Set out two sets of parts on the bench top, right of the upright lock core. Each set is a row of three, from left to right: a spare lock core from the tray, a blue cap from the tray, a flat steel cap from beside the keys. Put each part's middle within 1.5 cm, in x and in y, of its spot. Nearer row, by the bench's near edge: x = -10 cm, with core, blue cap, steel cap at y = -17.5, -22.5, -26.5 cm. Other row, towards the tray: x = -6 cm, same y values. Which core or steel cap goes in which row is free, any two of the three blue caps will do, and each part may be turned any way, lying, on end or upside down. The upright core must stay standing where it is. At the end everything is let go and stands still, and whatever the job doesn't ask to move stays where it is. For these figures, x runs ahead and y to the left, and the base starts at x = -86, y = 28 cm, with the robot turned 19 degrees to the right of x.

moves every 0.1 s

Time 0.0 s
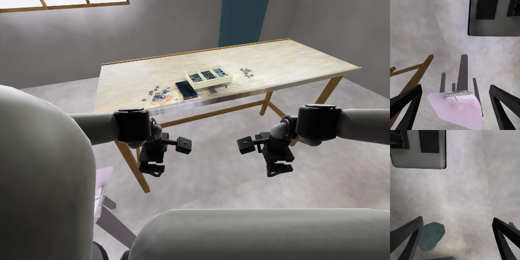C546 R557617320498600499498500600089e614531268 L469616321499600502500502400089e414530267

R497496506500502500460
R494493511500504500460 L498499502
R489487522500506499471 L498499502
R485483526500507499491 L499500502
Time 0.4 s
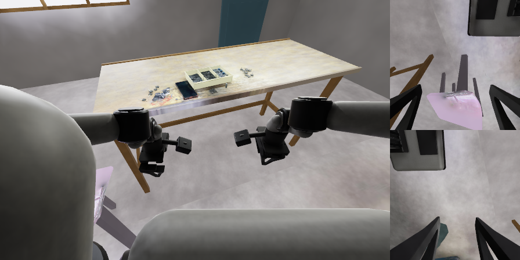C546 R555615324499600499503501600045e612532271 L469616321499600502500502400089e414530267

R483482528501507500500e484498527 L499500502
R483483526500507500500e482496526
R485481531501508499500
R483482527500507500500
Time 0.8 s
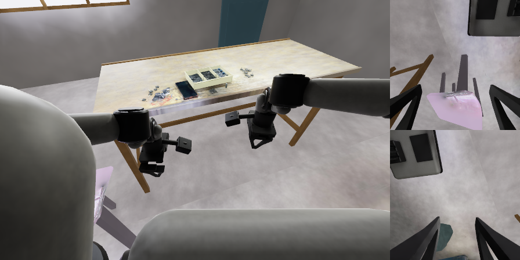C546 R549608335499600499514501599045e606532281 L469616321499600502500502400089e414530267

R482482527500507500500
R482482526500508499500
R483483525500507499500
R484483523500505500500
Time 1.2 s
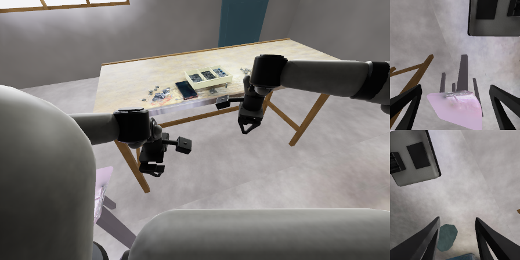C546 R542601347500600499525501597045e596531291 L469616321499600502500502400089e414530267

R487485520501503500500
R489487517501502500500
R492490514e486489508
R494491512500502500500e488489506
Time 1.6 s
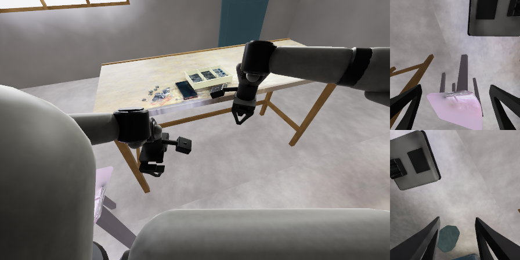C546 R538596354499600499529501596045e591529295 L469616321499600502500502400089e414530267

R496492510
R496497505
R497498504
R497498503
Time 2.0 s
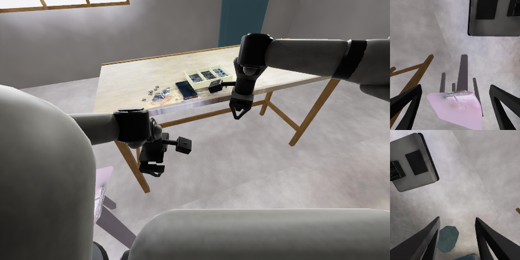C546 R537594357499600500530500595045e588527296 L469616321499600502500502400089e414530267

R497498503
R498499503
R499498503
R499498503e494492501
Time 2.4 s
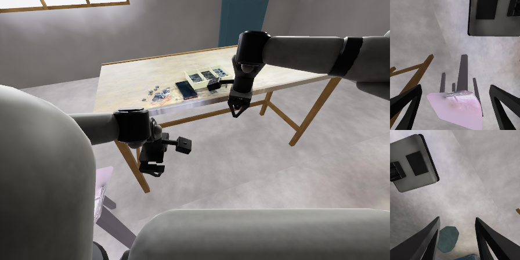C546 R536593358499600500530501595045e587526297 L469616321499600502500502400089e414530267

R499499502e495492500
hold
hold
hold
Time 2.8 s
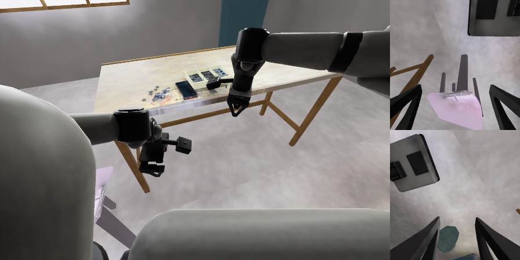C546 R535593359499600499529501596045e586524297 L469616321499600502500502400089e414530267

hold
B504497506
B509495511
B513492514
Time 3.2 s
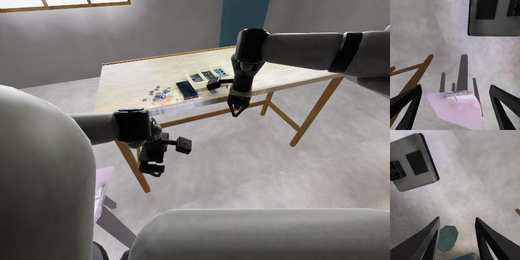C546 R535593359499600499529501596045e585524298 L469616321499600502500502400089e414530267

B515491516
B516490516
B516490516
B516489516
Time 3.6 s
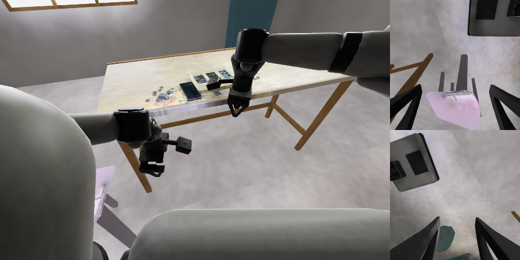C545 R537594359499600499528501596045e587526298 L470618321499600502501502400089e416532266

B516489517
B516489517
B516490517
B516490516
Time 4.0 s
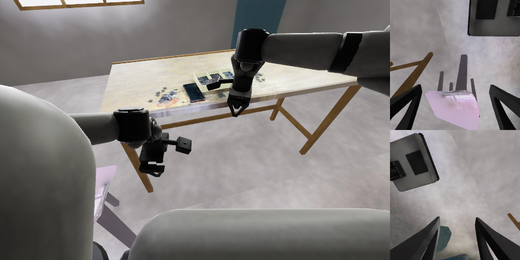C546 R531592356499600499529501596045e581523294 L464615318499600502500502400089e409529263

B516490516
B516489516
B517489516
B517489516
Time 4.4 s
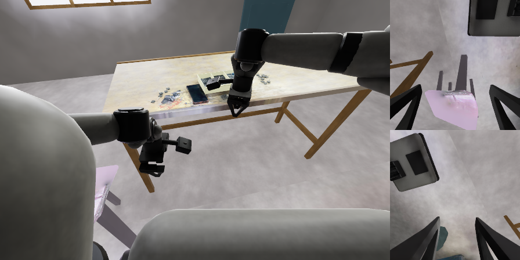C546 R529590361499600499528501596045e579522300 L463614322499600502501502400089e408527268

B517489517
B516490517
B516490516
B516490516
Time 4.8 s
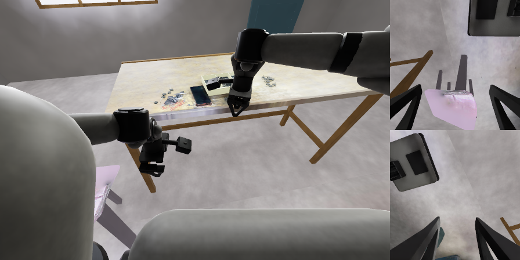C546 R534589360499600499528501596045e584520299 L467612321499600502501502400089e413526267

B516489516
B516489516
B516489516
B516489517
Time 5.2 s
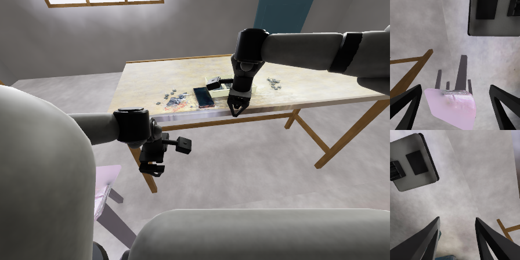C546 R534594358499600499529501596045e584526297 L467618320499600502501502400089e412532266

B516489517
B516490517
B516490516
B516490516
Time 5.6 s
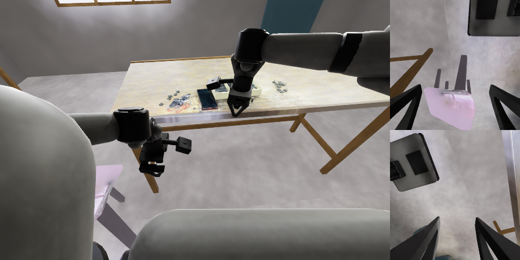C546 R530590360499600499528501596045e581521300 L464613322499600502501502400089e409527267

B516489516
B516489516
B516489517
B516489517
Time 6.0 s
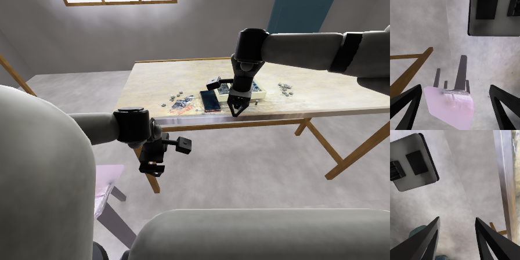C546 R536592361499600499529501596045e585523300 L469616323499600502500502400089e414529270

B516489516
B516489516
B516490516
B516490516
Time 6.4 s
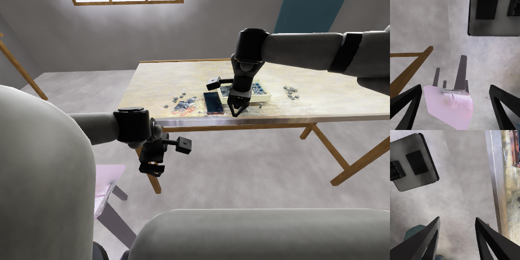C546 R535588360499600499530501595045e585520298 L468612323499600502499502400089e413525269

B516490517
B516489517
B516489517
B516489516
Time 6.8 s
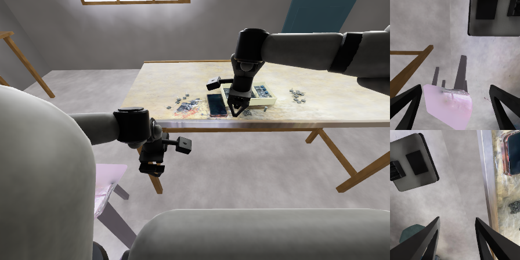C546 R540593362499600499529501596045e590525301 L473617324499600502501502400089e418531270

B516489516
B516489516
B516489516
B515489517
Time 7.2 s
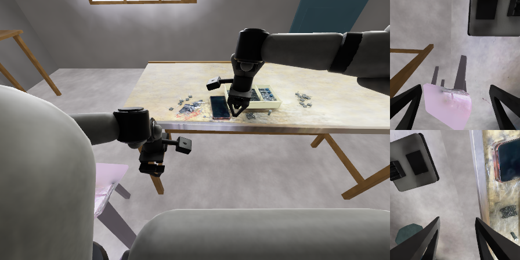C546 R533589365499600499529501596045e583521304 L466613327499600502500502400089e411527273

B515490517
B515490517
B516490516
B516489516
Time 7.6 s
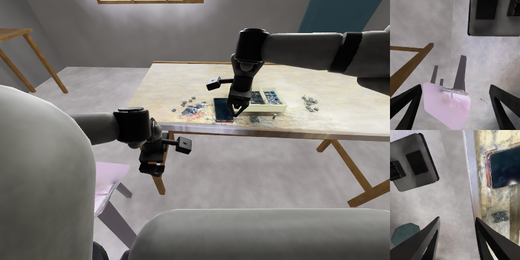C546 R536592361499600499527501596045e587523301 L470615322499600502502502400089e416529267

B516489516
B516489516
B516489516
B516489517
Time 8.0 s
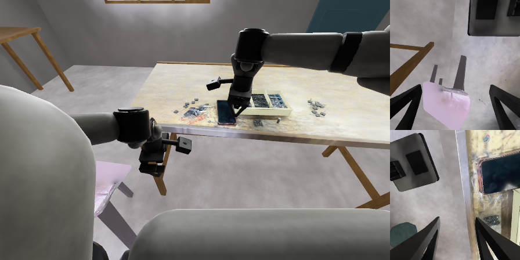C546 R533592360499600499529501596045e583523299 L467615322499600502500502400089e412529268

B516489517
B516489516
B516489516
B516489516
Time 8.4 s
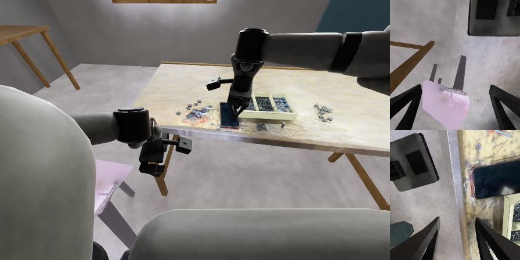C545 R535588362499600499529501596045e585519301 L469611324499600502500502400089e414525270

B516489517
B515489517
B515489516
B515490516
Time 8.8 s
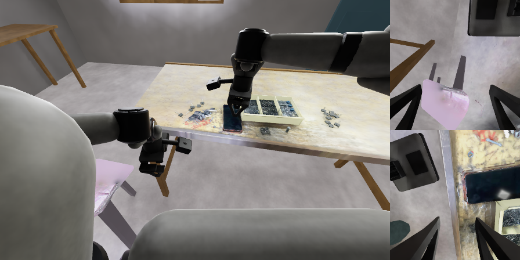C546 R534592359499600499530501596045e584524298 L467616322499600502500502400089e412529268

B516490516
B516490517
B516489517
B516489517
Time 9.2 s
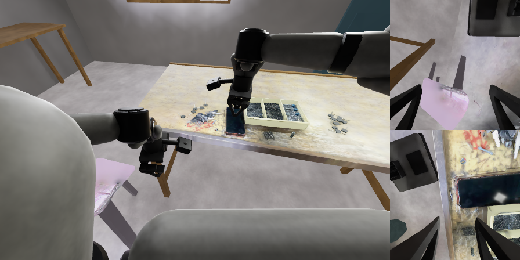C546 R535592360499600499529501596045e585523299 L469615322499600502500502400089e414529268

B516489516
B516489516
B516489516
B515489516
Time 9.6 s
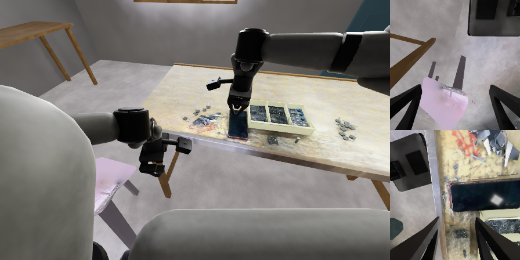C546 R534594359499600499530501596045e584525298 L467617322499600502500502400089e412531268

B515489516
B515489517
B516489517
B516489517
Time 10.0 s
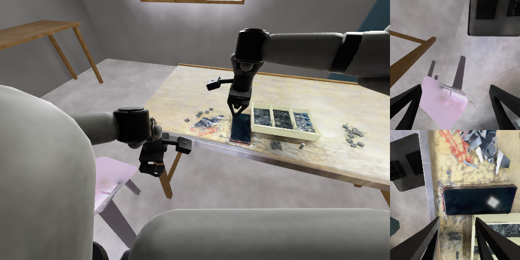C545 R531593364499600499529501596045e581525303 L465617326499600502500502400089e410531272

B512492511
B507495506
hold
hold
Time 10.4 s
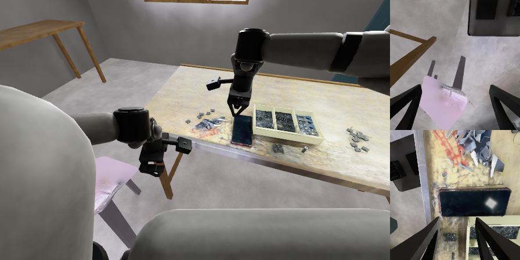C546 R533590360499600499528501596045e583521299 L467613322499600502501502400089e412527267

hold
hold
R494505496500500500479
R487509493501500500479
R480519489500500500489
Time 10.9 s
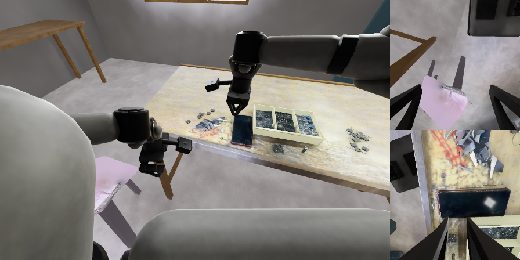C546 R531592359501600501529499596023e583523300 L467613322499600502501502400089e412527267

R476527486
R481530489
R487527492
R492522495
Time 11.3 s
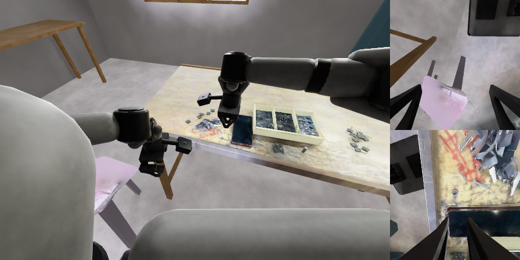C546 R526602356500600499528501596023e580531303 L467613322499600502501502400089e412527267

R495517498e496508502
R496514499e496504502
R497512499
R497510500
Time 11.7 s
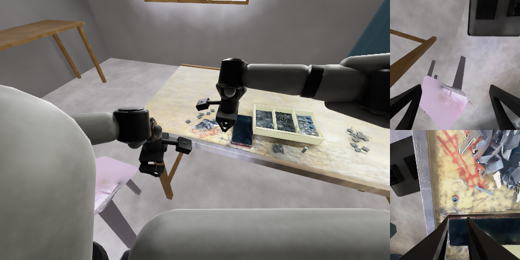C546 R524607355500600500529499596023e579533303 L467613322499600502501502400089e412527267

R497510499
R499508499
R499507499
R498508500
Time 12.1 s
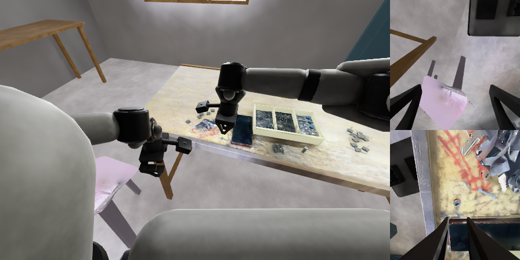C546 R524609355500600500529500596023e579535304 L467613322499600502501502400089e412527267

R498508500e497498501
R498507500e497496501
R499502500
R498498503
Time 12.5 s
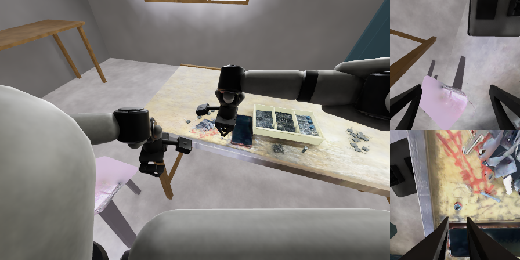C546 R524612355500600500529500596023e579535304 L467613322499600502501502400089e412527267

R498499501
R498500500
R498500501
R498500501
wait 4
R499507500
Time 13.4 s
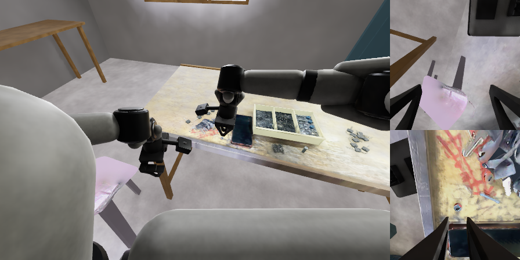C546 R524612355500600500528500596023e578535304 L467613322499600502501502400089e412527267

R498514500
R498517499
R500517499
R501513500
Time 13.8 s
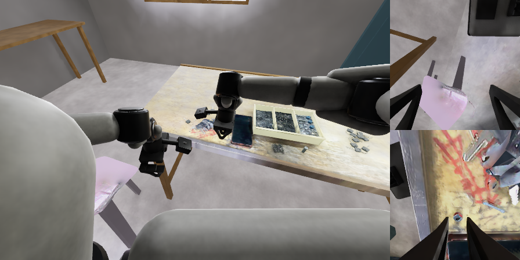C546 R523616355499600500529500596023e578538304 L467613322499600502501502400089e412527267

R501510500
R501506499501500500485
R501504499501499500485e499497500
R501503499500500500493e498495500
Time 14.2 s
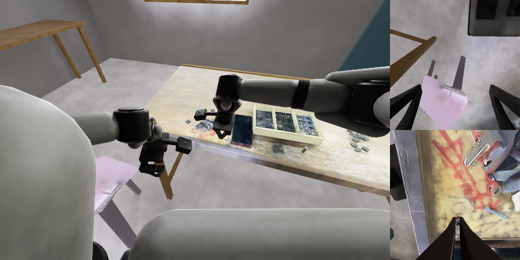C546 R522618355499600501528499596005e577539304 L467613322499600502501502400089e412527267

R503503498
R503502499
R502502498
R502496499
R501491498
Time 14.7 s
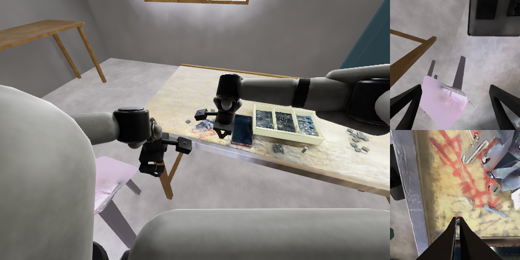C546 R523618356499600501528499596005e577537304 L467613322499600502501502400089e412527267

R502482498
R504475497
R510473498
R513475497
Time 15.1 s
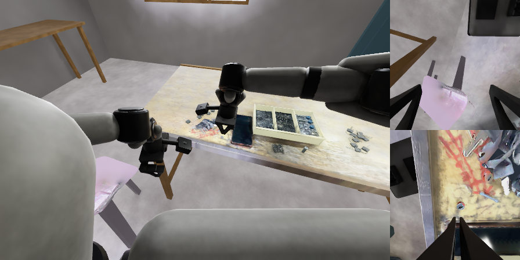C546 R524610354499600501527499596005e579531303 L467613322499600502501502400089e412527267

R513480497e507477493
R512483497e505478493
R507490500
R505495502
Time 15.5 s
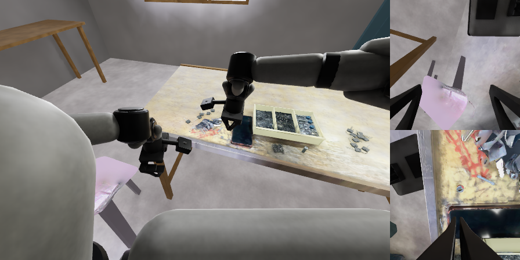C546 R528605353500600500529500596005e581525301 L467613322499600502501502400089e412527267

hold
hold
hold
hold
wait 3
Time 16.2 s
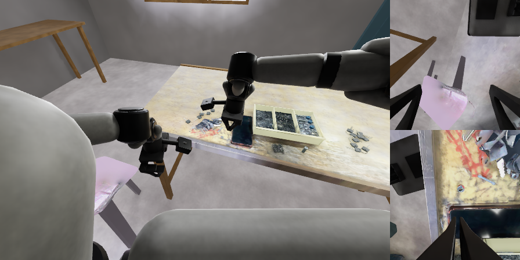C546 R528605353499600500529500596005e581525301 L467613322499600502501502400089e412527267

R494503504500500500519
R488508508500500500519
R487517508500499500512
R488522504
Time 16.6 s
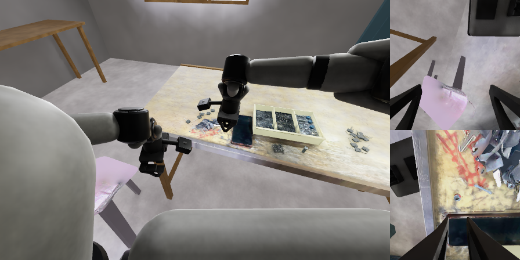C546 R525608356499600501528499596023e578527303 L467613322499600502501502400089e412527267

R494518502
R497516501e493505504
R498513502e494503503
R499513500
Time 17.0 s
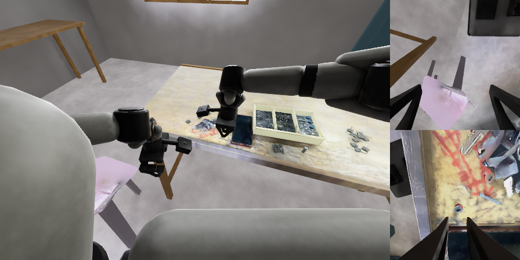C546 R525614356500600501528500596023e577530304 L467613322499600502501502400089e412527267

R498507502
R498508501
R499508501
R499508501
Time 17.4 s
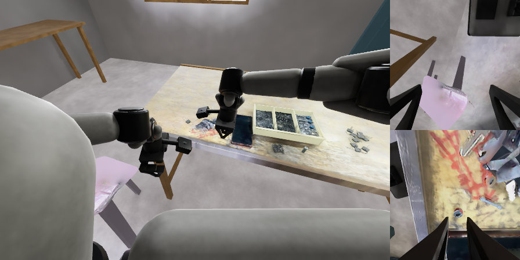C546 R524616356499600500528500596023e576531304 L467613322499600502501502400089e412527267

R499507501
R499506501
R499507501
R499507501
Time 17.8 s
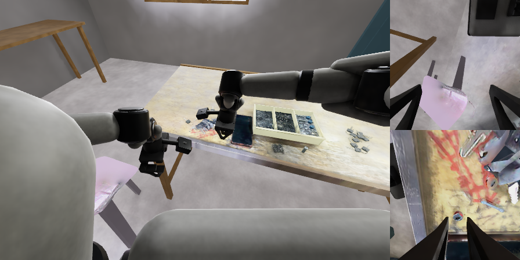C546 R524618356499600500528500596023e576532304 L467613322499600502501502400089e412527267

R499506501e495500502
R499504501e495498502
hold
hold
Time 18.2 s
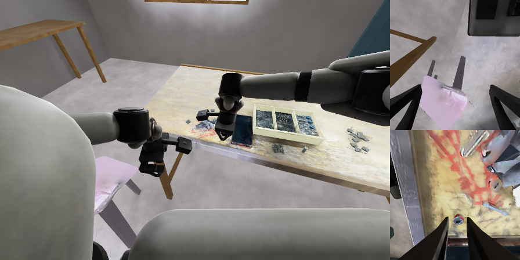C546 R524619356499600500528500596023e576532304 L467613322499600502501502400089e412527267

hold
hold
hold
hold
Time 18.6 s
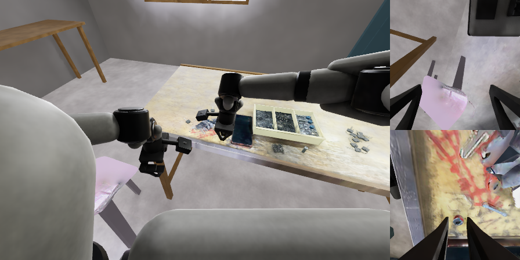C546 R524619356499600500528500596023e575532305 L467613322499600502501502400089e412527267

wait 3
R499500501
R499501500500500500484
R499500500500500500484
R500500500500500500493
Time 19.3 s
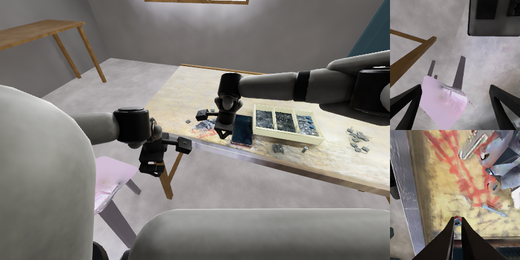C546 R524619356499600501528500596009e575532305 L467613322499600502501502400089e412527267

hold
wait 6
R500495500
R500490500
R502481500
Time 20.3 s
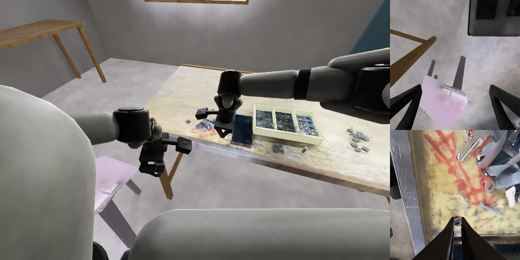C546 R524618357500600502528499596009e575531305 L467613322499600502501502400089e412527267

R502475497
R510474497
R514477497
R514481497
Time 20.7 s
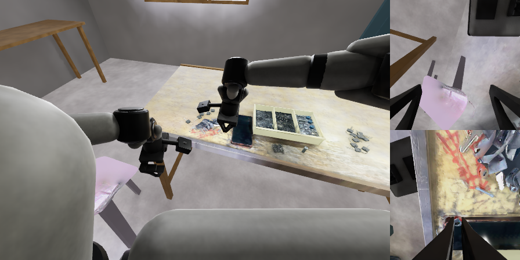C546 R525609355499600501527499596009e577525303 L467613322499600502501502400089e412527267

R512484497
R507491497
R504497498
R502500497
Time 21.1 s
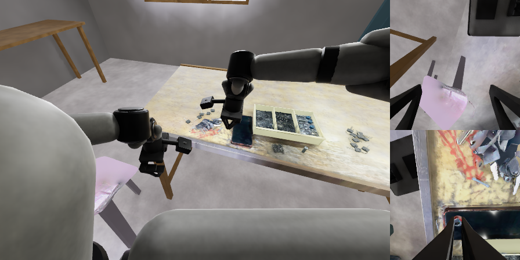C546 R528605355499600502527498596009e579522301 L467613322499600502501502400089e412527267

R501500497
R501500498
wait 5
R508500498
R515500495
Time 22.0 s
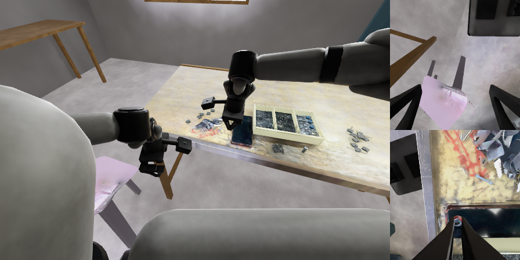C546 R530604354499600501528499596009e581521300 L467613322499600502501502400089e412527267

R527500492
R533501490
R534500490
R535500491
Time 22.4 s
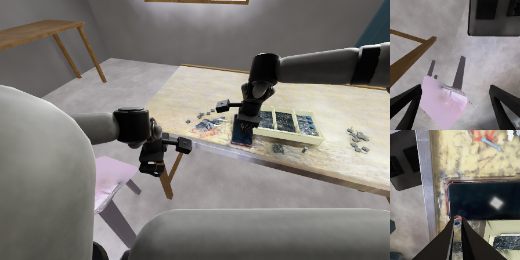C546 R542605349499600500528500596009e589518293 L467613322499600502501502400089e412527267

R534500490
R534500491
R534499491
R535499491
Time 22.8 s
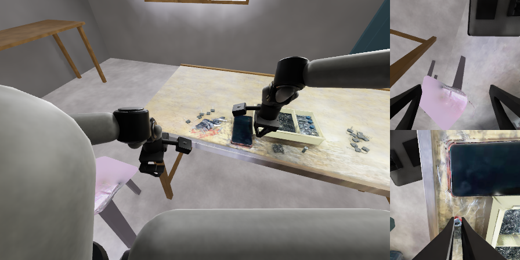C546 R554605345499600500528500596009e596514286 L467613322499600502501502400089e412527267

R535499491
R535500491
R534499491
R533499491
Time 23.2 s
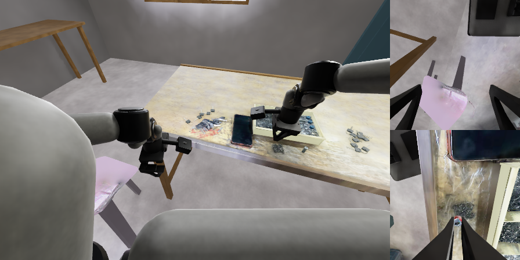C546 R569605341499600500528500596009e602510275 L467613322499600502501502400089e412527267

R534499490
R535500489
R534500490
R535500490
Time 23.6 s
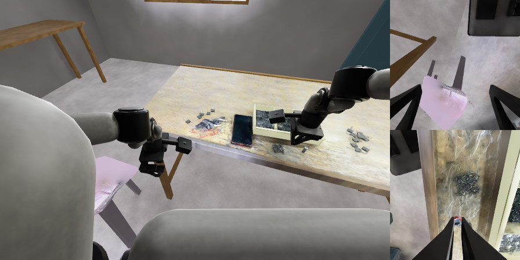C546 R582605336499600500528500596009e606508266 L467613322499600502501502400089e412527267

R536499490500500499500
R537500490
R537500491
R537500490
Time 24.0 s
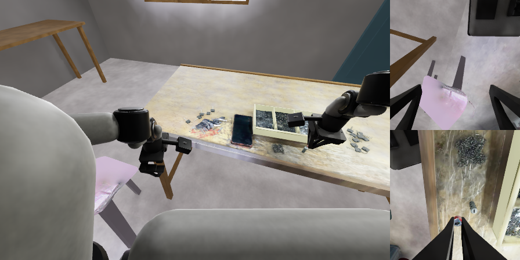C546 R595604332499600500527500596009e608507258 L467613322499600502501502400089e412527267

R537500489
R538500489
R537500489
R537501489
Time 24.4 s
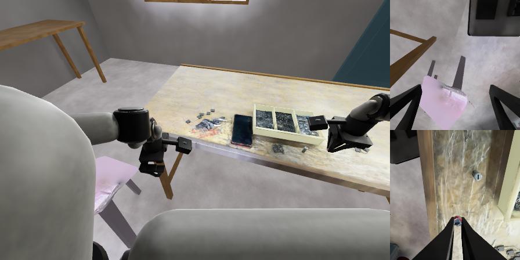C546 R608604328499600501528499596009e609506252 L467613322499600502501502400089e412527267

R537502488
R537502486
R535503486
R534511487
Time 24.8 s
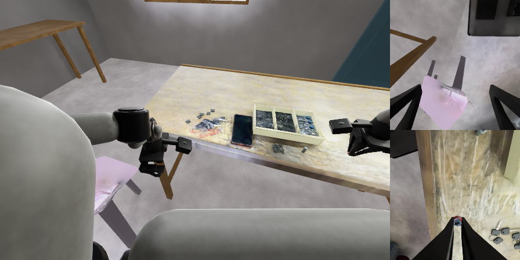C546 R622604324499600501528499596009e610506248 L467613322499600502501502400089e412527267

R530518489
R526518490
R517511495
R510512498
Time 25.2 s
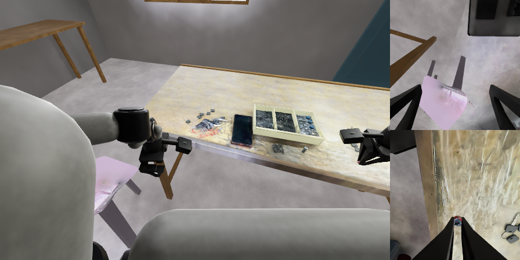C546 R629609320499600499529501596009e610508248 L467613322499600502501502400089e412527267

R506515501
R505516501
R502512502
R500509503
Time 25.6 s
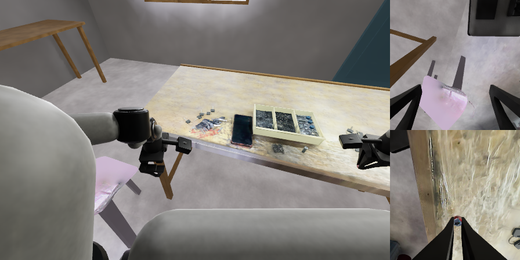C546 R631614319500600499529501596009e611509250 L467613322499600502501502400089e412527267

R501509503
R501509503
R500508503
R500507503
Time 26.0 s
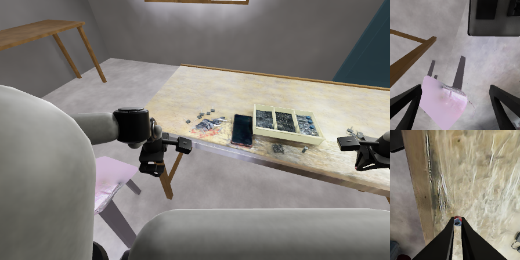C546 R632617319500600499529501596009e611510252 L467613322499600502501502400089e412527267

R500507503
R500507503
R500506504
R500504504501499500521
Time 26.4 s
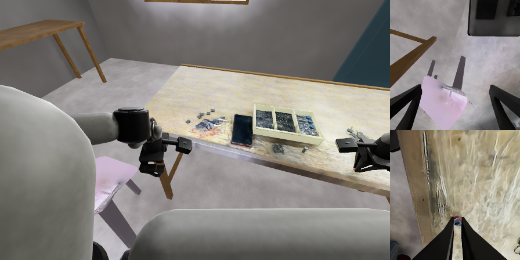C546 R632618319500600499529501596012e611511253 L467613322499600502501502400089e412527267

R500502503501499500521
R500501504501499500513
R500501504
R500501503
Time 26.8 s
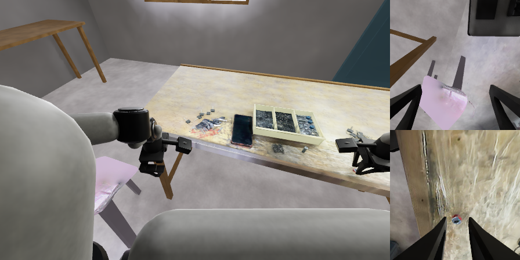C546 R632619319500600499528501596028e611511253 L467613322499600502501502400089e412527267

R500501503
R500501502
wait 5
R500493500
R500485500
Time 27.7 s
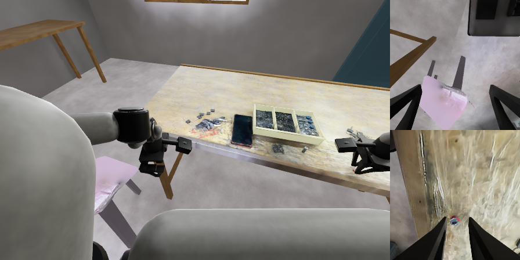C546 R632618320500600500528500596028e611511253 L467613322499600502501502400089e412527267

R499468503
R498454505
R495462519
R492477528
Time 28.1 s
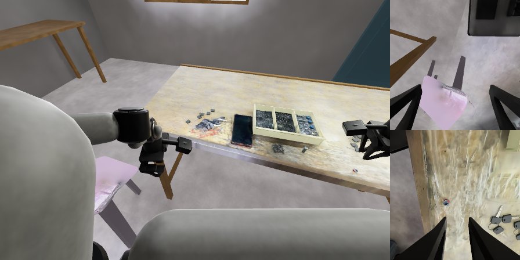C546 R630604326500600501528499596028e610507250 L467613322499600502501502400089e412527267

R488491524
R487496525499499500500
R489498529
R488500528
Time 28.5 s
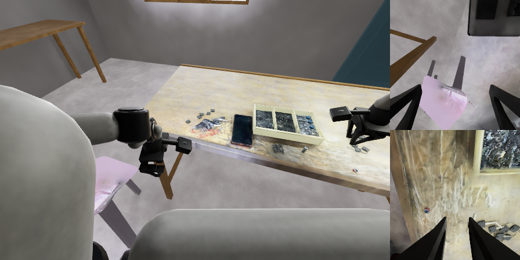C546 R626601338501600503526497596028e609508258 L467613322499600502501502400089e412527267

R486501527498499501500
R487501528
R487500527
R486501526
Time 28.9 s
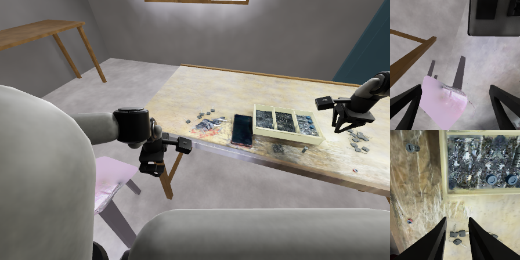C546 R621600349500600503525497597028e608511267 L467613322499600502501502400089e412527267

R488501525498499500500
R493501515
R493502512
R495503513
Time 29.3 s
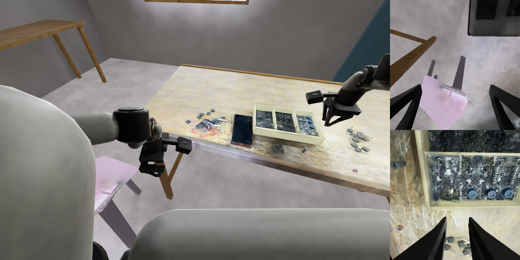C546 R618600357500600502524498597028e605514274 L467613322499600502501502400089e412527267

R494502515
R495502508
R497505504
R500506504
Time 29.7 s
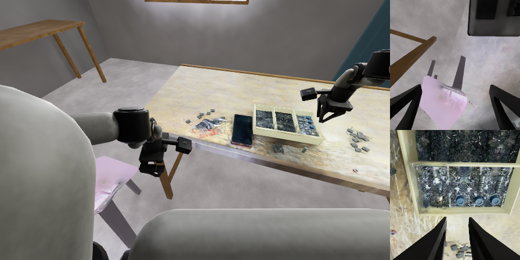C546 R615601363500600502524498597028e603516278 L467613322499600502501502400089e412527267

R498506505
R497505504
R498504502
R501504499
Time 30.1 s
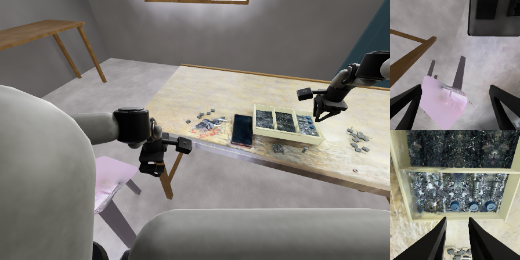C546 R614603366500600502524498597028e602518281 L467613322499600502501502400089e412527267

R501506497
R501506497
R501506498
R502504498
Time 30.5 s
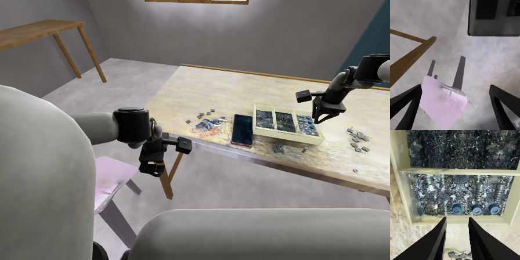C546 R614605365500600501524499597028e602518282 L467613322499600502501502400089e412527267

R502502499
hold
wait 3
R501506499
R501511499
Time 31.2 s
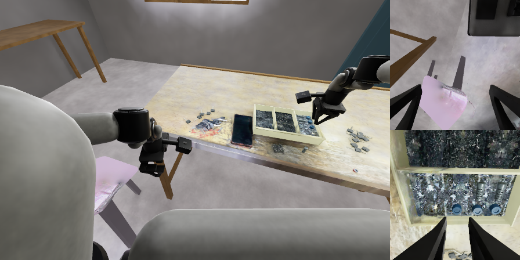C546 R615606365500600501524499597028e602519282 L467613322499600502501502400089e412527267

R501515499
R501515500
R500512501
R499510500
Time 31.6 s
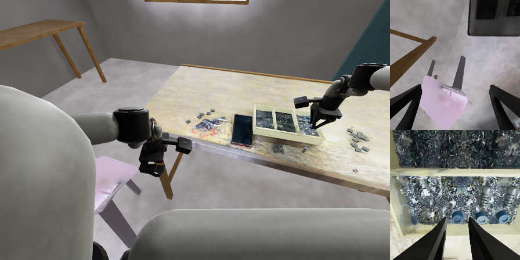C546 R615611365500600500525500597028e602522283 L467613322499600502501502400089e412527267

R499507500
R500505500
R500503501500500500481
R500501501500500500481
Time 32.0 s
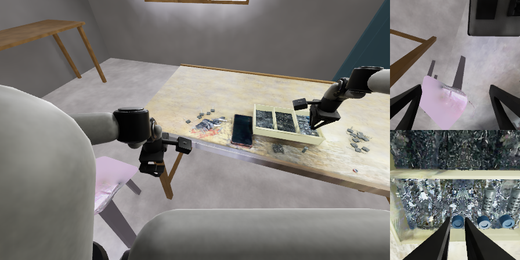C546 R615613364500600500525500597018e602523284 L467613322499600502501502400089e412527267

R499500501500500501491
R500500500500500500493
R499500499500500500493
R499501499500500500493
R500496500
R500492500
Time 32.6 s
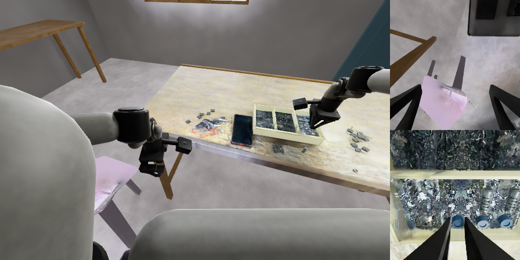C546 R615613365500600501526499597018e602522284 L467613322499600502501502400089e412527267

R500486499
R499480500
R501481498
R501484496
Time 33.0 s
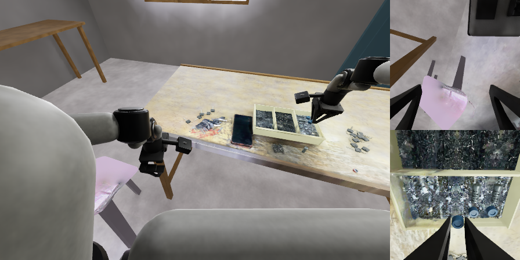C546 R614606366500600502525498597018e602520283 L467613322499600502501502400089e412527267

R500492495
R501497496
R501501496
R501501496
R501501496
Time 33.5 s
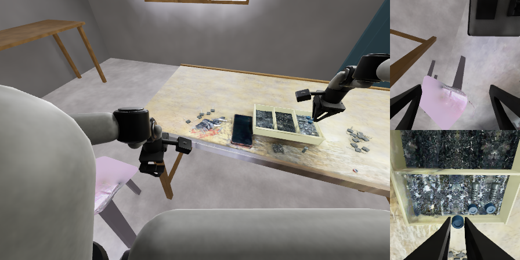C546 R614604366500600502524498597018e602519282 L467613322499600502501502400089e412527267

R501501496
R501501497
R501500498
hold
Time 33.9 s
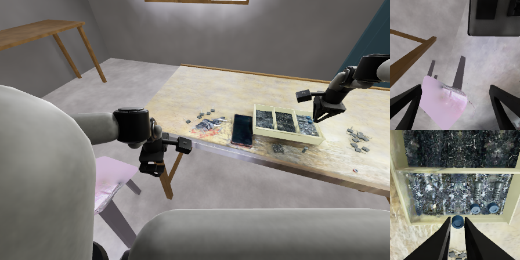C546 R615605365500600501525499597018e602519282 L467613322499600502501502400089e412527267

hold
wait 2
R501501492
R502501484
R505500475
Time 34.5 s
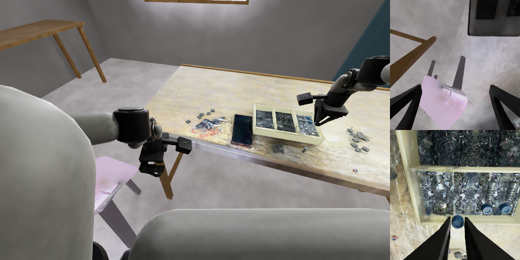C546 R614606360499600499525501597018e604517278 L467613322499600502501502400089e412527267

R508498470
R508496471501501500490
R509496471
R507497470502502499490
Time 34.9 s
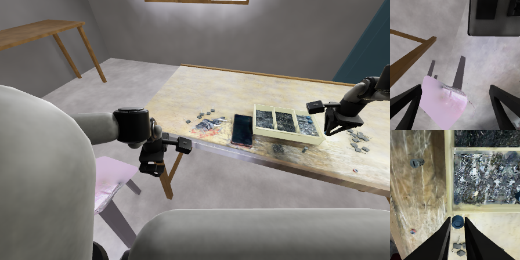C546 R616605348499600498525502597018e607513269 L467613322499600502501502400089e412527267

R506499470
R507498471
R507497470
R507498473
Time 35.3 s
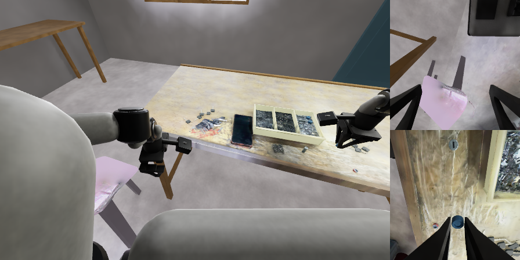C546 R619605333500600498527502596018e609508257 L467613322499600502501502400089e412527267

R507506475502501500490
R505513479
R503516480
R502509489
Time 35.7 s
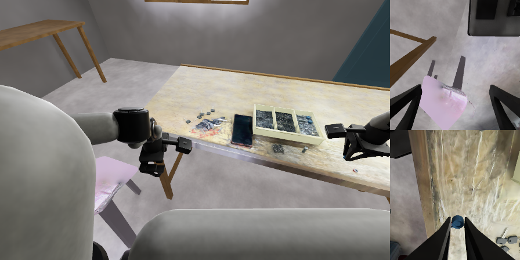C546 R621609324499600499529501596018e610508251 L467613322499600502501502400089e412527267

R501511496
R501514500
R500516499
R500512500
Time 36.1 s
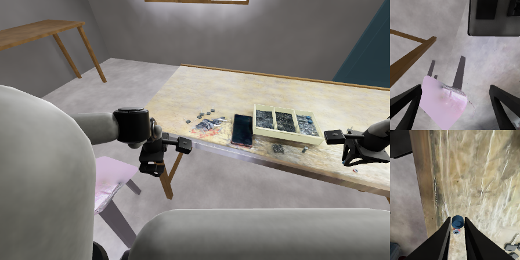C546 R621613322499600499529501596018e610509251 L467613322499600502501502400089e412527267

R500509502
R500508503
R500509503
R500509503
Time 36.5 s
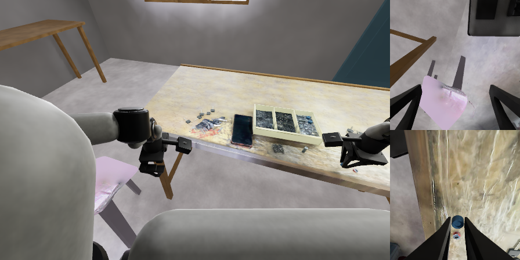C546 R621616322500600499529501596018e611509253 L467613322499600502501502400089e412527267

R500507503
R500507503
R500507503
R500506503
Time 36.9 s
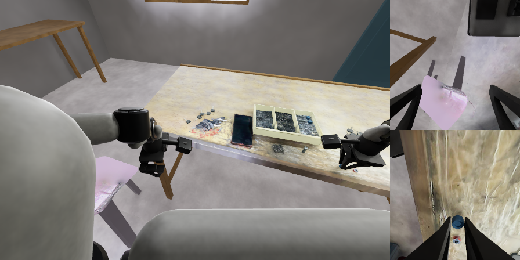C546 R621618322500600499529501596018e611510254 L467613322499600502501502400089e412527267

R500504503501500500514
R500503504501500500509
R500502504501499499506
R500502504
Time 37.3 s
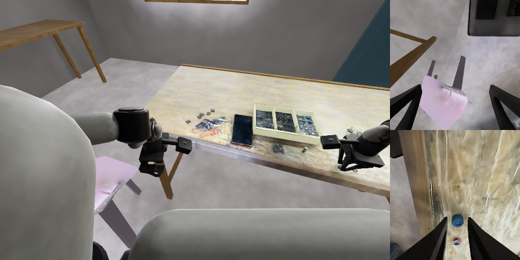C546 R621618322499600499529501596026e611510254 L467613322499600502501502400089e412527267

R499501504
R500501502
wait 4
R501493500
R500485500
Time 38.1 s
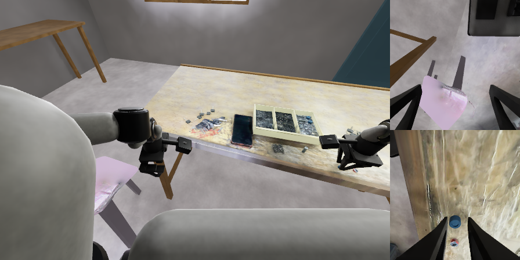C546 R621618323500600500528500596026e611510254 L467613322499600502501502400089e412527267

R499467504
R499453507
R500463521
R498479533
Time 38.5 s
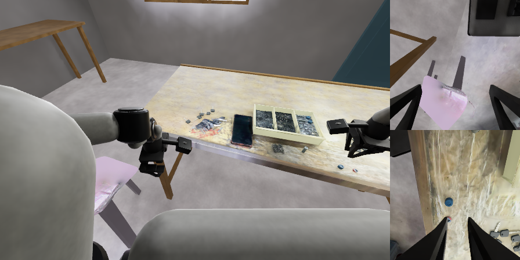C546 R621604328501600501528499596026e610507252 L467613322499600502501502400089e412527267

R496491531500499501500
R492498530
R494500532
R492500533
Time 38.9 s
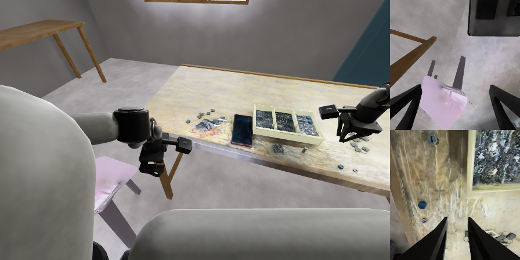C546 R621603342501600501528498596026e608509262 L467613322499600502501502400089e412527267

R491500533499498502500
R492500534
R493500532
R492500531
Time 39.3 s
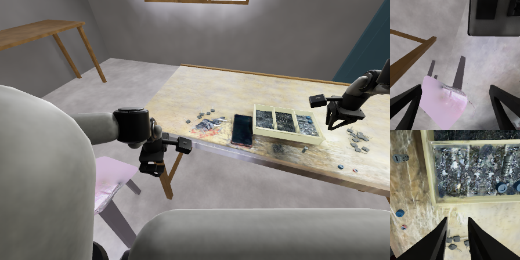C546 R619602355500600501527499596026e606514273 L467613322499600502501502400089e412527267

R493501531499498501500
R494500519
R493502516
R495502518
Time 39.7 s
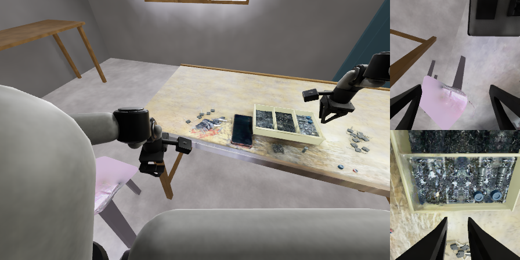C546 R619602364501600501526499596026e603517280 L467613322499600502501502400089e412527267

R495501520
R493501511
R495503507
R498504508
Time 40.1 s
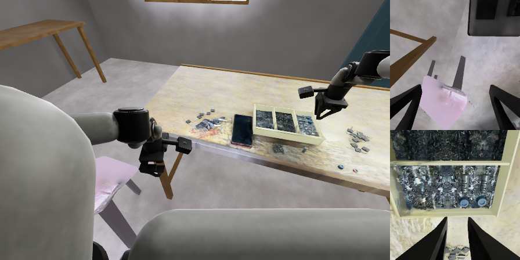C546 R618603370500600501526498597026e600520285 L467613322499600502501502400089e412527267

R497504508
R495504506
R496503505
R497503502
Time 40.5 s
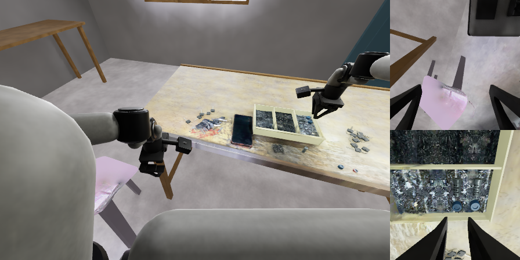C546 R617605372500600501526499597026e598523288 L467613322499600502501502400089e412527267

R498504500
R498504500
R498504500
R498502501
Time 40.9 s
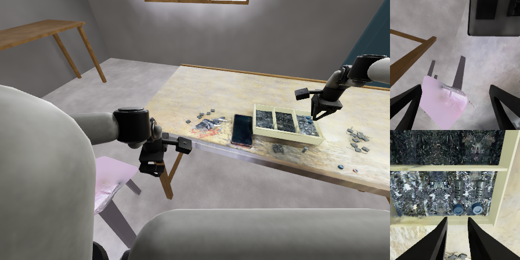C546 R617607372500600500526500597026e598524289 L467613322499600502501502400089e412527267

R498501501
R498499501
R498498501
R498498501
R498498502
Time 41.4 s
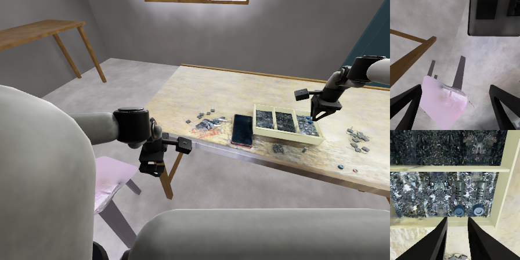C546 R617608372500600500526500597026e598524289 L467613322499600502501502400089e412527267

R499498501
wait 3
R500506500
R499512501
R498515501
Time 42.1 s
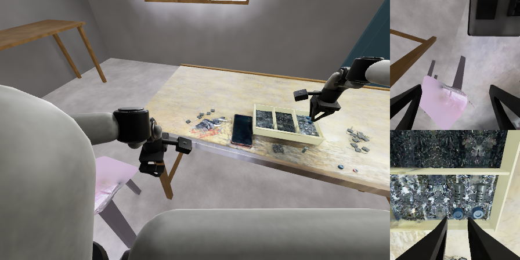C546 R617609372499600500526500597026e598525289 L467613322499600502501502400089e412527267

R499515501
R500510501
R501507501
R500504501500500499484
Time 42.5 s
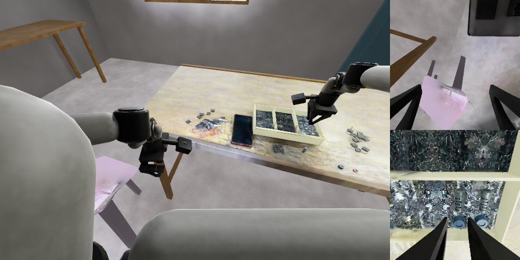C546 R616613372499600500525500597026e598527290 L467613322499600502501502400089e412527267

R500502502500500499484
R500502501500500500493
hold
hold
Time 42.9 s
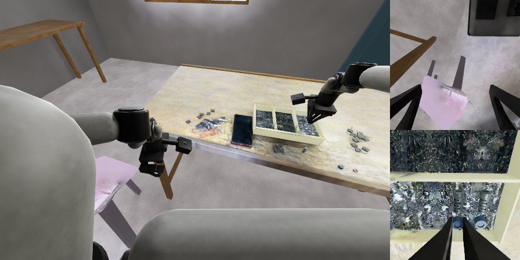C546 R616613372499600500525500597013e597527290 L467613322499600502501502400089e412527267

hold
R500497500
R500493500
R500486500
R501481499
R500478500
R502482498
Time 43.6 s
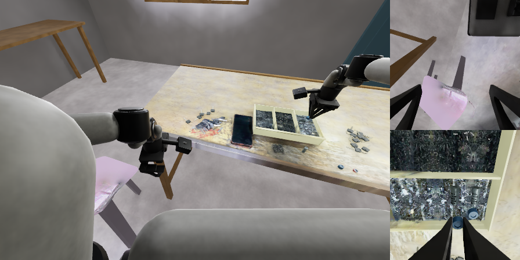C546 R616606374499600501524499597013e598524289 L467613322499600502501502400089e412527267

R502491497
R501497497
R501499496
R500499496
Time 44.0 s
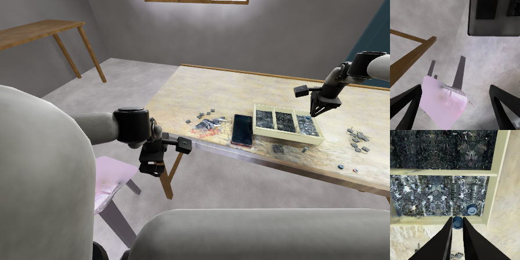C546 R616605373499600501525499597013e598523289 L467613322499600502501502400089e412527267

R500499497
hold
hold
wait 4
R502501492
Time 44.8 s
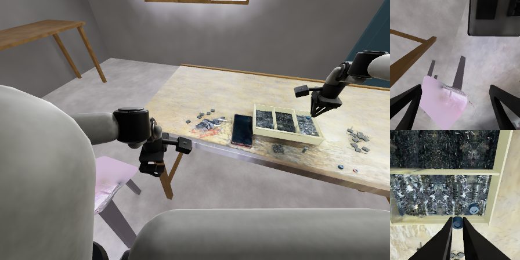C546 R616605372499600500525500597013e598522288 L467613322499600502501502400089e412527267

R503501485
R507499475
R509497470502501499500
R510497471502502499500
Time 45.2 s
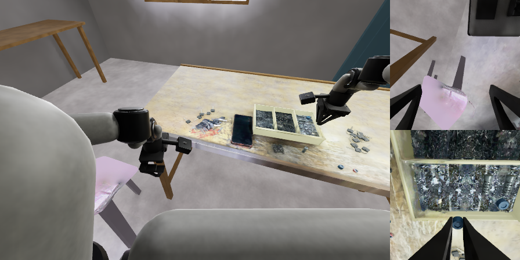C546 R617606362499600498524502597013e603519281 L467613322499600502501502400089e412527267

R510497472502502499500
R509497470
R508497472
R509497473
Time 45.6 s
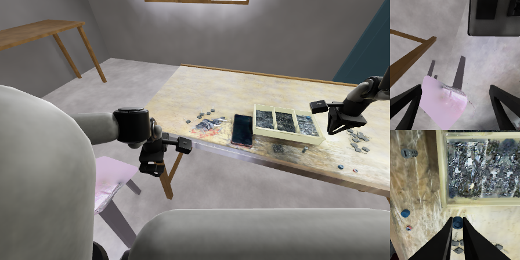C546 R620605348499600498526502597013e607513269 L467613322499600502501502400089e412527267

R507497472502502500500
R507501471
R509503472
R507511477
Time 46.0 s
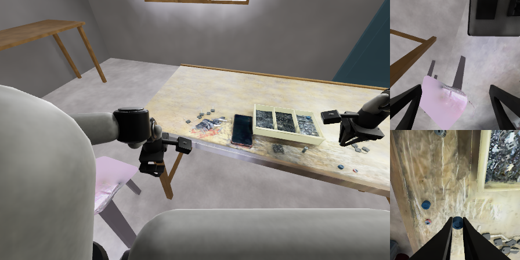C546 R623607336500600498529502596013e609510260 L467613322499600502501502400089e412527267

R504516484
R500514492
R498515496
R499516499
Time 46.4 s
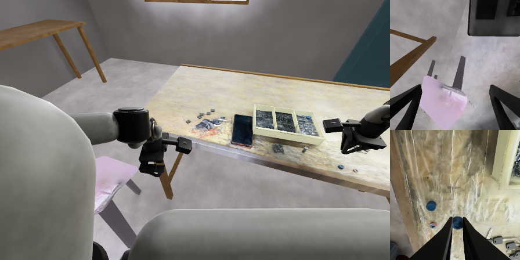C546 R624611332500600500529500596013e610510258 L467613322499600502501502400089e412527267

R499516500
R499512500
R499509502
R499508503
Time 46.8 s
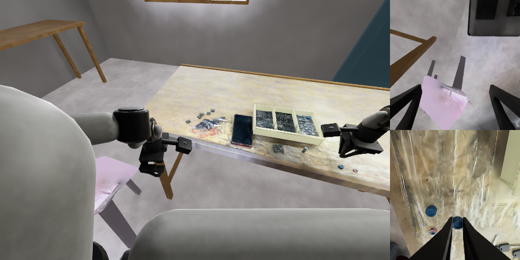C546 R624615331500600499529501596013e610512259 L467613322499600502501502400089e412527267

R499509503
R499509503
R498507503
R498507503
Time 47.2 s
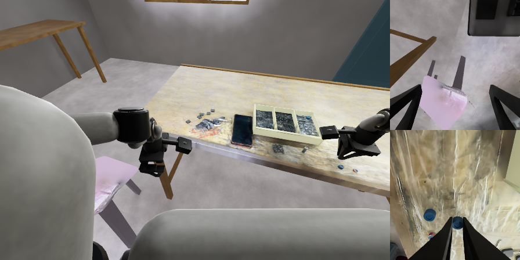C546 R625617331500600499529501596013e610513260 L467613322499600502501502400089e412527267

R499507504
R498507503
R498504504502500500509
R498502504502500500509
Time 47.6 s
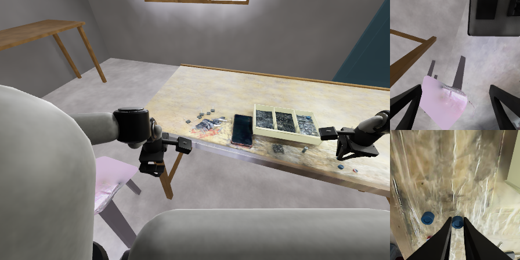C546 R625618331500600500529500596017e610513261 L467613322499600502501502400089e412527267

R498502503501499500506
R499502503
R499502503
R499502502
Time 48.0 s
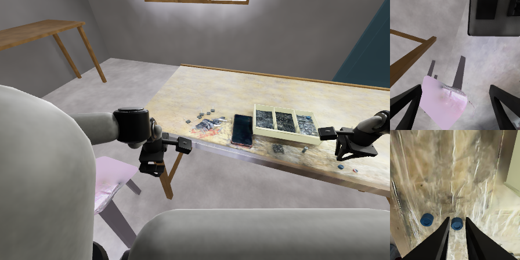C546 R624619331500600500529500596020e610513261 L467613322499600502501502400089e412527267

hold
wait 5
R500492500
R500484500
R499466505
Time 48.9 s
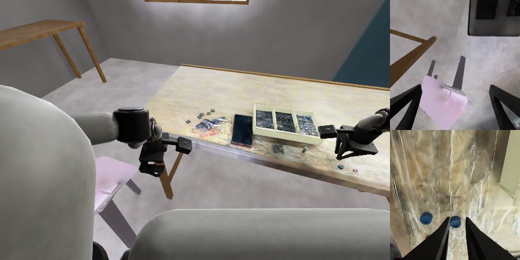C546 R624617332500600501528499596020e610513261 L467613322499600502501502400089e412527267

R498452507
R495462519
R492479530501499499500
R488491531
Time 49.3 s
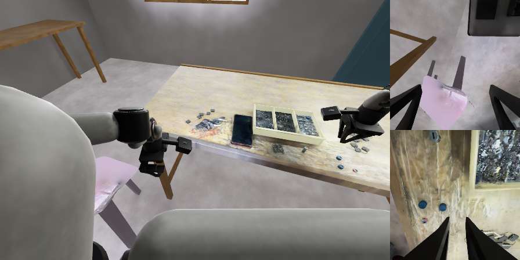C546 R622603339500600502528498596020e609509260 L467613322499600502501502400089e412527267

R487497530
R488499531
R488501531
R486501531498498500500
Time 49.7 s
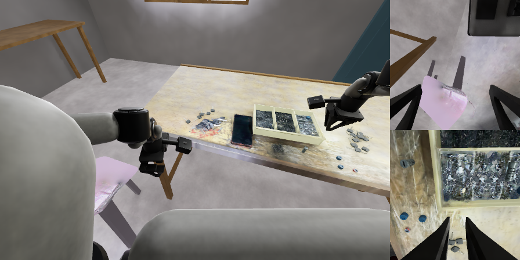C546 R617602354500600502526498596020e606513272 L467613322499600502501502400089e412527267

R487500532
R487500531
R486502528
R488503522
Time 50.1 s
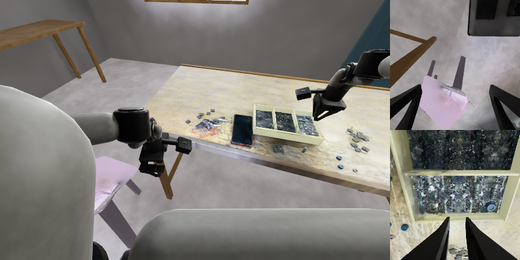C546 R613602367501600502525498597020e601517282 L467613322499600502501502400089e412527267

R491502518
R495501509
R495503507
R496504507
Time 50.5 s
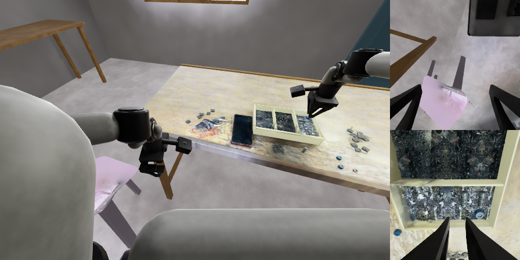C546 R611603371501600501526498597020e599520286 L467613322499600502501502400089e412527267

R495505508e498509507
R495504506e499508505
R497504503
R498505500
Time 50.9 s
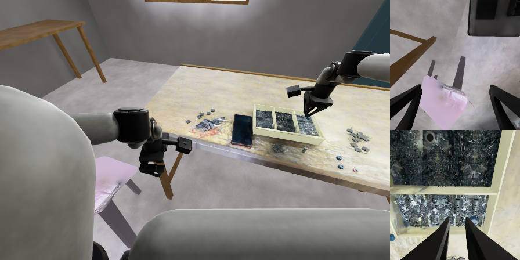C546 R610605374500600501525499597020e598522289 L467613322499600502501502400089e412527267

R499504499
R500504499
R500505500
R500504500
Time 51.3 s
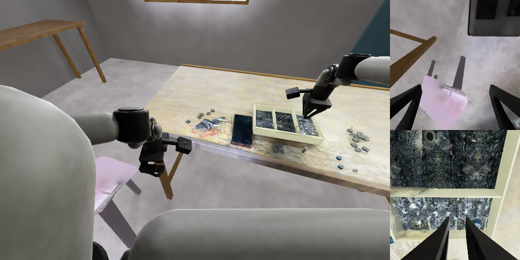C546 R609607373500600500525500597020e598524289 L467613322499600502501502400089e412527267

hold
hold
R500498501
R500498502
R500498501
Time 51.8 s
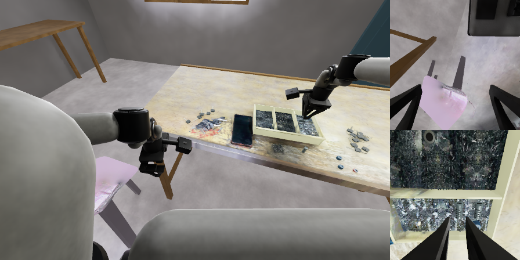C546 R609607374500600500525500597020e598524289 L467613322499600502501502400089e412527267

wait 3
R501506500
R502512500
R501515501
R500515500
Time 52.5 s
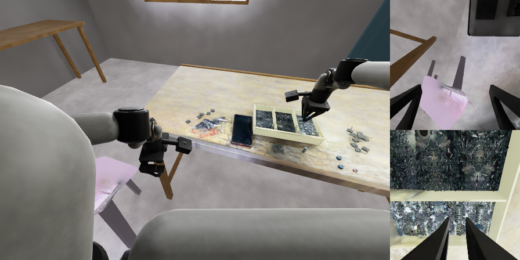C546 R610610374500600500526500597020e597526290 L467613322499600502501502400089e412527267

R499510501
R499507501
R500504501501500501487
R499502501501500501487
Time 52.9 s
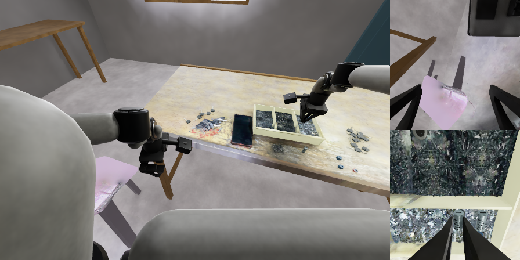C546 R610613374500600500526500597011e597527291 L467613322499600502501502400089e412527267

R500501501500500500495
hold
hold
hold
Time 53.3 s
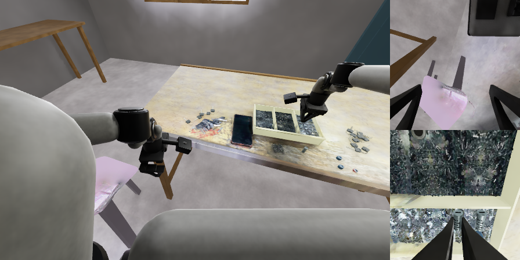C546 R610613374500600500526500597010e597527291 L467613322499600502501502400089e412527267

R500496500
R500492500
R500486500
R500480500
R500479499
R501481499
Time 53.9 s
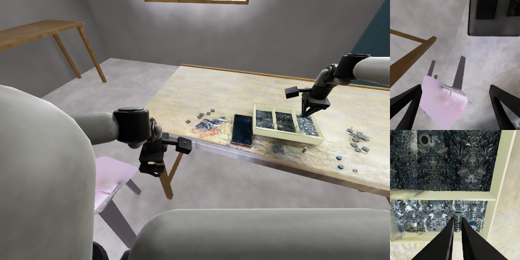C546 R609607375500600501525499597010e597524290 L467613322499600502501502400089e412527267

R502490497
R501497496
R500500496
R500500497
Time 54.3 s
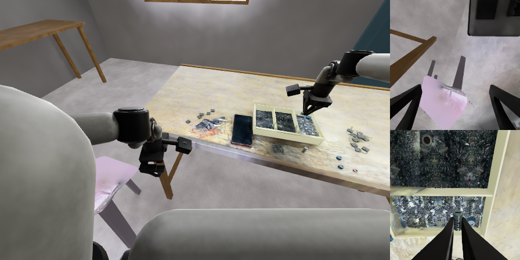C546 R609605375500600501525499597010e597523290 L467613322499600502501502400089e412527267

R501500497
R501500497
R501500497
hold
hold
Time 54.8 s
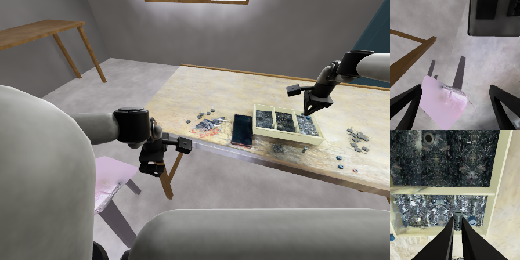C546 R610605375500600500525500597010e598523289 L467613322499600502501502400089e412527267

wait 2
R500500493
R500500485
R501499475
R504498469502502499500
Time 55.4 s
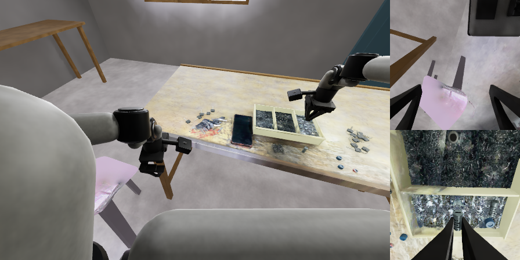C546 R608605368499600498525502597010e601520285 L467613322499600502501502400089e412527267

R504497471
R505496472
R503497470
R503498471
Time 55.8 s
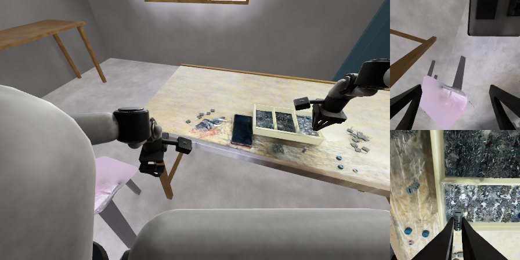C546 R608605352499600498526502597010e606514272 L467613322499600502501502400089e412527267

R504497471
R503497469502502500500
R502497471
R503500471
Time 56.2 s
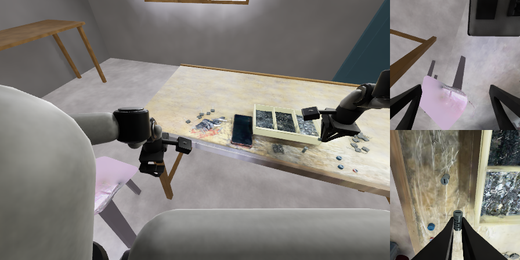C546 R609605339499600498527502596010e608510262 L467613322499600502501502400089e412527267

R502502470
R502503471
R503509479
R503514487
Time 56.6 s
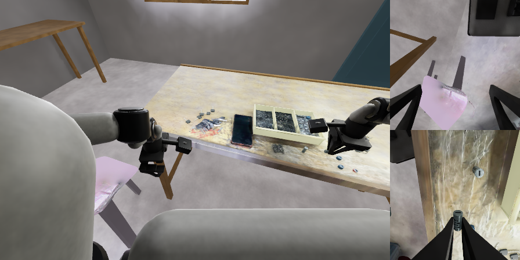C546 R609607329499600499528501596010e609508254 L467613322499600502501502400089e412527267

R501514491
R501515495
R501515499
R501515500
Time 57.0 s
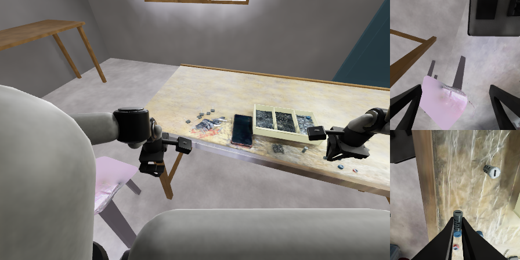C546 R609613325499600500528500596010e610509254 L467613322499600502501502400089e412527267

R501511500
R501509502
R501509503
R500509503
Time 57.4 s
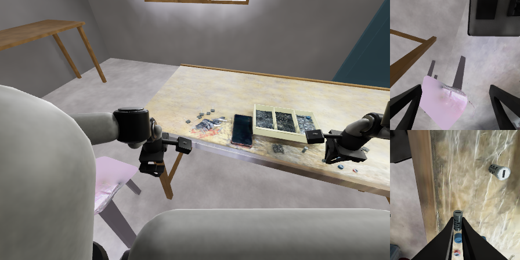C546 R609616325500600500529501596010e610510255 L467613322499600502501502400089e412527267

R500508503
R500507503
R500507503
R500507503
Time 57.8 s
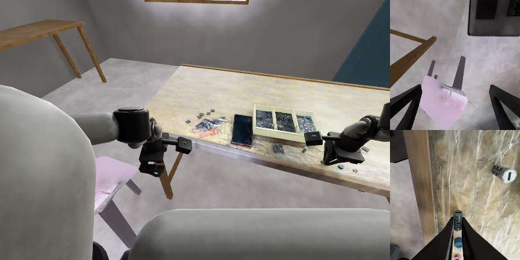C546 R609618325500600499529501596010e610511256 L467613322499600502501502400089e412527267

R500506503
R500504503501500500512
R499503503501500500512
R500502503501500500508
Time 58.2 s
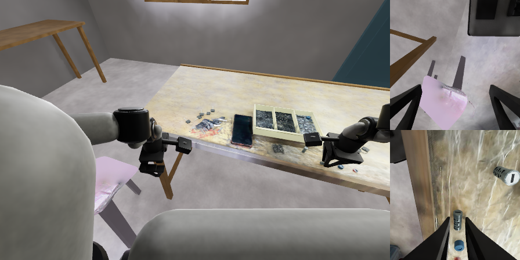C546 R609619325500600499529501596019e610511257 L467613322499600502501502400089e412527267

R500502504
R500502503
R500501503
R500500502
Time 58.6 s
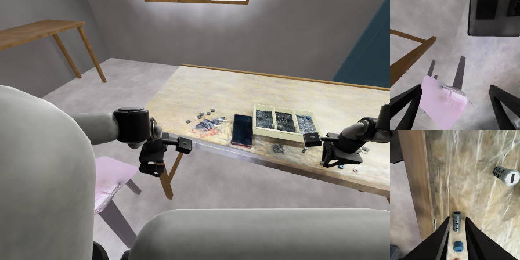C546 R609619325500600500529500596020e610511257 L467613322499600502501502400089e412527267

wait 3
R500493500
R500485500
R500467504
R500454507
R502463520501499499500
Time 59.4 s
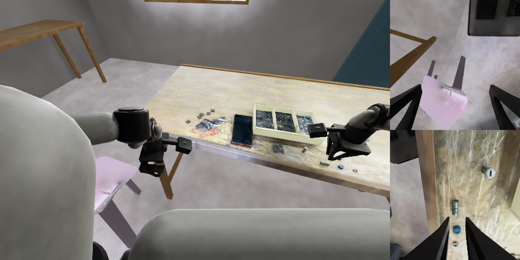C546 R609608328499600500528501596020e610508254 L467613322499600502501502400089e412527267

R504477533
R503489529
R499496528
R499500531498498500500
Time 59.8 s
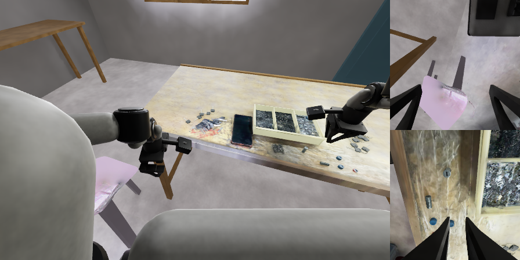C546 R610603341500600501528499596020e608509261 L467613322499600502501502400089e412527267

R499501531
R498501531
R500501532
R500500532
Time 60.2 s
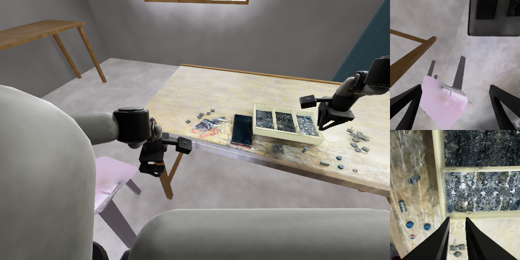C546 R611602353500600501528499596020e606512271 L467613322499600502501502400089e412527267

R498501531499498500500
R498501533
R498501530
R497502529
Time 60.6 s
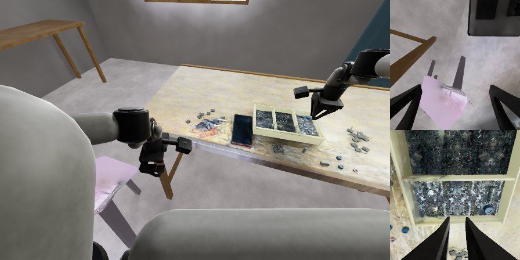C546 R611602368500600502527498596020e601518283 L467613322499600502501502400089e412527267

R498503526
R498503523
R497503518
R497502510
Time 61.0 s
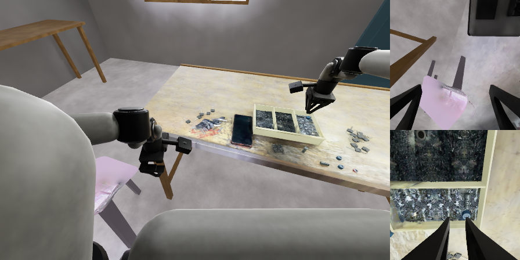C546 R611603377500600502526499596020e596523291 L467613322499600502501502400089e412527267

R498504507
R500505507e497510507
R500505506e497510507
R499506504
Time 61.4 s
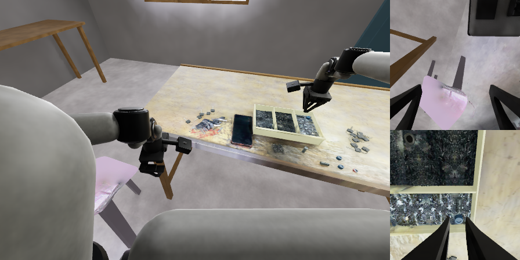C546 R611604380500600502526498597020e595526293 L467613322499600502501502400089e412527267

R500505503
R500503501
R499504499
R500505499
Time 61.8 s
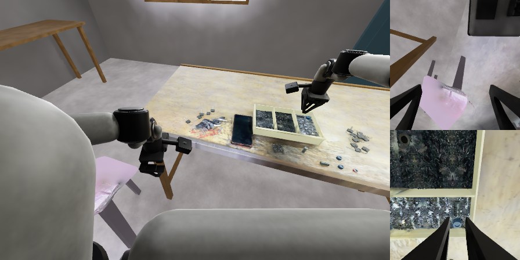C546 R611606381500600501526499597020e593528295 L467613322499600502501502400089e412527267

R500505499
R501503499
hold
hold
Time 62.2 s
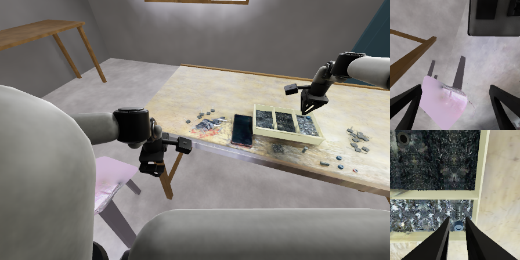C546 R611607380500600500526500597020e593529295 L467613322499600502501502400089e412527267

hold
hold
R501505501
R502511501
R501515499
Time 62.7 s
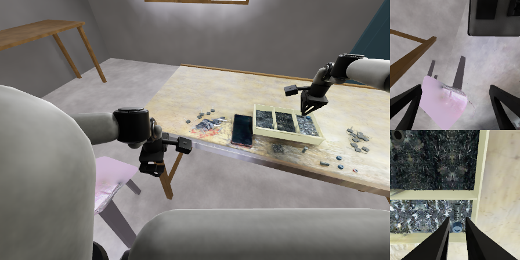C546 R612610381500600500526500597020e593530296 L467613322499600502501502400089e412527267

R500515499
R500509501
R500506501
R500502501501500500488
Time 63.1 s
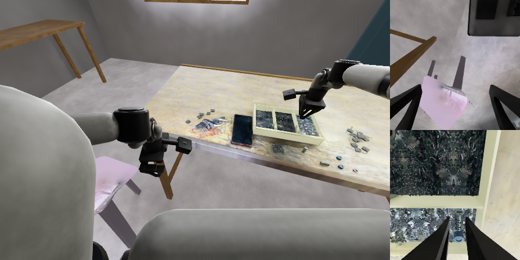C546 R612613380500600500526500597017e592532296 L467613322499600502501502400089e412527267

R500501501501500500487
R500500501500500500494
hold
hold
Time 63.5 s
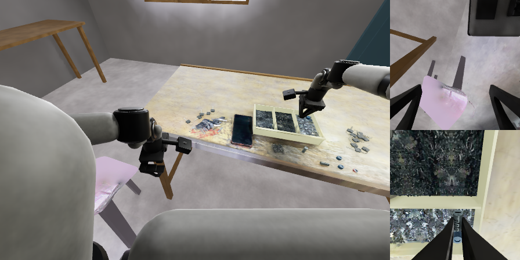C546 R612613381500600500526500597010e592532297 L467613322499600502501502400089e412527267

hold
R500496500
R500492500
R500486500
R500480500
R501478500
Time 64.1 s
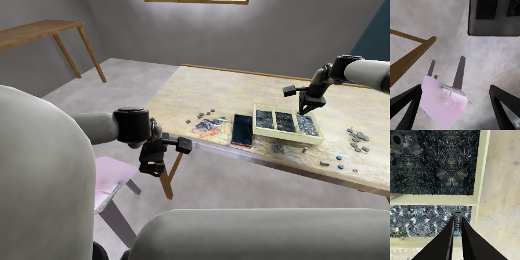C546 R610609382499600501525499597010e593530296 L467613322499600502501502400089e412527267

R503481498
R503490497
R502496498
R501499498
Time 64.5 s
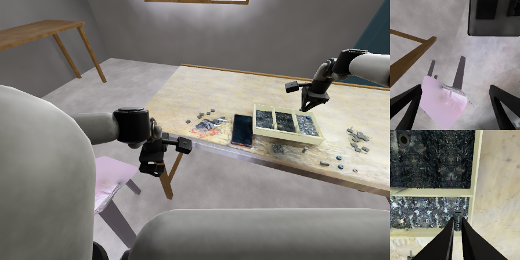C546 R611605382499600501525499597010e593528295 L467613322499600502501502400089e412527267

R501499497
R501499497
R501499498
R502498499
R501498500
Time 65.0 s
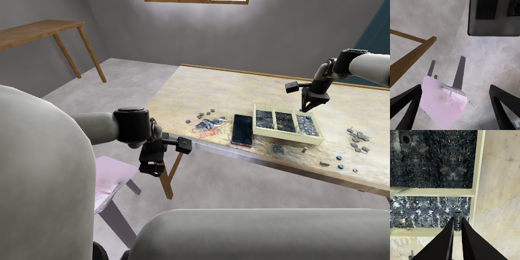C546 R611605381499600500525500597010e593528295 L467613322499600502501502400089e412527267

hold
hold
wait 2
R500500492
R500500484
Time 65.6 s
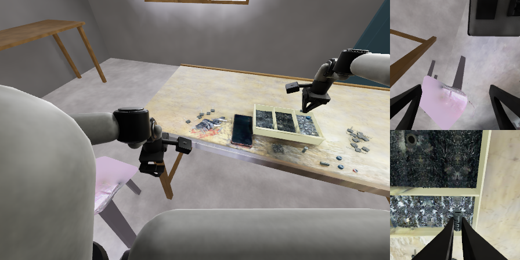C546 R611605380499600499525501597010e594527294 L467613322499600502501502400089e412527267

R502500474
R504498468
R506497467
R506496468502502499500
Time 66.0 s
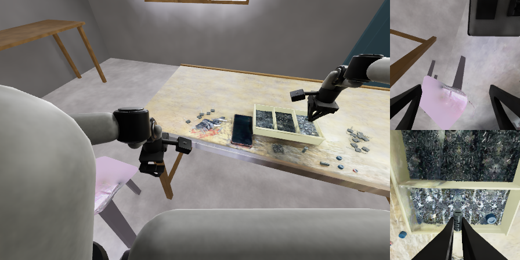C546 R611605365499600499525502597010e602520282 L467613322499600502501502400089e412527267

R504497467
R502498468
R503498468
R503498467
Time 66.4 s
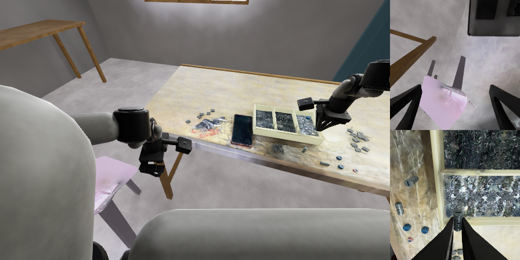C546 R611605353500600499526501597010e607515272 L467613322499600502501502400089e412527267

R502499468502502500500
R503506470
R502512473
R501515475
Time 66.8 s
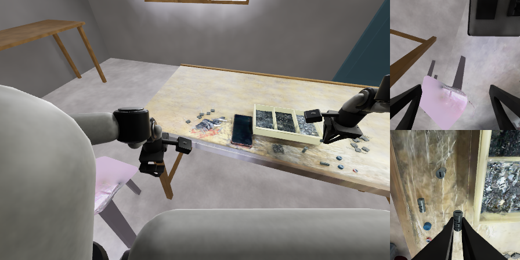C546 R612608339500600500527500596010e609511262 L467613322499600502501502400089e412527267

R500509486
R500511494
R499515497
R498518496
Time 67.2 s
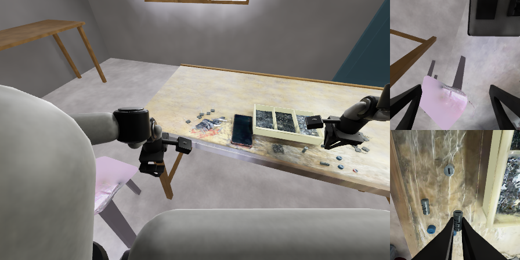C546 R612611337500600501528499596010e610511261 L467613322499600502501502400089e412527267

R498514496
R498511499
R498510501
R498511501
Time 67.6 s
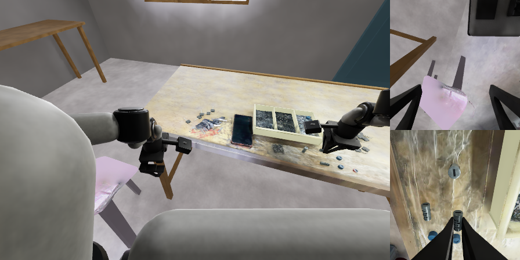C546 R612615335500600500528500596010e610513262 L467613322499600502501502400089e412527267

R498510501
R498508502
R498508502
R498508502
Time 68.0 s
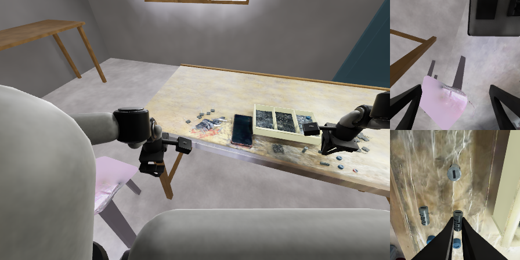C546 R613617335500600500529500596010e610514263 L467613322499600502501502400089e412527267

R498507502
R497505502500499501509
R498503502501500500509
R497503502501500500507
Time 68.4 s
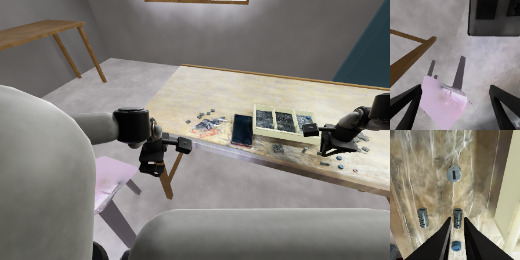C546 R613618335500600500529500596017e610514263 L467613322499600502501502400089e412527267

R497503502
R498503502
R498502501
R498501501
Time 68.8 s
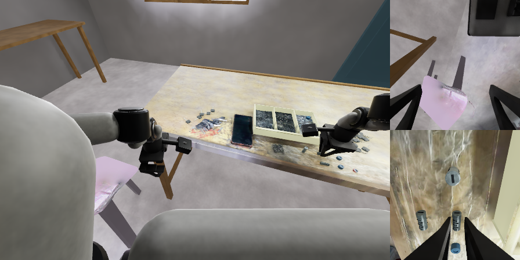C546 R612619335500600501528499596017e610514263 L467613322499600502501502400089e412527267

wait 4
R500493500
R500485500
R497467502
R495452503
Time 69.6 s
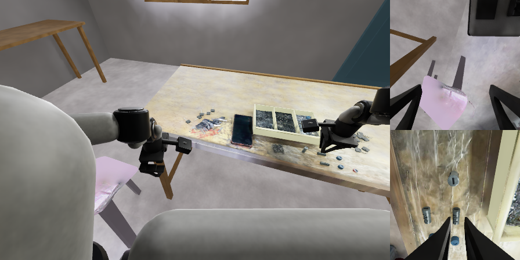C546 R610614336500600501528500596017e610513262 L467613322499600502501502400089e412527267

R485463510500500500500
R475480515
R471492513499498501500
R465495516499497501500
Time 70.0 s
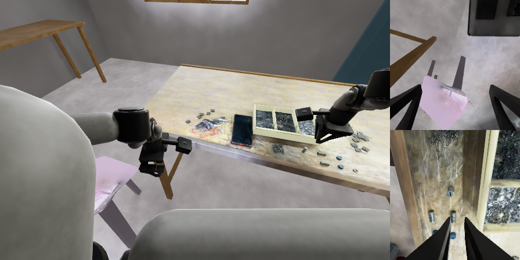C546 R602605341500600500528500596017e608510263 L467613322499600502501502400089e412527267

R468494519
R467496518500498500500
R466496517
R466496518500498501500
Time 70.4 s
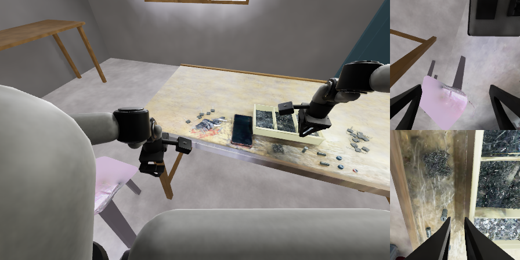C546 R592604346501600500527500596017e606511270 L467613322499600502501502400089e412527267

R467497518
R468498518500498500500
R469499517
R469499517499499500500
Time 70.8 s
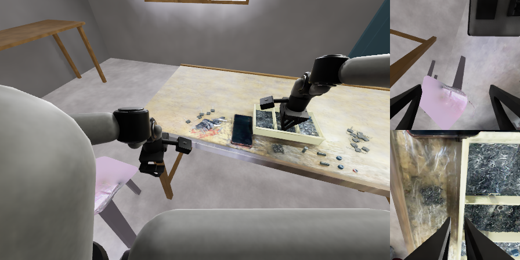C546 R576603355500600501524499597017e601514280 L467613322499600502501502400089e412527267

R468499517499498501500
R469499516
R470499515
R468499516500498500500
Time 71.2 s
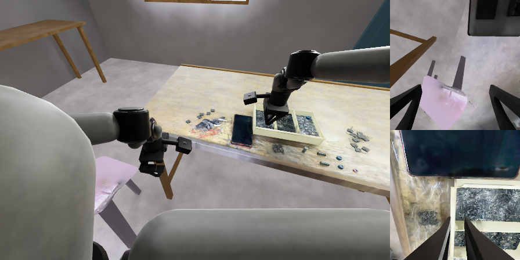C546 R564603361500600501522499598017e595516288 L467613322499600502501502400089e412527267

R468499517
R470499517
R469499517
R468500517
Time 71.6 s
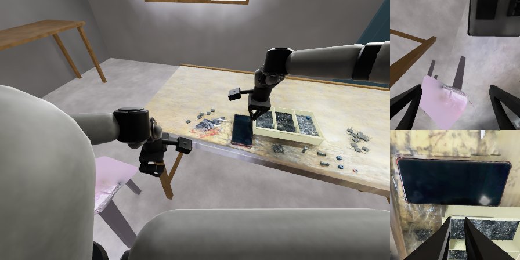C546 R552603368500600501521499598017e587520296 L467613322499600502501502400089e412527267

R469500516499499500500
R472501513
R477502511e484512512
R481503509e487512510
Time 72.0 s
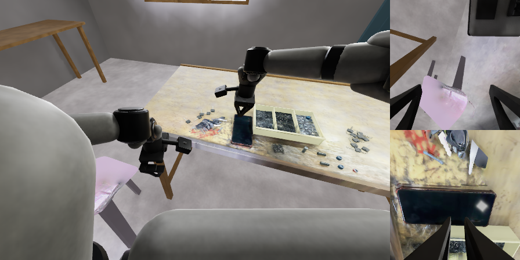C546 R541604373500600501520499598017e579523301 L467613322499600502501502400089e412527267

R490503503
R494504502
R495504503
R492505503
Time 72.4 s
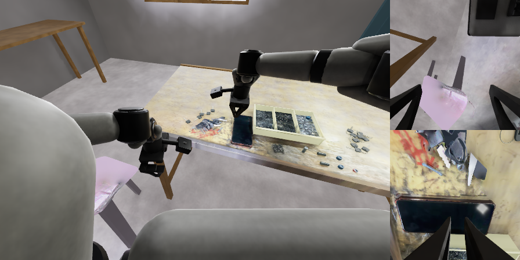C546 R537606374500600500520500598017e577526303 L467613322499600502501502400089e412527267

R493504503
R496502504
R498502503
R498502502
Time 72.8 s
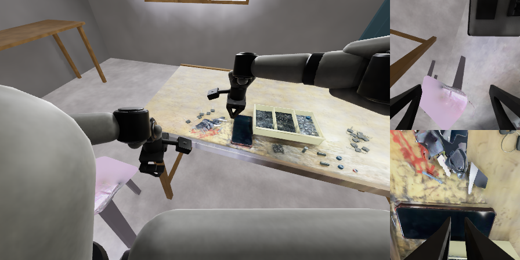C546 R535608375500600500520500598017e575527304 L467613322499600502501502400089e412527267

R498502502
R498502503
R499501503
R501500502
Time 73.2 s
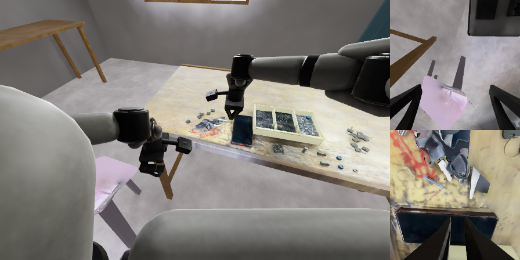C546 R534609375500600499520501598017e574528305 L467613322499600502501502400089e412527267

R502499502
R502498503
R502498503
R502498503
R501499501
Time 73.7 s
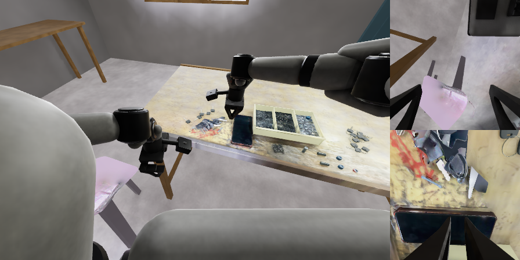C546 R534609375500600500520500598017e573528305 L467613322499600502501502400089e412527267

hold
hold
R497505501
R493511502
R489515502
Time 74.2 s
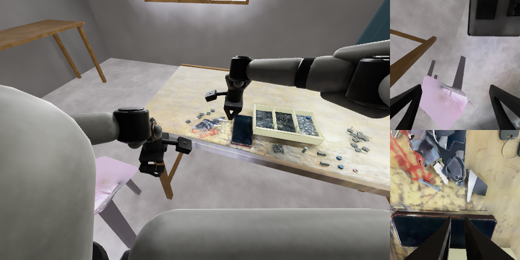C546 R533611376500600500521500598017e572530306 L467613322499600502501502400089e412527267

R488516502
R489514502
R491513502
R492512502
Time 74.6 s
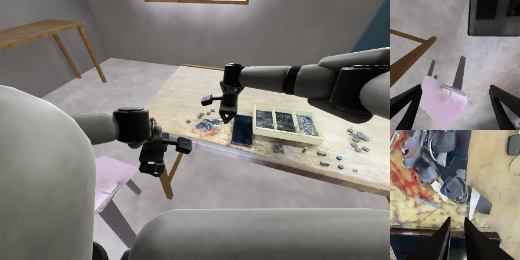C546 R530616376500600499521501598017e569534307 L467613322499600502501502400089e412527267

R493512502
R492509502
R492505502
R492502503
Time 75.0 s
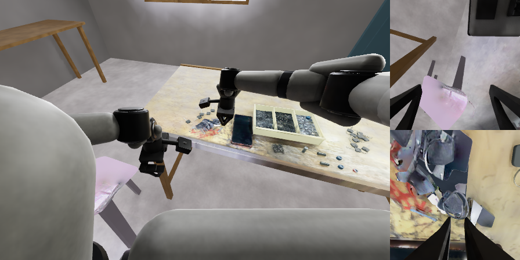C546 R527619377500600499521500598017e566536308 L467613322499600502501502400089e412527267

R492500503
R494501502
R494501501
R496501501500499501490
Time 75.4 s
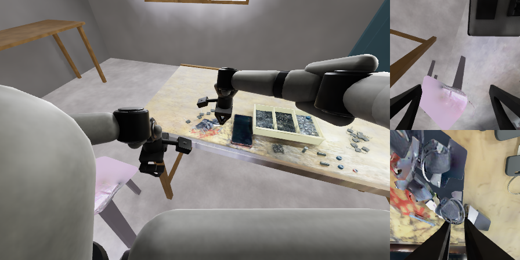C546 R525619378500600500521500598015e564536309 L467613322499600502501502400089e412527267

R497501500500499501490
hold
hold
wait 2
R502496498
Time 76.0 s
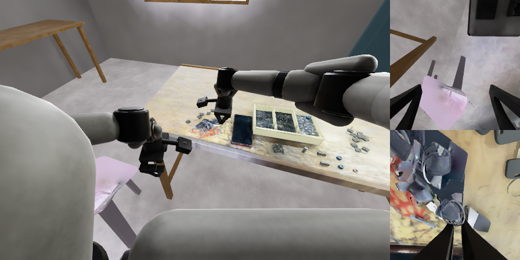C546 R525619378500600500521500598010e564536308 L467613322499600502501502400089e412527267

R506492497
R510482496
R513472497
R515471495
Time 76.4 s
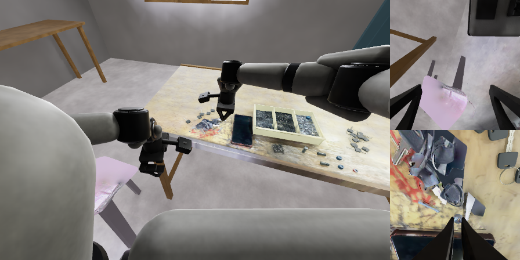C546 R527612377498600501520499598010e568532307 L467613322499600502501502400089e412527267

R519476492
R520483491
R519486492
R512492494
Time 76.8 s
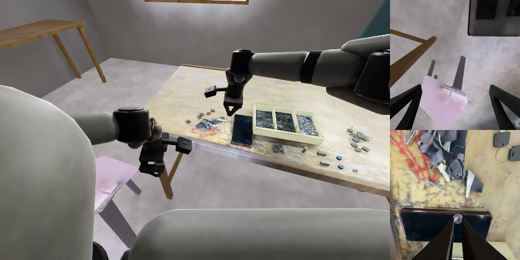C546 R532605375498600502520499598010e574527305 L467613322499600502501502400089e412527267

R506498495
R503501496
R502501496
R502501496
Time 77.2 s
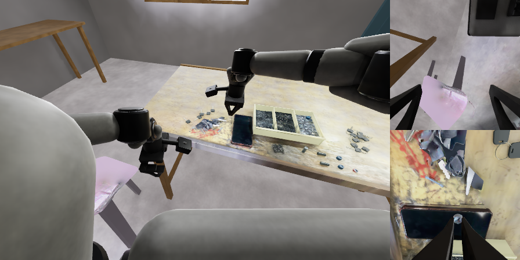C546 R533605375499600501520499598010e575526304 L467613322499600502501502400089e412527267

R502501497
R501500498
hold
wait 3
R508500496
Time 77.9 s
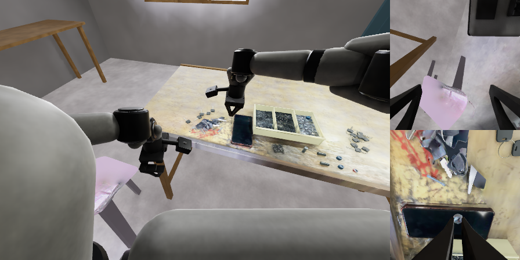C546 R533605374499600500520500598010e576526304 L467613322499600502501502400089e412527267

R515500493
R527500490
R533500488501501499500
R534500489
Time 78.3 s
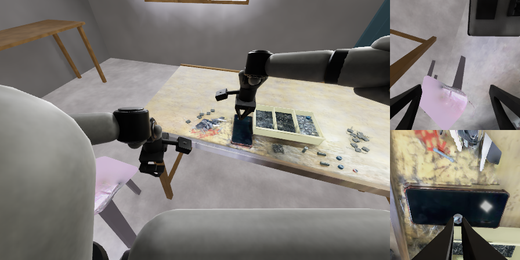C546 R544605368500600499521501598010e583524299 L467613322499600502501502400089e412527267

R533499490501501500500
R533499489
R534499489
R534499488502501500500
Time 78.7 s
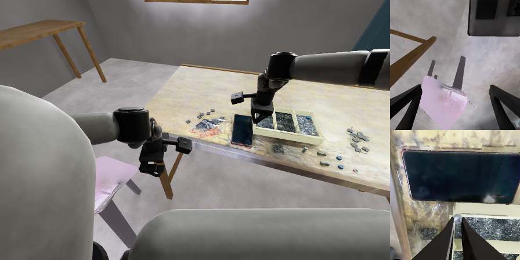C546 R555605363499600498522502597010e591521293 L467613322499600502501502400089e412527267

R534499488
R533499489
R533500488501501500500
R533499488
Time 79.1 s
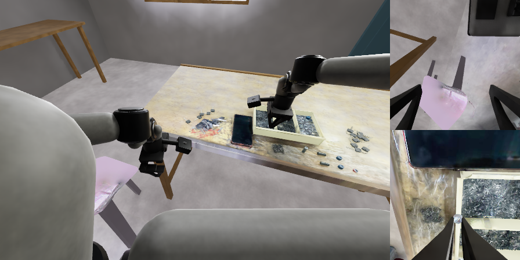C546 R569605357499600498524502597010e599518285 L467613322499600502501502400089e412527267

R532499488
R533499488502501499500
R533499488
R532499489
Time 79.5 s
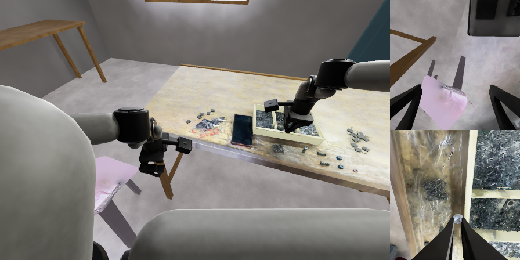C546 R583605350499600498525502597010e604515276 L467613322499600502501502400089e412527267

R534499489502501499500
R535498489
R533499489
R533499488
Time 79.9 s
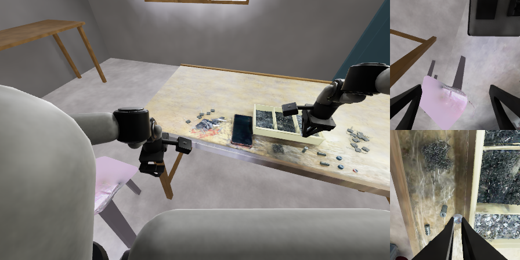C546 R594605346499600499526502596010e608513269 L467613322499600502501502400089e412527267

R535499487502500500500
R535499488
R537500488501502499500
R537501486
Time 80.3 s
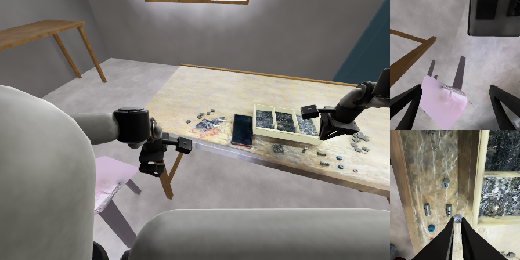C546 R608604340499600501527500596010e610511261 L467613322499600502501502400089e412527267

R536502485
R536503484
R537503483
R535503483
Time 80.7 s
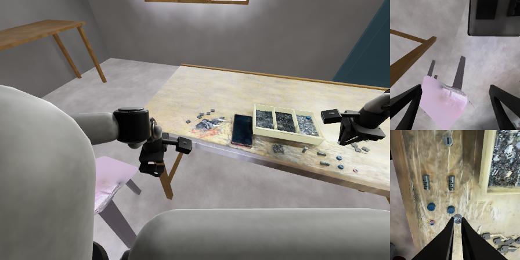C546 R622604335499600501527499596010e611510256 L467613322499600502501502400089e412527267

R533511484
R529517486
R525519489
R517512495
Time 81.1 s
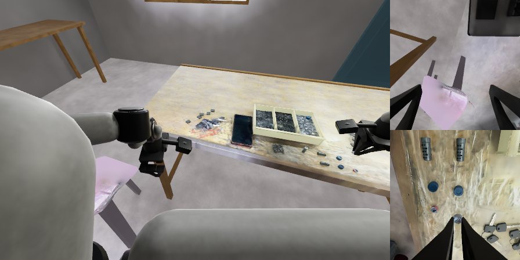C546 R632609329499600499528501596010e612511255 L467613322499600502501502400089e412527267

R509513499
R505515501
R505516501
R501511503
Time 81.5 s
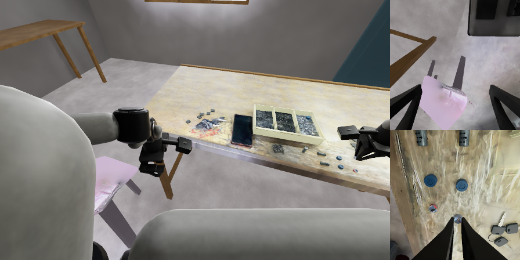C546 R635614327499600499529501596010e612513256 L467613322499600502501502400089e412527267

R499509505
R500509505
R500509504
R500508504
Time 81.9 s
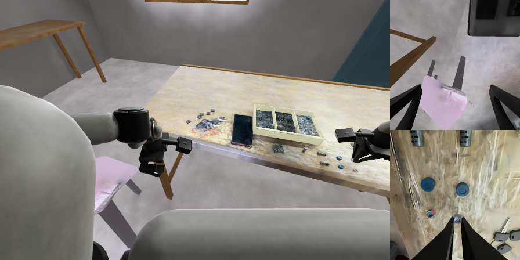C546 R634617327499600499529501596010e613514257 L467613322499600502501502400089e412527267

R500507504
R500507504
R500507504
R500506504
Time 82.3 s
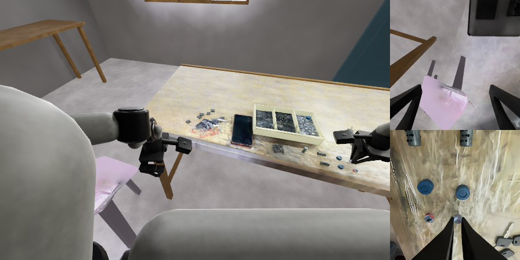C546 R635619327499600499529501596010e613515258 L467613322499600502501502400089e412527267

R500504504501500499509
R500502505501500499509
R500501505501499499506
R500501505
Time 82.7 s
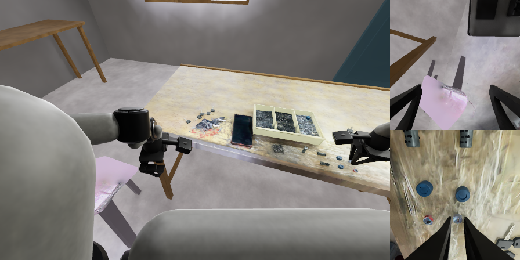C546 R634619327499600499529501596017e613515258 L467613322499600502501502400089e412527267

R500501505
R501501503
hold
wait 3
R501493501
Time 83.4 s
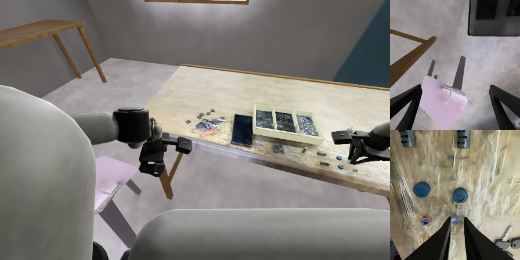C546 R634620328500600499528501596017e613515258 L467613322499600502501502400089e412527267

R500486501
R498475500501500501540
R497466500500500501540
R493464501500500500530
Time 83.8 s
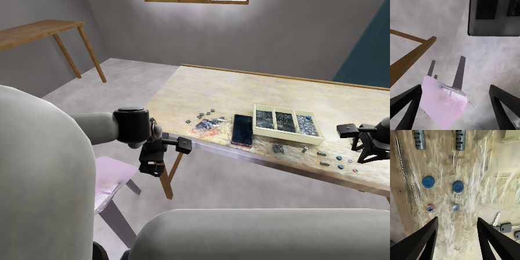C546 R634611329500600500528500596053e612512255 L467613322499600502501502400089e412527267

R488465503500501500511
R484470504
R485475503
R487481501
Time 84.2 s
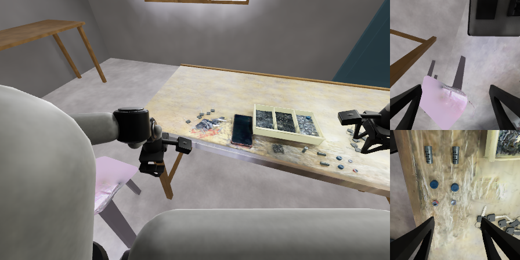C546 R629600331501600501528499596060e611508252 L467613322499600502501502400089e412527267

R489485501
R494492498
R496497498
R497499497
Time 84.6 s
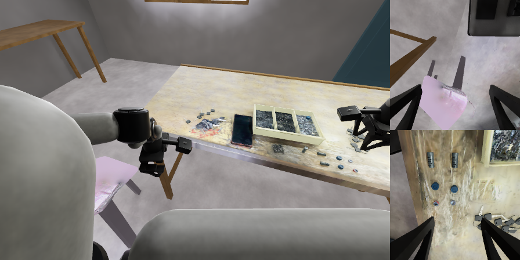C546 R628597332501600501528498596060e611507251 L467613322499600502501502400089e412527267

R497499497
R497499497
R497499497
R498499498
R499499498
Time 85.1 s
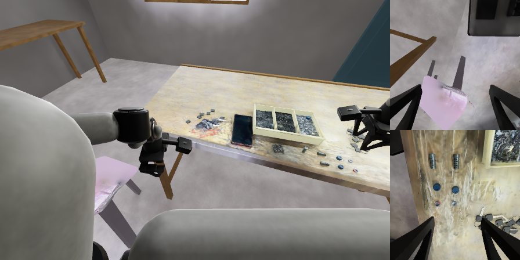C546 R627597331500600501528499596060e611507250 L467613322499600502501502400089e412527267

hold
hold
hold
hold
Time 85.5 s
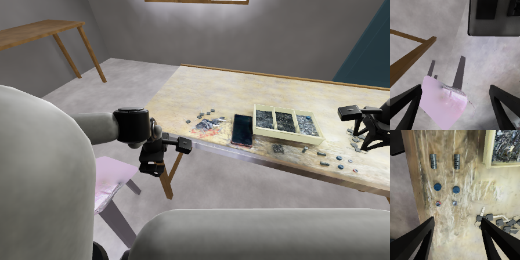C546 R627597331500600501528499596060e611507250 L467613322499600502501502400089e412527267

hold
hold
hold
hold
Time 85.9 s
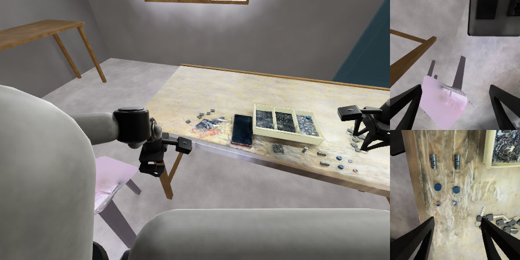C546 R627597331500600501528499596060e611507250 L467613322499600502501502400089e412527267

hold
hold
hold
hold
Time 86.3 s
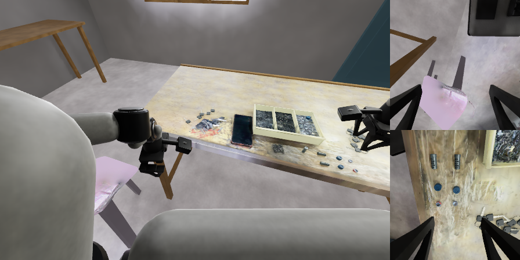C546 R627597331500600501528499596060e611507250 L467613322499600502501502400089e412527267

done
